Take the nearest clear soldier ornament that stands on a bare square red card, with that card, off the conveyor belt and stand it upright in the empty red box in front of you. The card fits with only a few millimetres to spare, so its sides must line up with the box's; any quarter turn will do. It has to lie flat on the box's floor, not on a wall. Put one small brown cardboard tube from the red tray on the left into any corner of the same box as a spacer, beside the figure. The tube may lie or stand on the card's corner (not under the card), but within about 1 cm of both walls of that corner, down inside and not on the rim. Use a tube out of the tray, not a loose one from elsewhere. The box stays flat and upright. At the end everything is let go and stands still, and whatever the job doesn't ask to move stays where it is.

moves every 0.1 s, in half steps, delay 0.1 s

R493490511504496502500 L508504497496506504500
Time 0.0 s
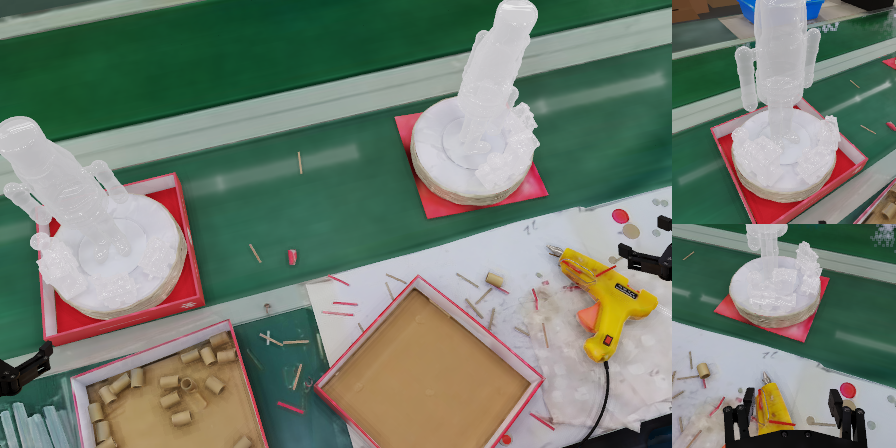C563 R605673333455556569584500555071e621648210 L398675296518559579597501477071e432658184

R485480522507492505500 L515506496491512507500
R476468537509488507500 L525510491486520513500
R471462545511486509500 L534514488482526516500e439444471
R470458549513486510500 L538518486480528516500e429432470
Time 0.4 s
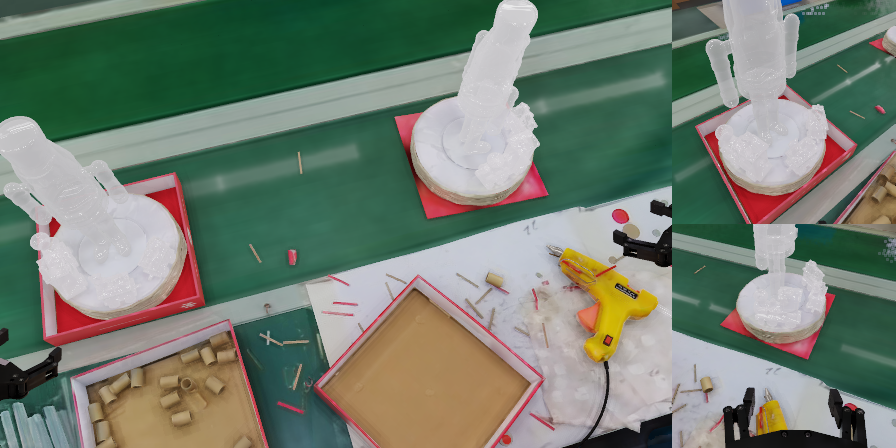C563 R601668338448551569580500560071e622648215 L401676295523565573594504467071e427654183

R472458549513486510500 L538524482478528520500
R470458549513484510500 L542524487478528518500
R470458547513484510500 L542522489478528518500
R470458547511486509500 L540522488478528518494e432430514
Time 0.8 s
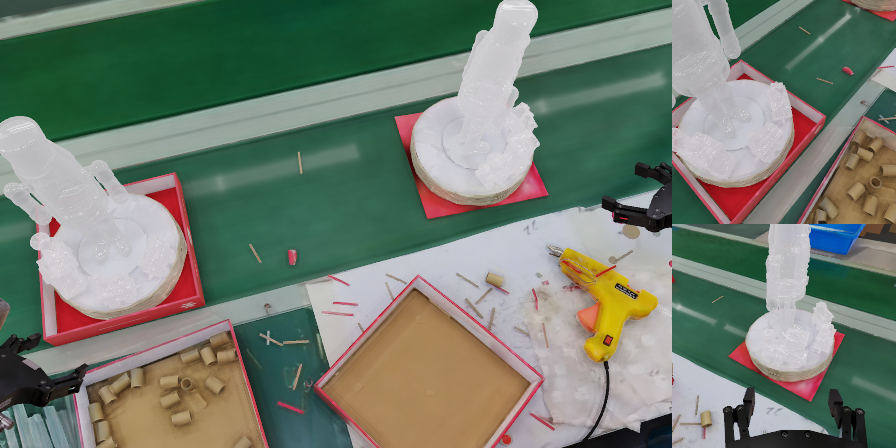C563 R595660347437541566573500569071e624649226 L409681293526578557585509448071e415642181

R470458549511486511500 L542524489476528515494e429420524
R470456549511486511500 L540528484472528515491
R472456549511486511500 L540526488472526513494
R470456549511484511500 L542520487476528513490
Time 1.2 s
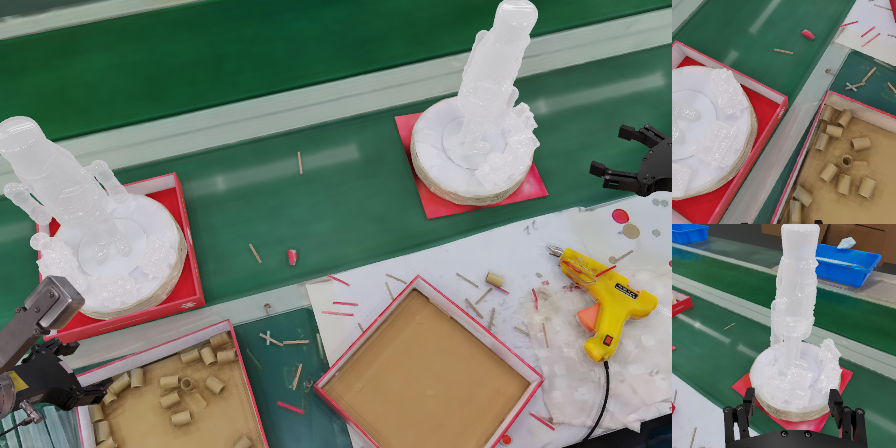C563 R589652357428530562565500576071e625648238 L418686290527589536572506431063e402629187

R472456549511486513500e507476563 L542520481480530514493e453424555
R472454549511486513500e507474563 L547518473482530514490e460424550
R474460547509486511500 L544516469484532518493
R473458545509486511500 L544512471488530515490
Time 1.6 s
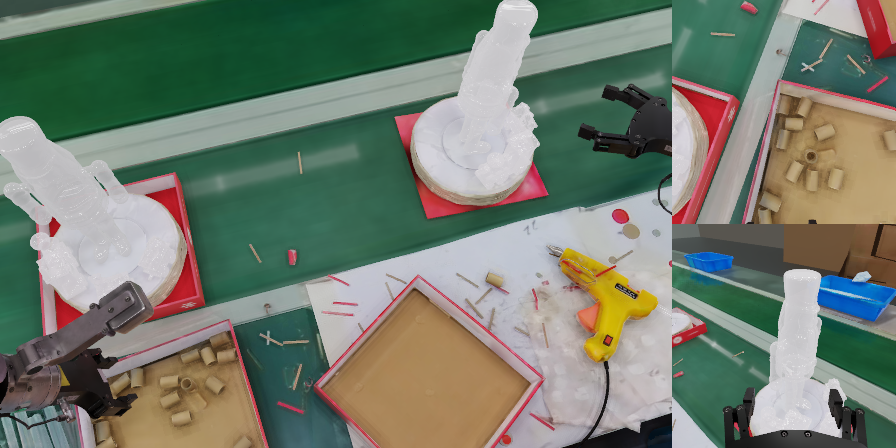C563 R583644366419519555556500583071e625644252 L427690285523596517556501417051e394617197

R473458545509488511500 L537508476493526511493
R475464539507488511500 L532506482495520509491
R478468534505490511500e492474549 L528504485497518508494
R485474528505494509500e500472536 L526502487498514504490e496496516
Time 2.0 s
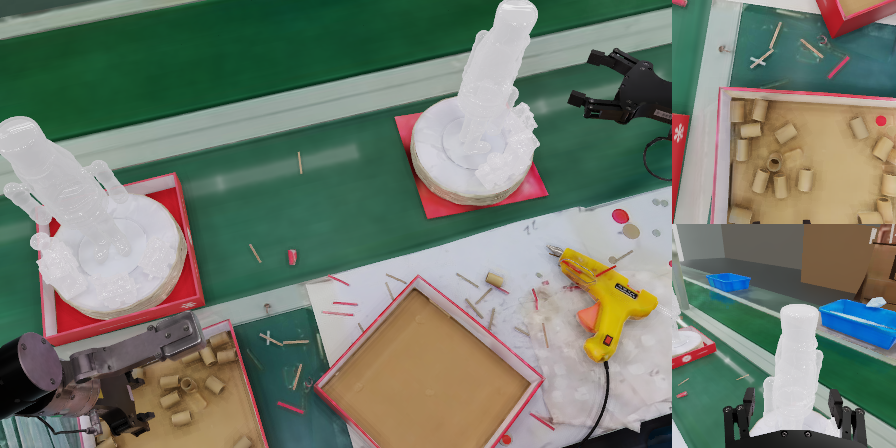C563 R578637374413509548548500588071e622642264 L434693280517598508541500409040e393615203

R489482523504494504500 L521502488498512504493e496492516
R490484517504494504500 L513500491499510506490
R490484517504496504500 L511500493500508504493
R492490513 L511500493498506502500
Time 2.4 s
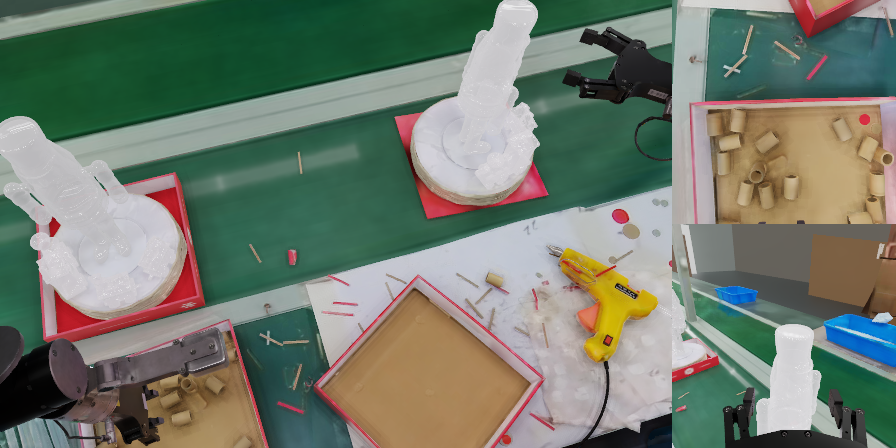C563 R575633378411504545545500589071e620638270 L438693278514599505533500406028e392615205

R493490511502496502500e504480515 L511500493498506502500
R493492507e509478513 L511500495500506502500e497490510
R497496508500498500500 L509502495500506502500e495486509
R497494508 L504500496500504504500
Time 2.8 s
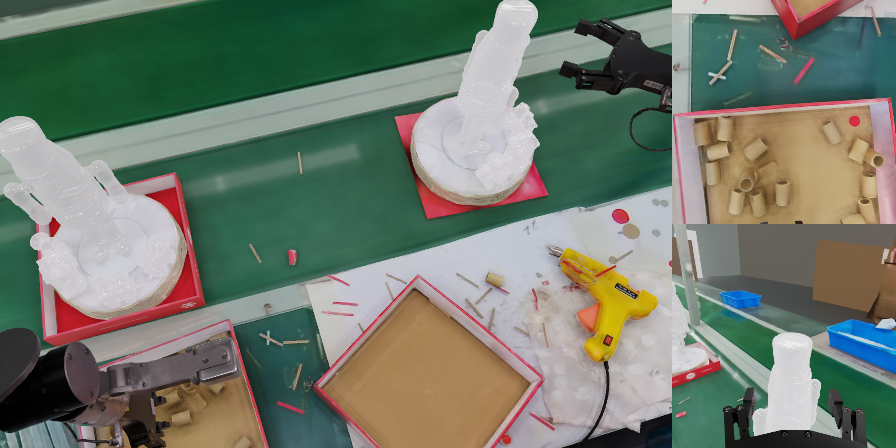C563 R574631380410503543543500590071e620635274 L440694276513599503529499404026e392615206

R495492507502498504500 L506500497502504504500
R493494507 L506500497
R493494507502498502500e503482510
R496496504e507482507
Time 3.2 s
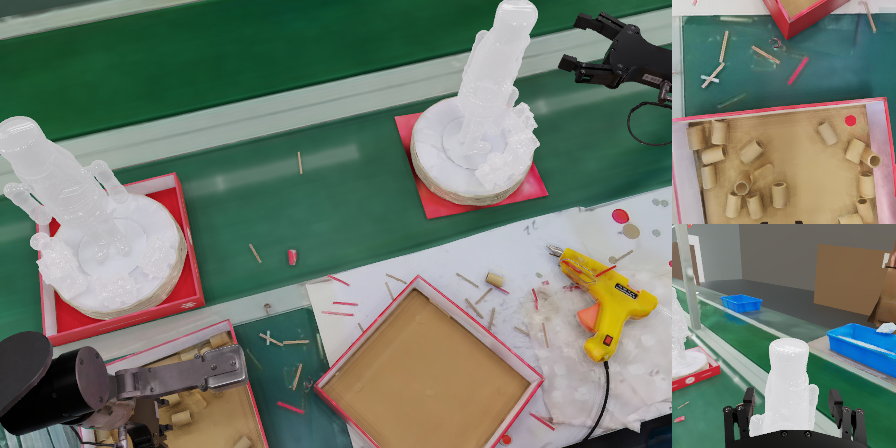C563 R573630381409500542542500591071e619634275 L441694275512599503527500404026e392615207

hold
hold
hold
hold
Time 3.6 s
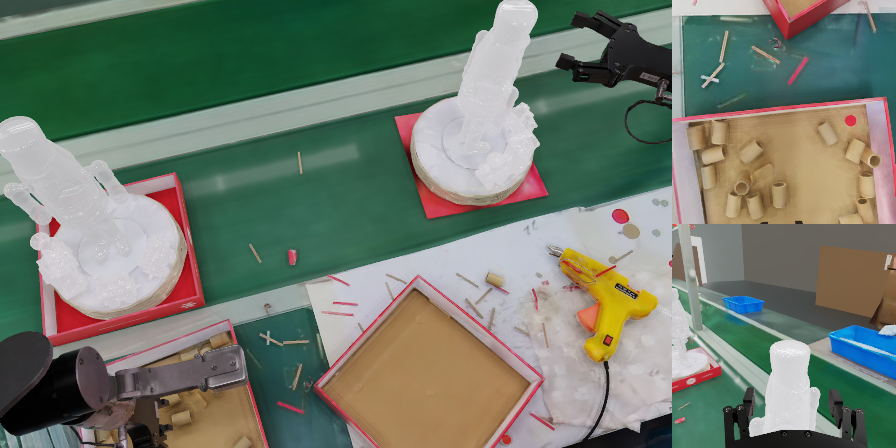C563 R573630382409500541541500591071e620633276 L441694275512599503527500404026e392615207

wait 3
R489500505 L500510500500498498500
R479502510 L500520500
R462504514 L500530498498496498500
R454504517 L502534498
R456504517 L502532498500496498500
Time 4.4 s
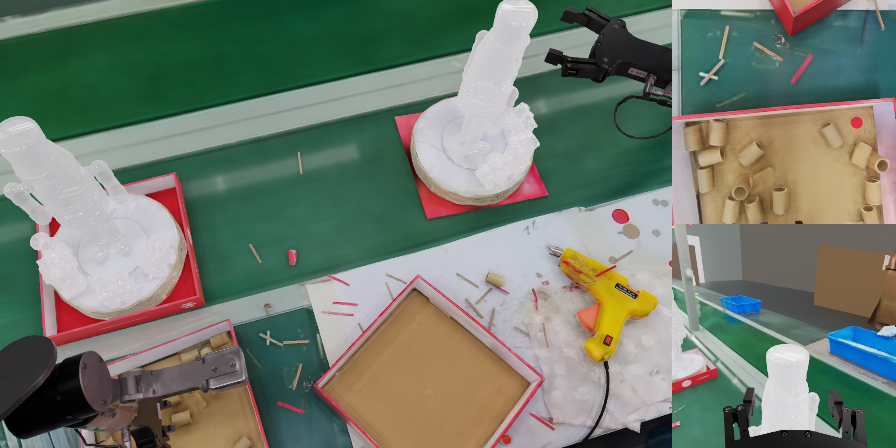C563 R568630384409500542542499591071e618633278 L441698275512599504529500404026e392616207

R460502514e490492517 L504528498
R466502512e494490513 L504522496
R473504509 L504520500
R479500508 L502516502e499502510
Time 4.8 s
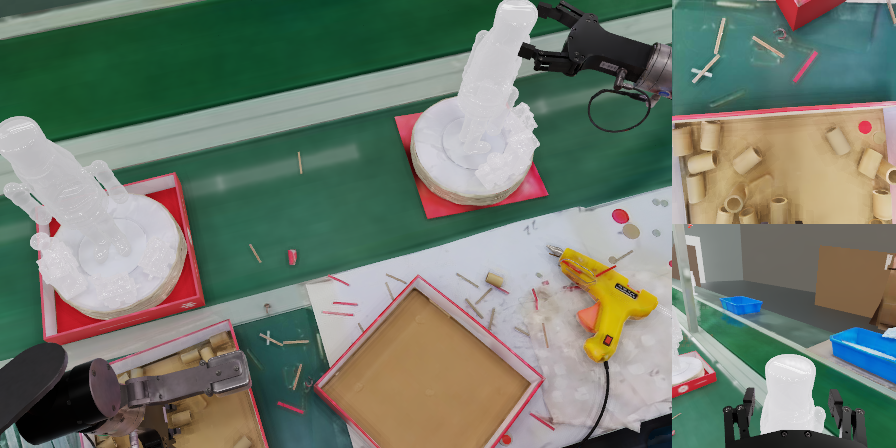C563 R561631387409500542542500591071e616632280 L441703275513599504530500405026e393619207

R479500506 L502514500e499498510
R483502506 L500510502
R485502506 L502508502
R485500504498498500494 L502508504
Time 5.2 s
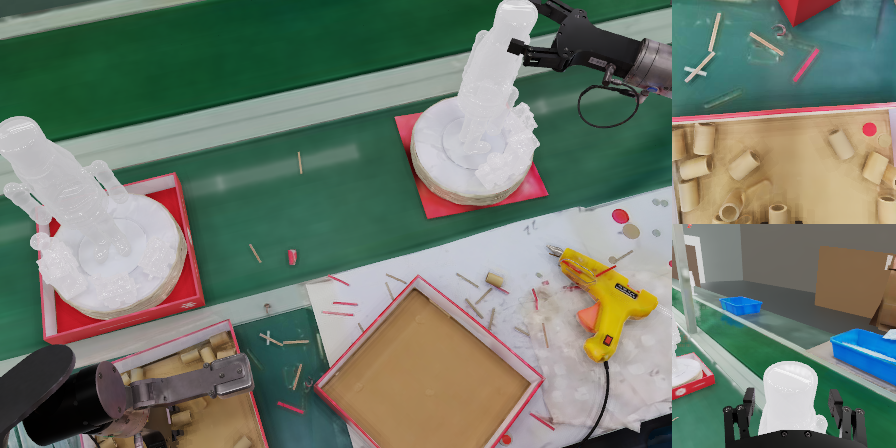C563 R558631389409500542542499591071e614632282 L442706275513599504530500405026e393619208

R488500503498498500494 L500510504
R488500503500498500486 L502510502500500500484
R488502503500500500489e504492504 L502510502500500500484
R486502502500500500469e504490502 L502506500500500500490
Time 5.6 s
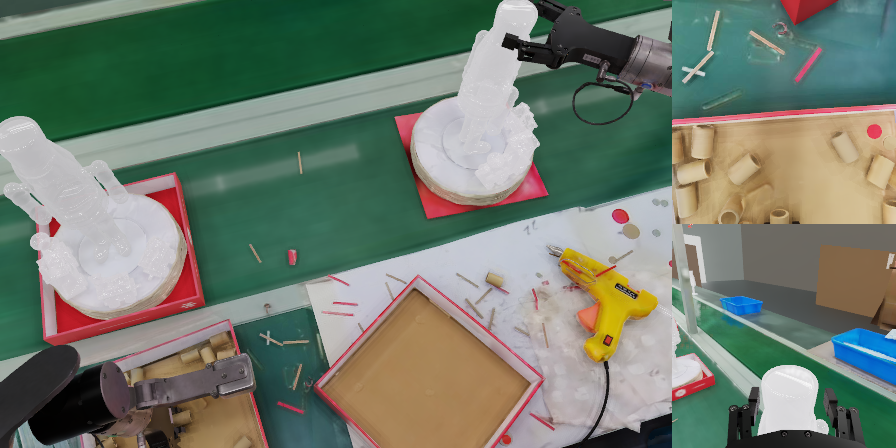C563 R556630390409500541541500591060e613632283 L442708275513599504530500405017e393620208

R490504501500498498474 L500502502500500500495
R494500501500500500482 L500502502500500500495
R496500502500500500482 L500502502500500500495
R496502500500500500481 L500502502500500498505
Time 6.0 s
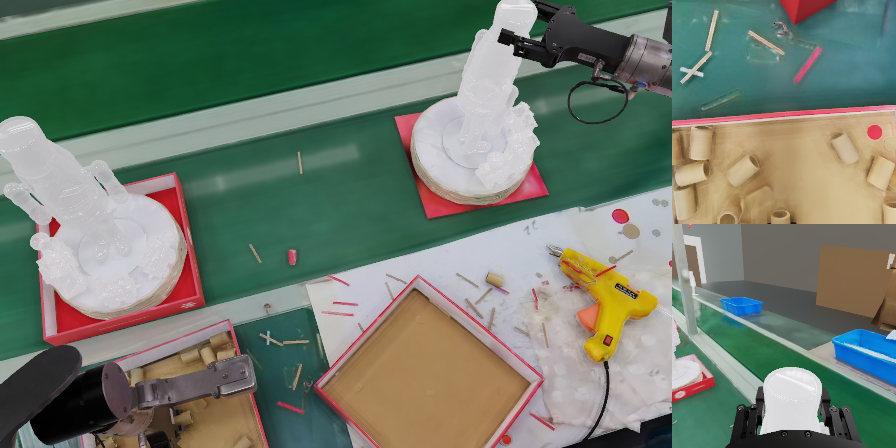C563 R555631390409500541541500591050e614631283 L442708275513599504530500405014e393621208

R496502500
R496500500
R496500500
hold
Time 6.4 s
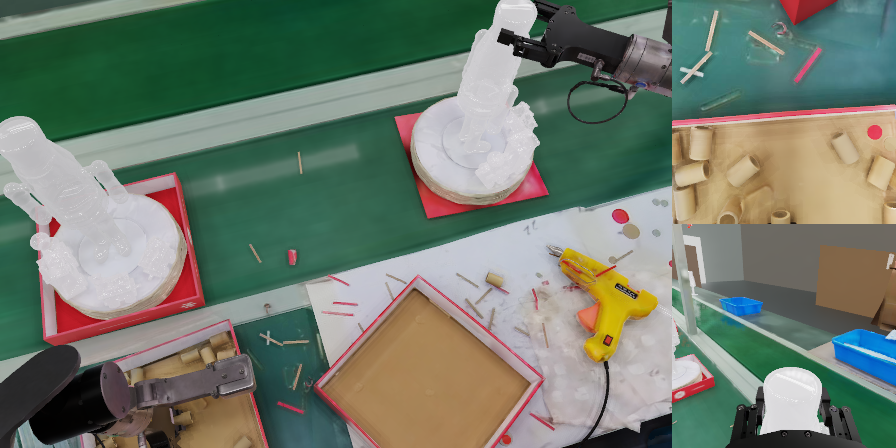C563 R555631390409500541541500591050e614631283 L442708275513599504530500404014e393620208

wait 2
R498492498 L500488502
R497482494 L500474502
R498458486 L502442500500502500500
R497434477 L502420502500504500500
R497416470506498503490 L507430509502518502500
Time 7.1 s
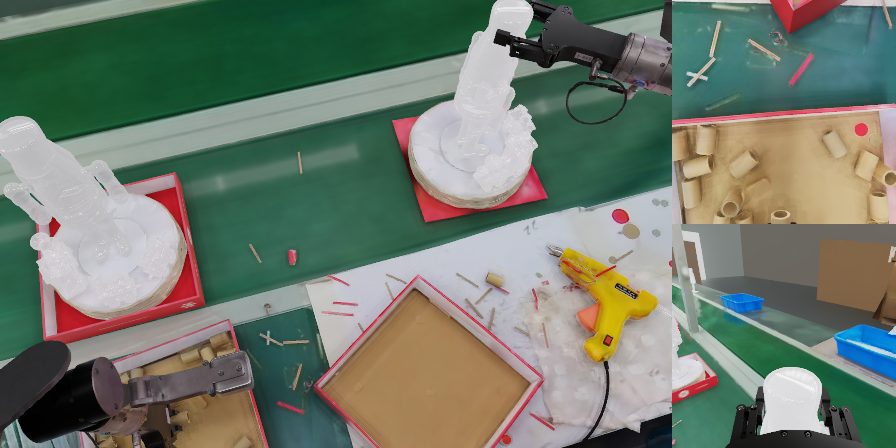C563 R553628388409503541541502591050e616631282 L443701275514599503529499404014e393618208

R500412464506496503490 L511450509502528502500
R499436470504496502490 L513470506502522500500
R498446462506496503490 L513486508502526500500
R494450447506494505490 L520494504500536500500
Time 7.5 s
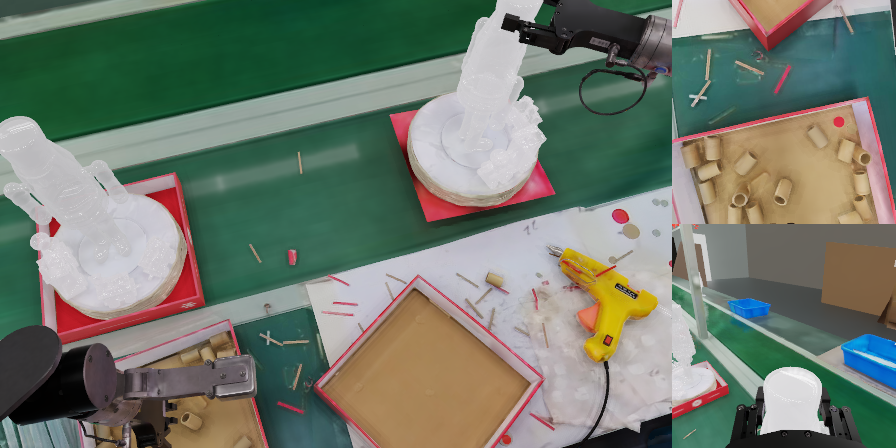C563 R552617382408502539539501592050e621629278 L444692276512599502513500401010e392615210

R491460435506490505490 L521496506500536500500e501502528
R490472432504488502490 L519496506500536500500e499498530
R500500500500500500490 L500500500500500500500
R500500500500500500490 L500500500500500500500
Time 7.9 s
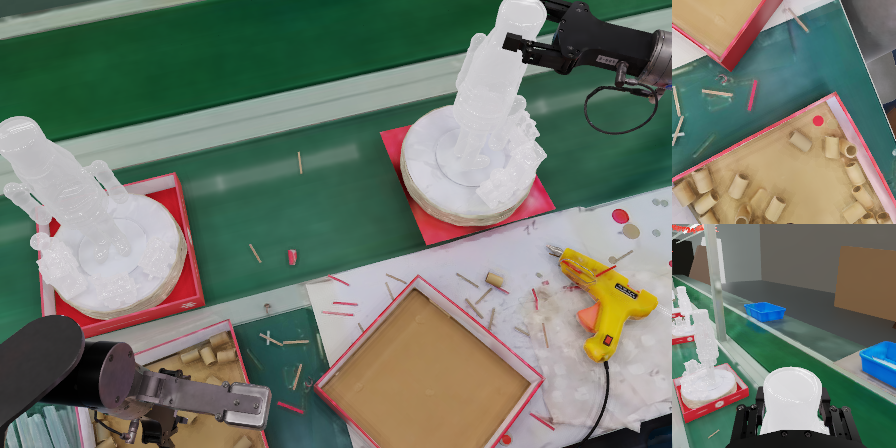C563 R549614372406501534534501594050e626629272 L448692276513599499491500400009e392617214

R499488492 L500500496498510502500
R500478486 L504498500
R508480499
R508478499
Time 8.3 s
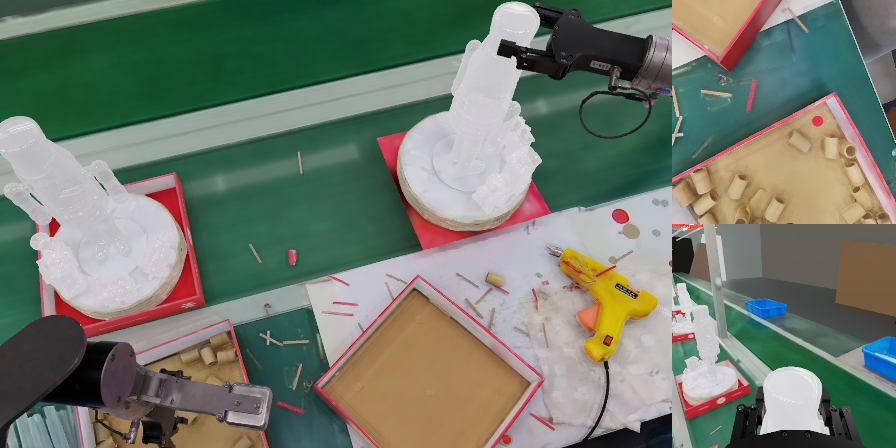C563 R548616371406503533533502594050e625629272 L448692276512599498489499401009e392617214

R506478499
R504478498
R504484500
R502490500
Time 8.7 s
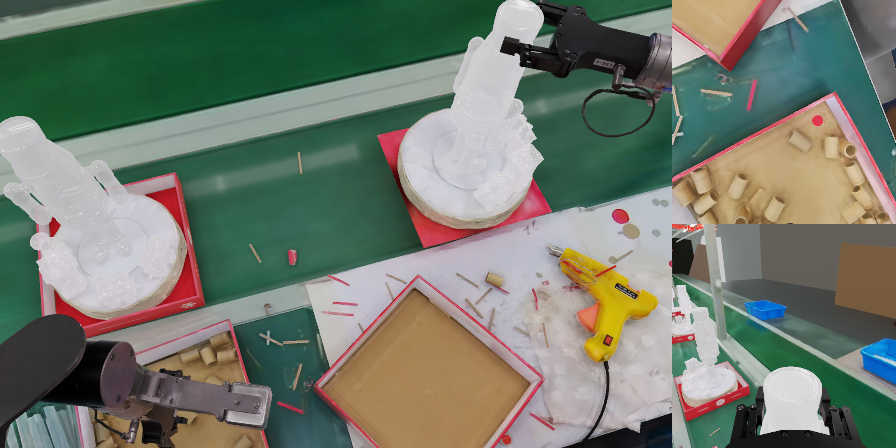C563 R549615371406502533533502594050e626629272 L448692276512599498489499401009e392617214

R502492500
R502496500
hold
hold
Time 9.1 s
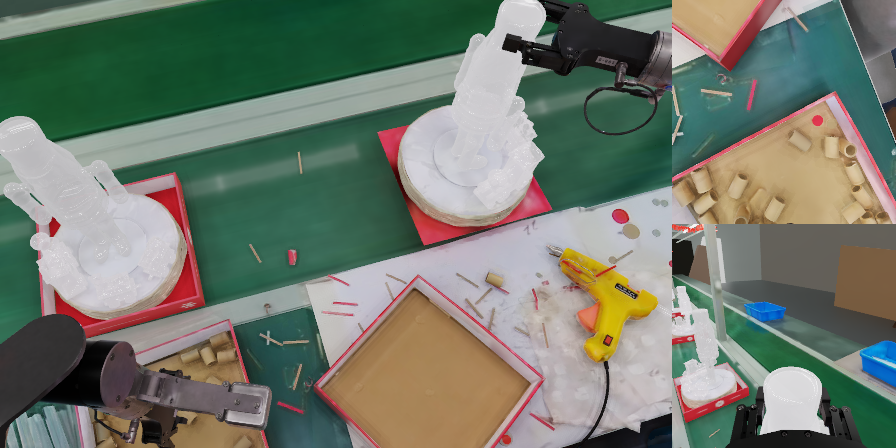C563 R549614371406501534534501594050e626629272 L448692276512599498489499401009e392617214

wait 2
R499492492 L500504502502506500520
R496486483 L498508504502514502520
R490484463500496500490 L494514503501524506513
R488486446500494500490 L493518505501530508500
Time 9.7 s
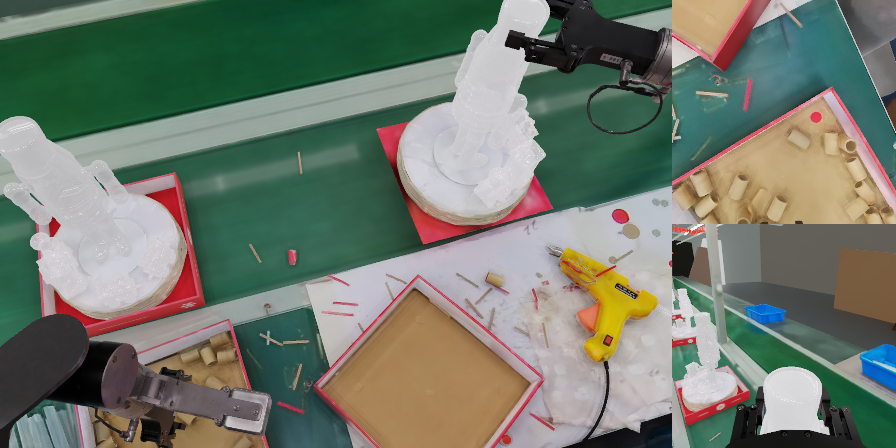C563 R549611369406500533533500594050e627628270 L447693276510599498481500402027e392617215

R485492436500492500490 L491520507503534508500
R486500432500490500490 L491520509503536508500
R484508430500488500490 L491520505503534506500
R484510432500488498490 L491520507505532507500
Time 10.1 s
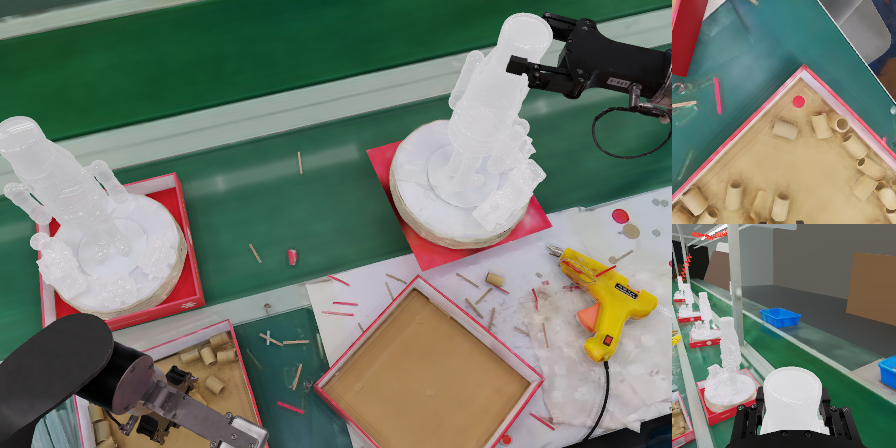C563 R546607356404499527527500596050e632626264 L445697278504600498457500410028e392617219

R484512432500488498490 L493524505504524504500
R484512430500488500490e516500464 L498526502502516502500
R484512430498488502490e514500465 L500526500500508502500
R484512432498488502490 L500524496e498492514
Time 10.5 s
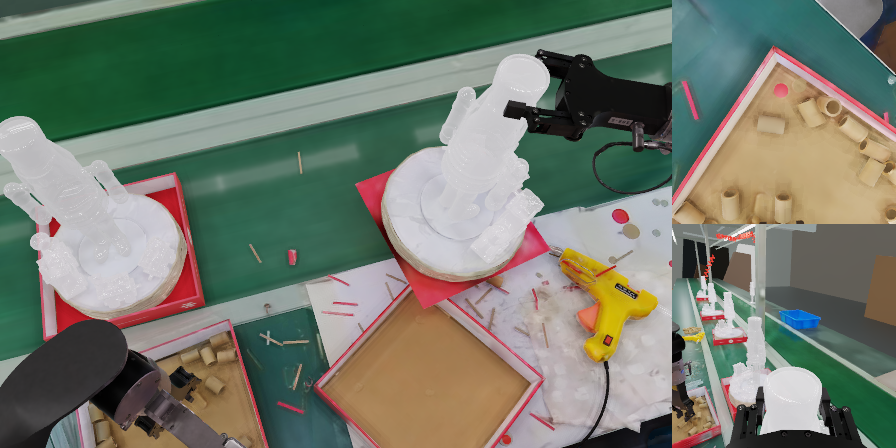C563 R543608342402498519519499598050e636624257 L444702279500600501443501418028e393618220

R484514430500488500490 L502520498e499488512
R486514430500488500490 L496512502
R484514430498486500490 L498512502
R484514432498488500490 L500512500
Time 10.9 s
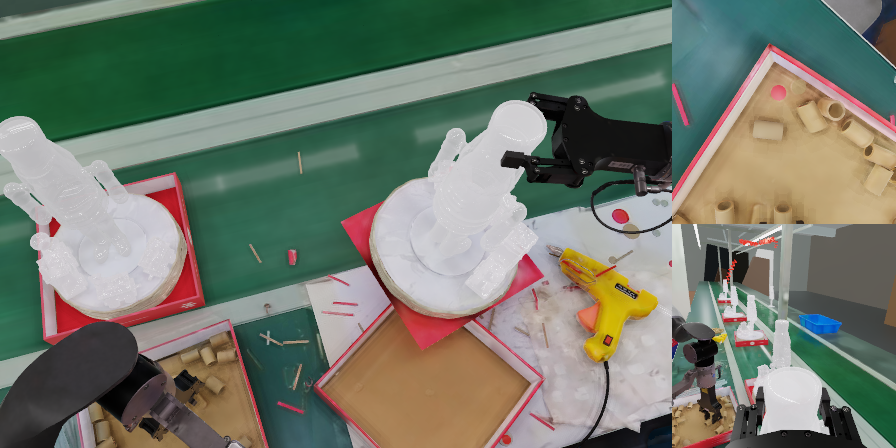C563 R540608327401496510510497599050e640622250 L444705279500600500443500418028e393618221

R484512432498488500490 L502512498
R484512430498488502490e502514468 L502512498
R484512430498488502490e498524468 L500512498500500500481e499488508
R486510432498488502490 L500512498500500500481e497486510
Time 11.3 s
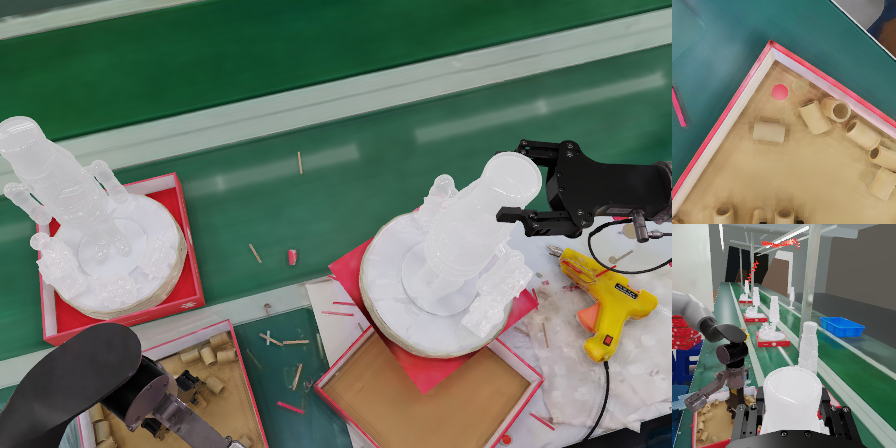C563 R536609313400496501501497600050e641621244 L444707279501600500443500418025e393618222

R486510432500488502490 L496504500500500500487
R485510434498488502490 L498502498500500500495
R487510442498490502490 L498500498500500500495
R490510450498492502490 L498500498500500500495
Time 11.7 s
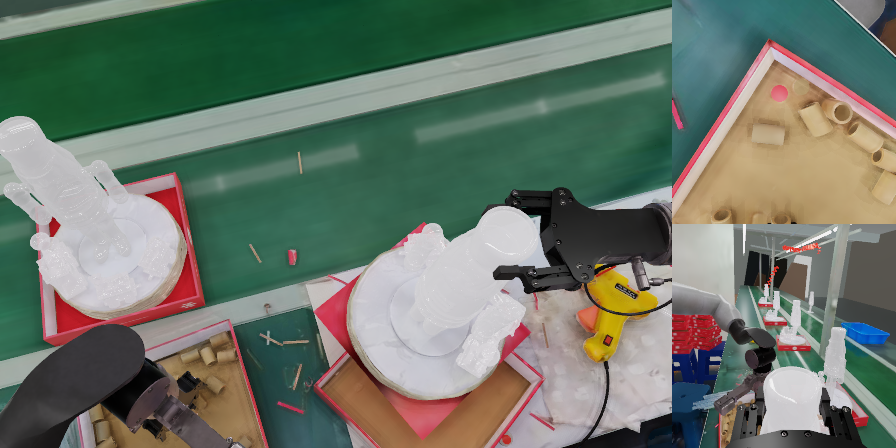C563 R533609300400494492492496600050e640625238 L444708279501600500443501418015e393616223

R492508461498494502490 L498502498500500500504
R492508465498494500490 Le499488508
R493508473 Le499486510
R495506477498496500490
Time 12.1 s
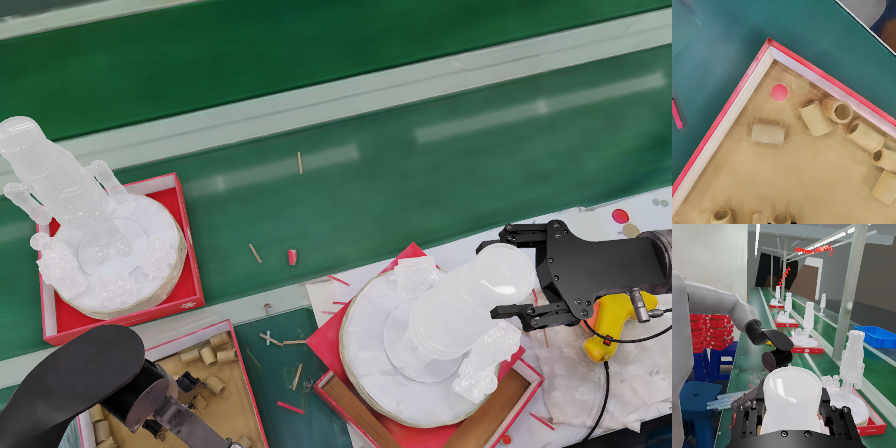C563 R532610292401494487487495599050e640626234 L444708279501600501442501418014e393615224

R496506481e503492492
R496506483496496502490e505490493
R496506485
R496508485
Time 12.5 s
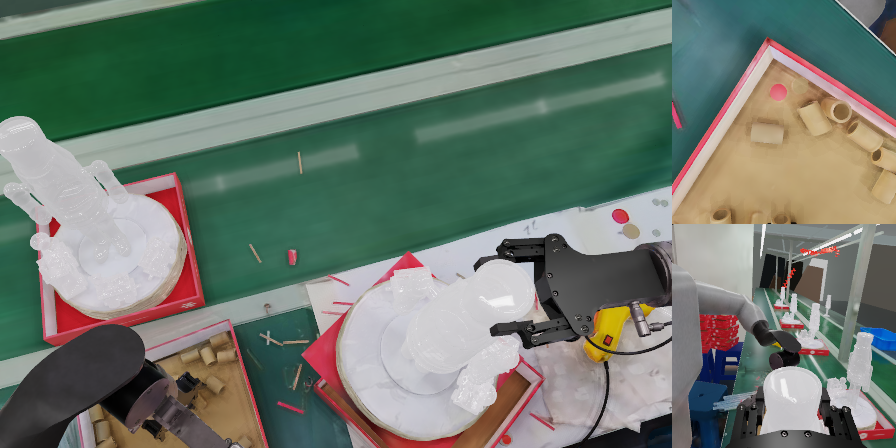C563 R531610288401493485485495599050e640626233 L444708279500600501442501418015e392615224

R497506488
R497506490498498500490 Le499488510
R497506490e504488498 Le499486512
R495506487e504486496
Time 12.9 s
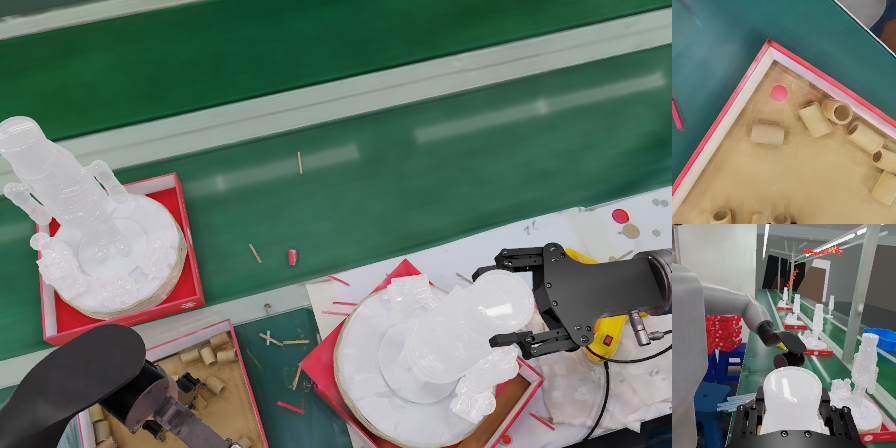C563 R531610286402493484484495599050e640626232 L444708279501600501443501418015e392614225

R497506492
R498506496
R500504500
R500504500
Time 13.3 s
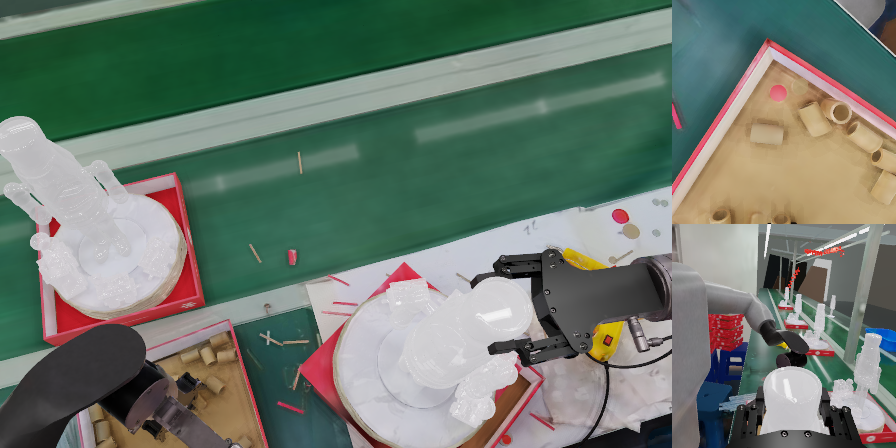C563 R530610285402493483484495599050e641625231 L444708279501600500443501418015e392613225

R500504500
R500504500
R500504500
hold
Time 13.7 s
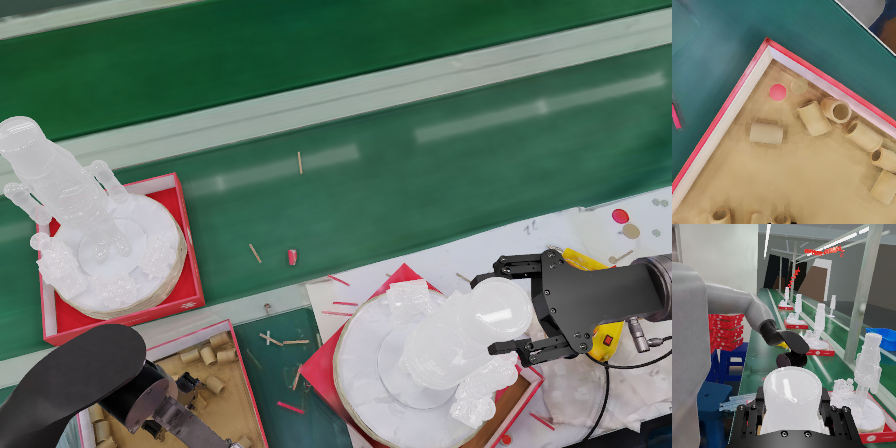C563 R530610285402493483484496599050e641625231 L444708279500600501442501418015e392613225

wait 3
R502504498 L500486500
R502506498498498500490 L500474500
R506510497 L502448504
R509514495498498496490 L503430508502504500500
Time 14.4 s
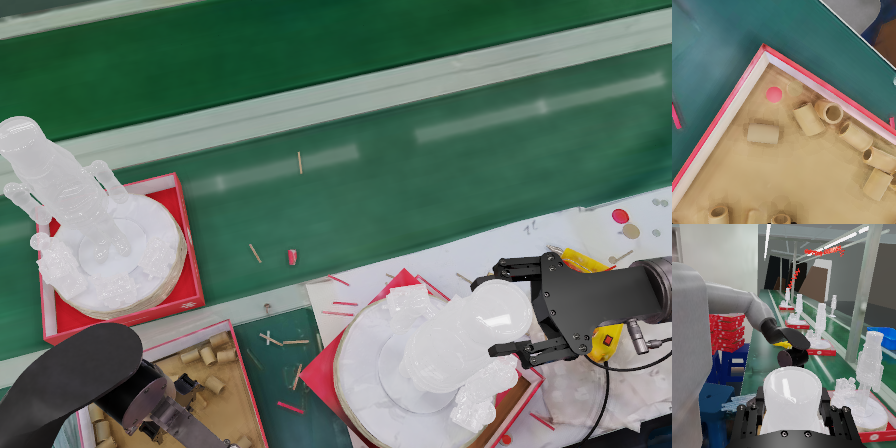C563 R531611285402493483483497599050e641625231 L444705278500600499443499418015e392612224

R506512497 L503442510
R510512501 L513450512504516500500
R514516502e505488491 L521450508502530500500
R518520502e505486491 L529464513504538498500
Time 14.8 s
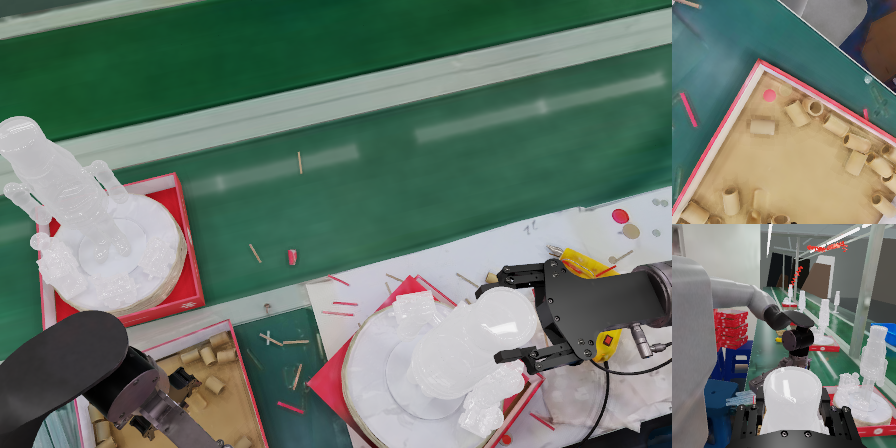C563 R532614284402494482482498598050e640625229 L445696278500600499439499421015e391609223

R520522502 L529484513504538498500e503488529
R514524502 L527492509502538500500e504486533
R510524501500502498490 L527492511502538500500
R498524498498500496490 L527492511504538500500
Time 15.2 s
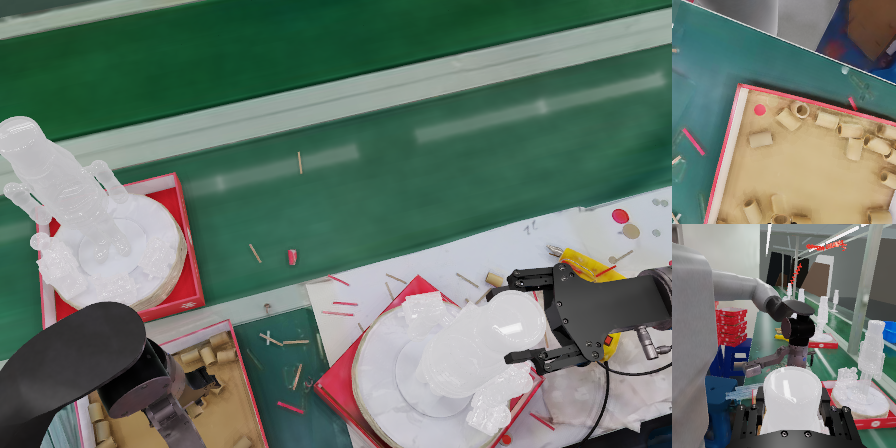C563 R536618285402495483483498598050e641623228 L451691279501600499417500444015e392607229

R488522499499500494490e510474515 L527494509502538500500
R484522500501498494490e513466524 L527494509502538500500
R484524496499498494490 L527494511502538500500e510482537
R486522498 L527494509502538500500e510476539
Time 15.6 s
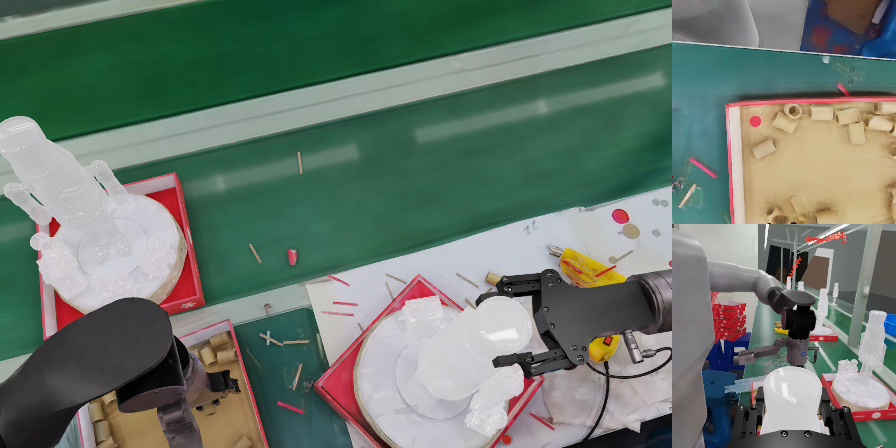C563 R534623285401498483483499599050e642620230 L457691280501600499405500469015e394607234

R488516499500498496490 L525492513504538502500
R490512499 L525492513504538500500
R492512499500498496490 L527492509502538500500
R492510499e506480515 L527494509502536500500e516476538
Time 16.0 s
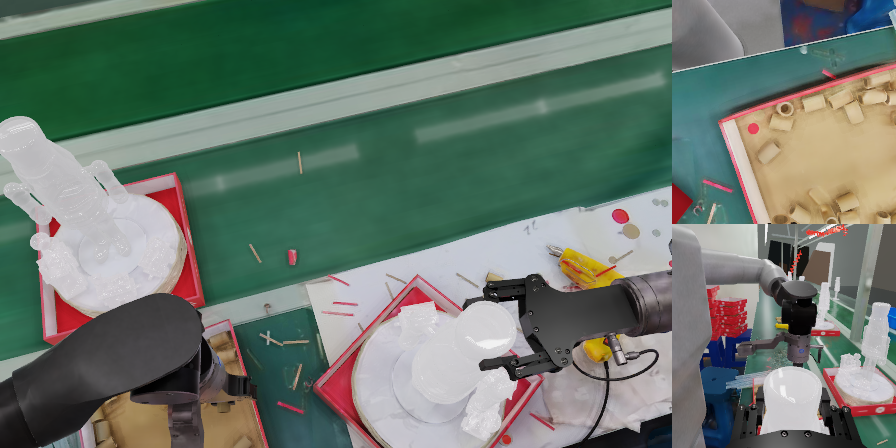C563 R532626285402499483483500598050e643618232 L461690281500600500400500493015e395605241

R492510499500500496490e506478515 L527494511502538500500e518470540
R492508497 L523492513502538502500
R493506495500498496490 L527494511502538500500
R491506495 L529494509502538498500
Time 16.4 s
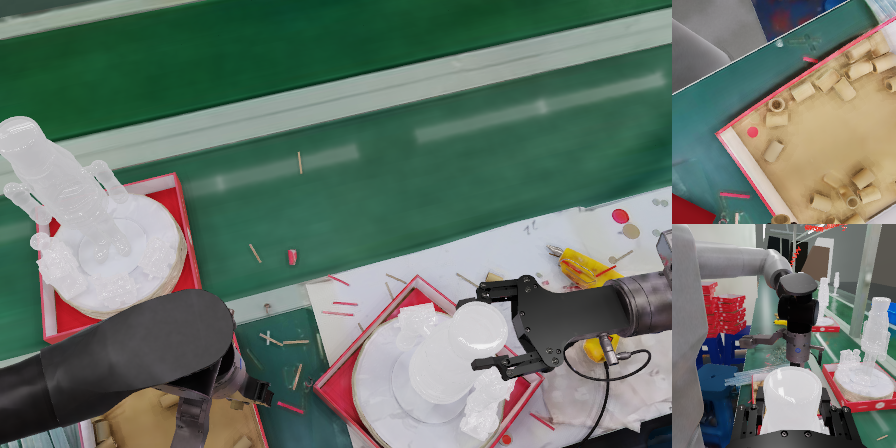C563 R530628285401501483483501599050e644615234 L467690281500600499403500523015e399601249

R491504495502498496490 L527494509502538500500e520476535
R494502495 L527492511502538500500e524472537
R496500496 L525492513502538500500
L527494511502536500500
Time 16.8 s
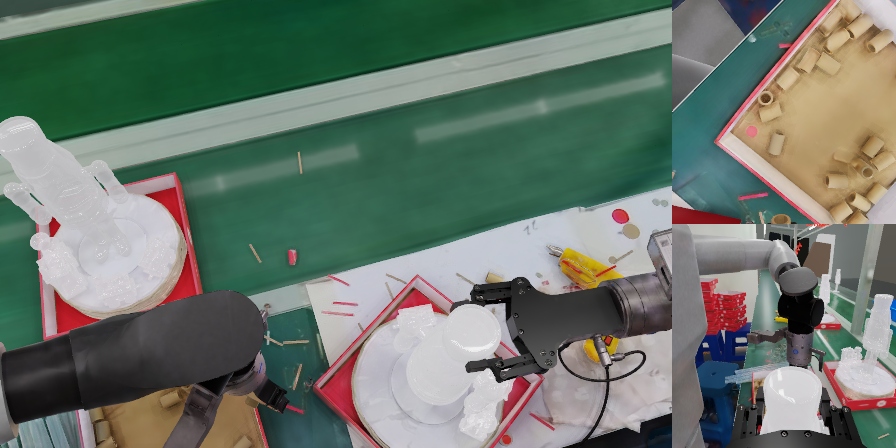C563 R529629285402503483483501599050e644613236 L473689282500600499413501549015e403598255

R498500496 L529494509502536500500
L529494507502538500500
L529494507502538498500e521492525
L531494508500538498500e523492525
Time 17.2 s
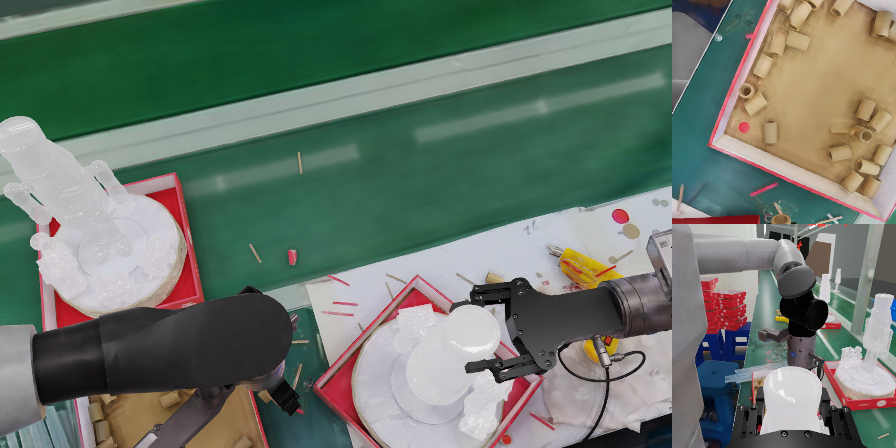C563 R529629285402503483483501598050e644613236 L478688283500600500430500571015e407598260

L525494509502538500500
L529494509502538500500
L532496504500536500500e533466530
L529494507502536500500
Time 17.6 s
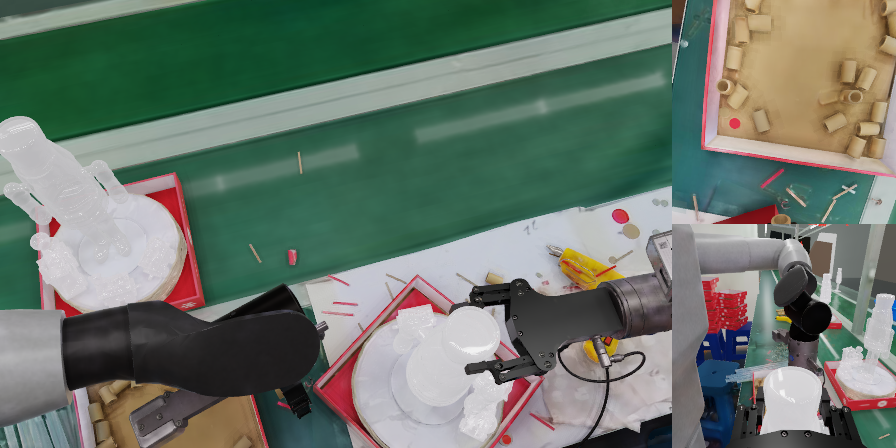C563 R529629285402503482482501598050e644613236 L484688284500600499452501588015e412598265

Re502490504 L523492511502538500500
Re502490504 L521492506500534500500e534460522
L519492508502530502500e534460520
L517494510504524502500
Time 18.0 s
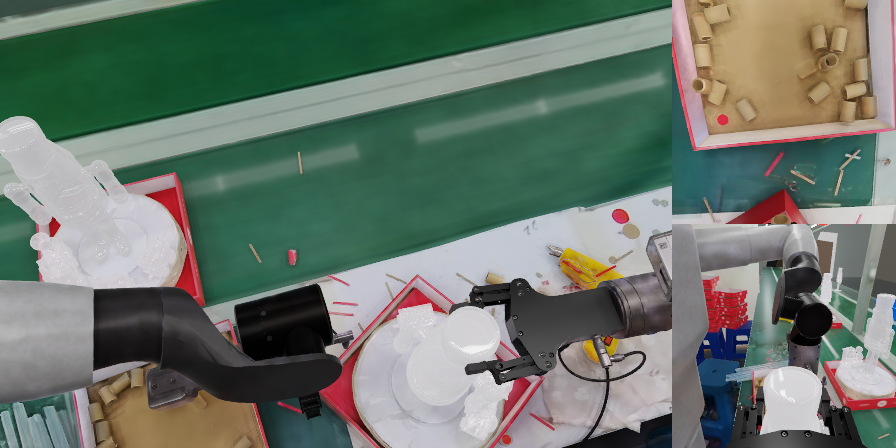C563 R529629285402504482482500598050e644612236 L489687285501600499476501597015e419589270

L515496506502520500500
L513496506500518500500e531454510
L511496505502516500500e537442508
L503494510504510502500
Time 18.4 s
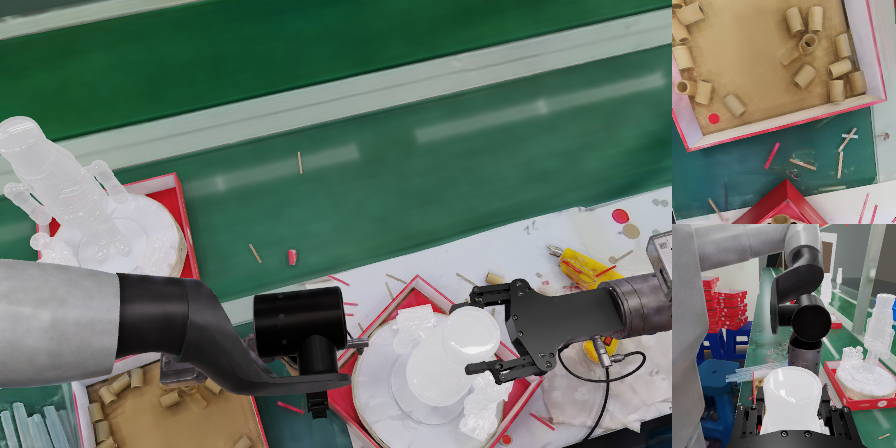C563 R529629285402503482482500598050e644612236 L492687285501600499490501599015e424583273

L503494506502508500500
L509496505502512500500
L511496505502514500500e540452505
L511496505502514500500e544446503
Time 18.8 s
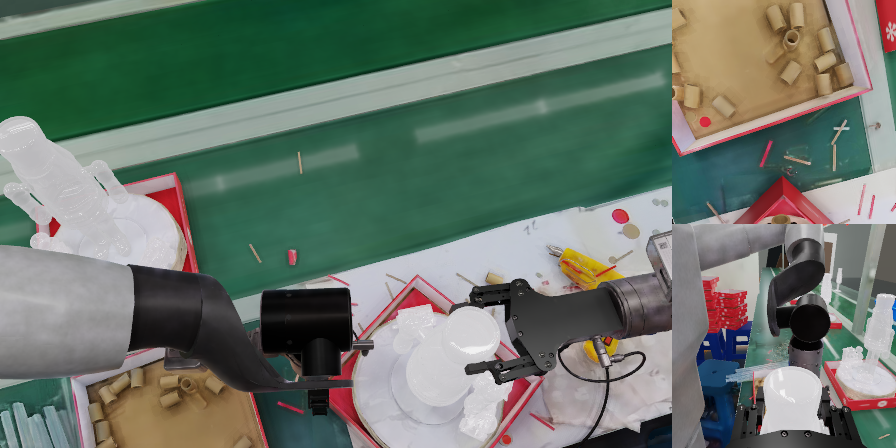C563 R529629285402503482482500598050e644612236 L494687286501600499497501600015e429578274

L501494510504508502500
L501496506
L502498502
L502498502
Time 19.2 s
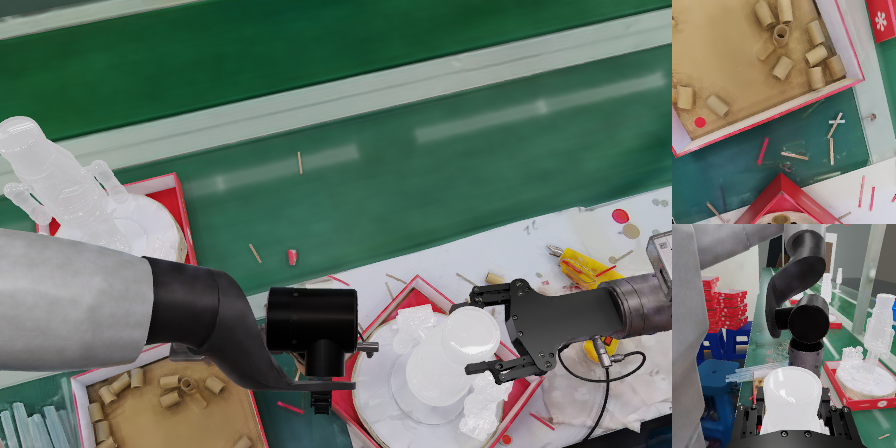C563 R529629285402503482482500598050e644612236 L494687286500600500502500600015e433572274

L502498502
L502498502
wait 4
R500500500500500500522 L510506501
R502500500500500500522 L518514502
R502500502500500498517 L526526503
R504504500 L530536503e544518523
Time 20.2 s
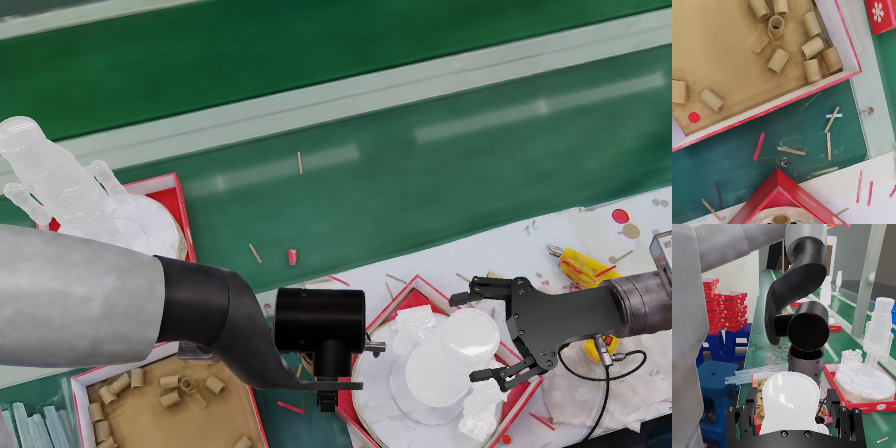C563 R529628285402503482482500598068e644612236 L497688287500600501502499600015e436574276

R514494502 L520538500e536516520
R524488503 L506538501
R529482507 L500534498
R533480510 L498530498
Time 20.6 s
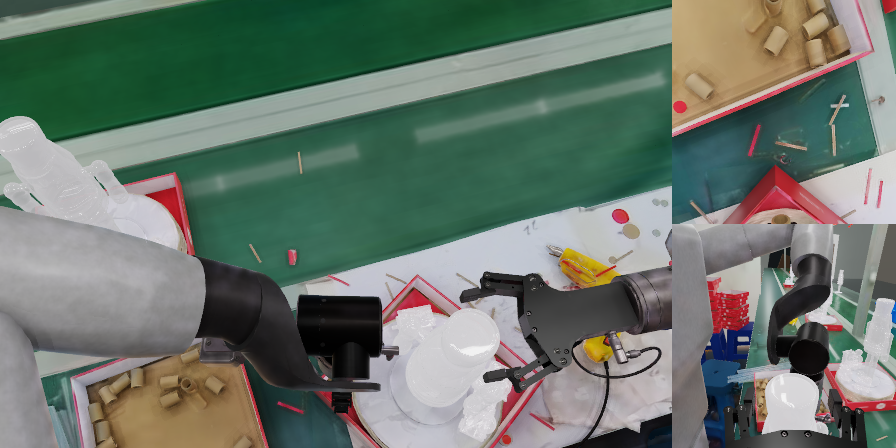C563 R532625285402503481481500598070e644615233 L500695288500600501502499600015e441578279

R529482509 L496524500
R525484509 L496522500
R521490506 L496518500
R519492506e501492492 L494514499
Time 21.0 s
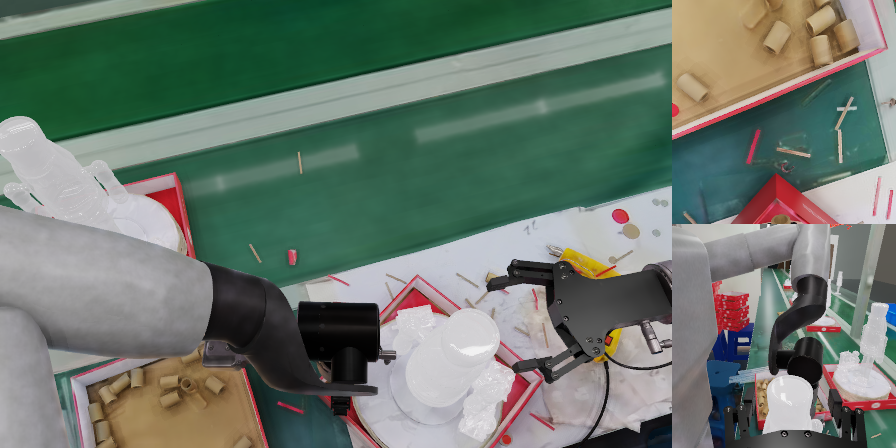C563 R537620286402503482482499598070e643617230 L500700287500600501502499600015e442581280

R515494506e503488494 L494512501e490520501
R514500504 L496512502e488520501
R512500503 L496512498
R510498503 L496510500
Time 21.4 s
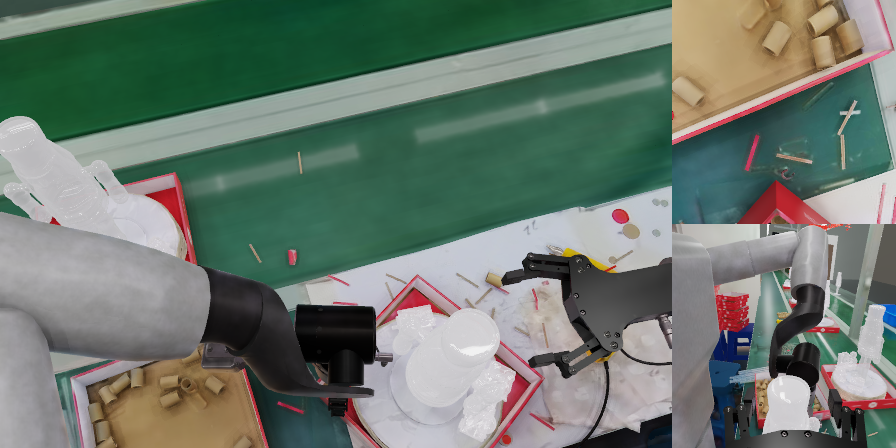C563 R540618286402503482482499598070e643616229 L499702287500600501503499600015e440584281

R510498503 L494510501
R510500503 L496510502
R510500503e502488496 L496508500
R510498503e504486496 L498504500
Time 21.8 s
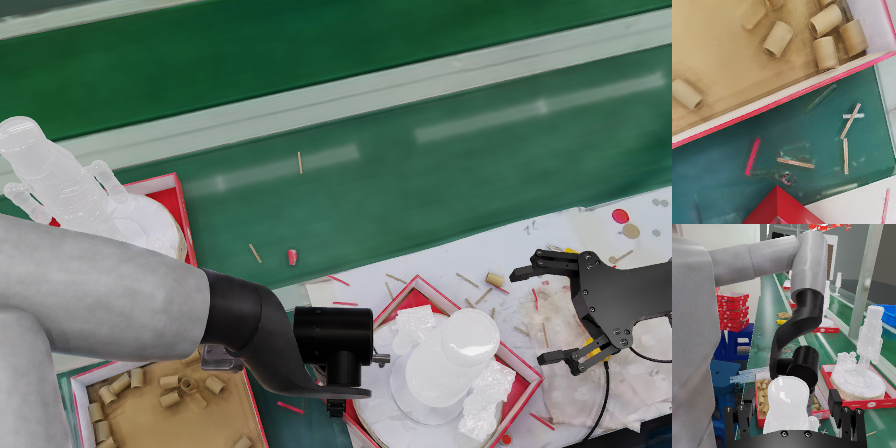C563 R542617287402503482482499598070e643616228 L499703287500600501502499600015e440585281

R508504503
R504506502
R502506500
R502506500
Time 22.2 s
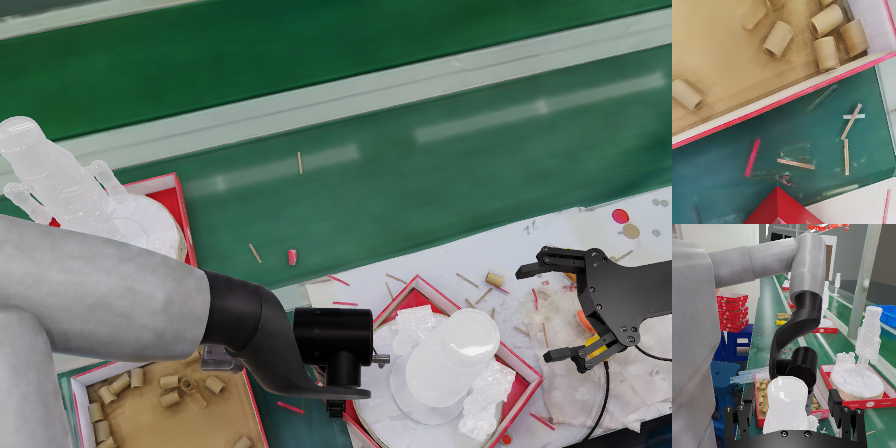C563 R543616287402503482482499598070e644615228 L499704287500600501502499600015e440585281

R502506500
R502506500
R502504502
R500504500
hold
L500500500500500500514
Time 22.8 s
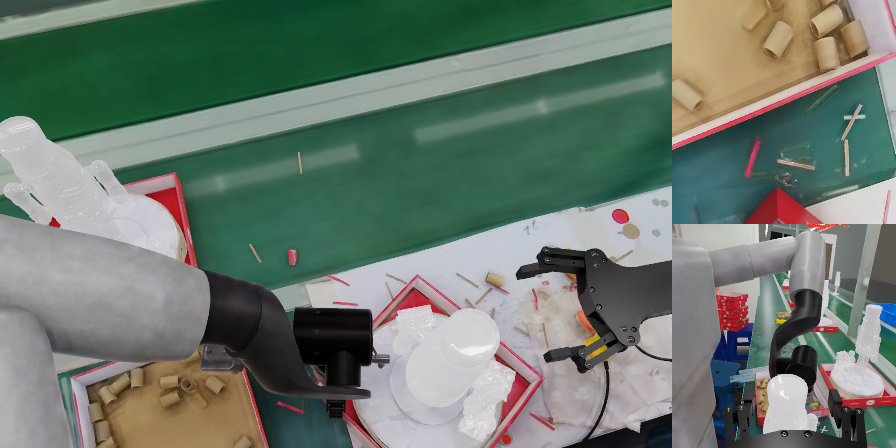C563 R543617287402504482482500598070e644615228 L499704287500600501502499600015e440585281

L500500500500502500507
L504492500
L506482503
L508458501
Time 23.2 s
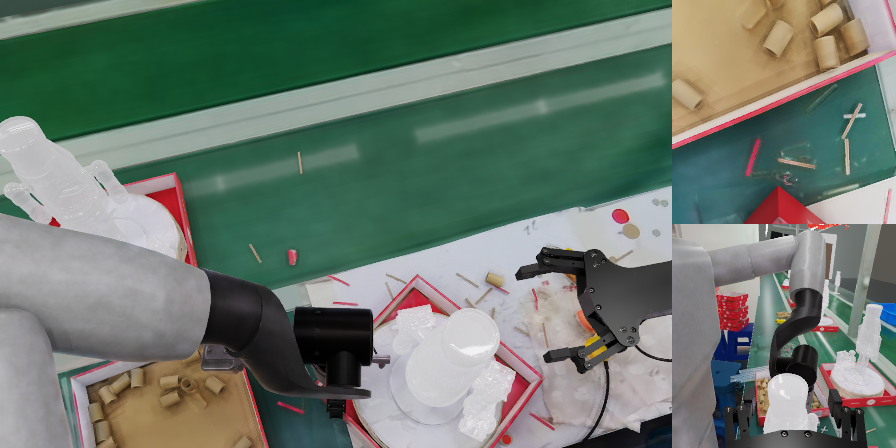C563 R543617287402504482482500598070e644615228 L499703287500600500503500600021e440584281

L510440499
L506420501500500500540
L500408500500500500540
L500416502502500498537
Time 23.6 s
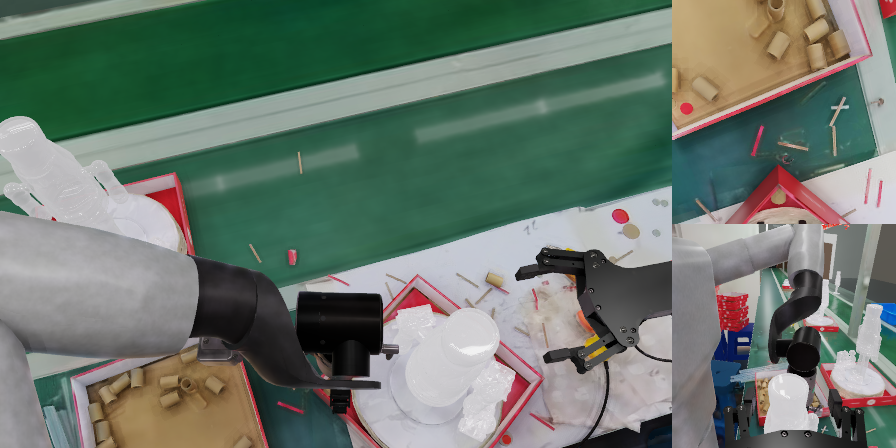C563 R543617287402504482482500598070e644615228 L500693287499600500502500600033e439578279

L500428502502500498519e502428466
L498450498500502500508e513436471
L496464504
L498484498
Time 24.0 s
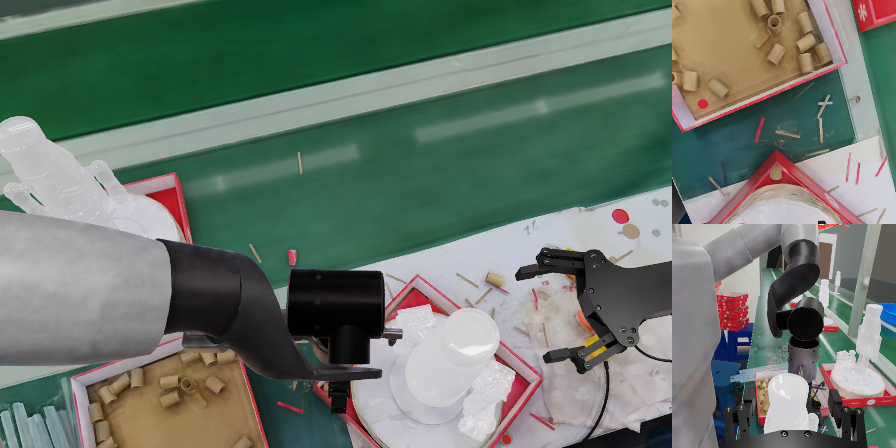C563 R543617287402504482482500598070e644615228 L499678288500600501502499600070e439564273

L502494498
hold
hold
hold
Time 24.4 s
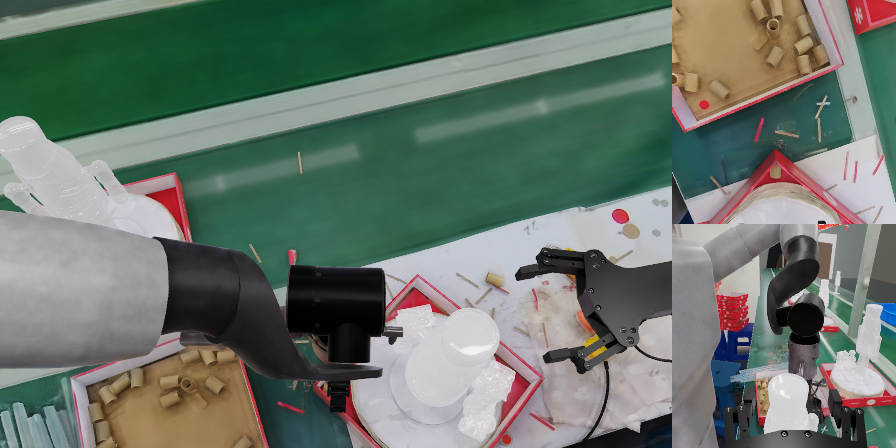C563 R543617287402504482482500598070e644615228 L499676288500600501503499600070e439563272

hold
hold
hold
hold
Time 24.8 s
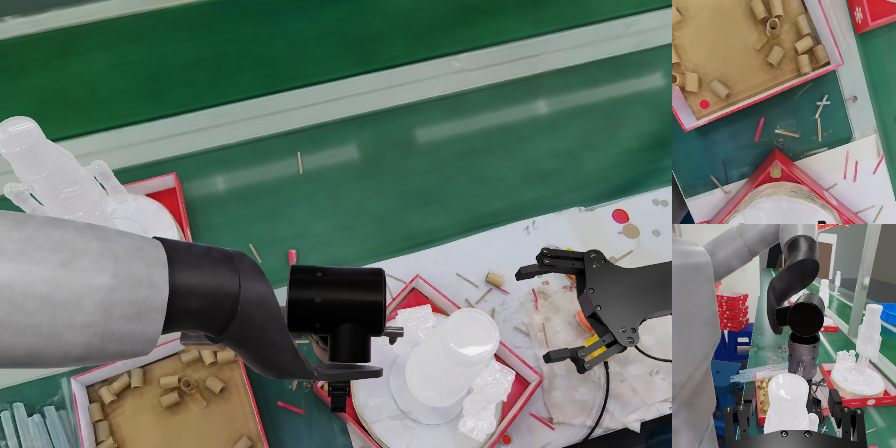C563 R543617287402504482482500598070e644615228 L499676288500600501503499600070e439563272

hold
hold
hold
hold
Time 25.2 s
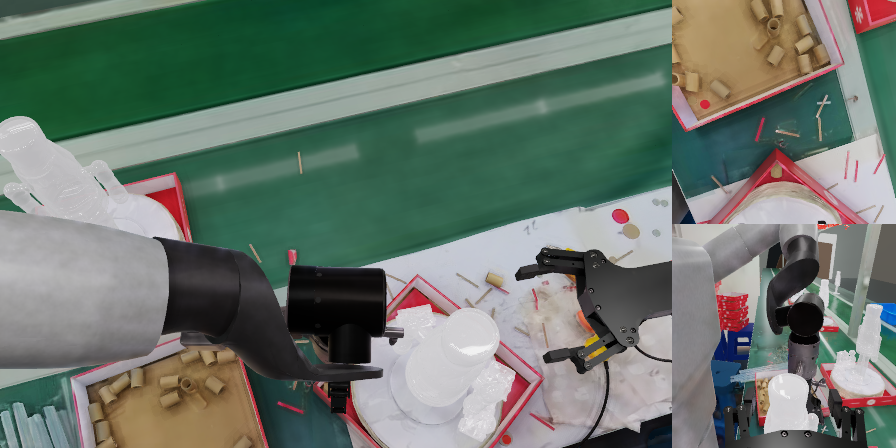C563 R543617287402504482482500598070e644615228 L499676287500600501503499600070e439563272

hold
hold
hold
hold
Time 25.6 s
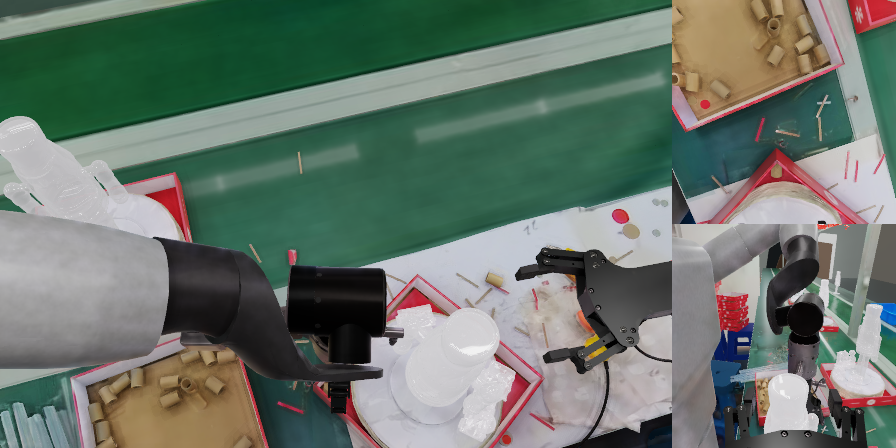C563 R543617287402504482482500598070e644615228 L500676287500600501503499600070e439563272

done
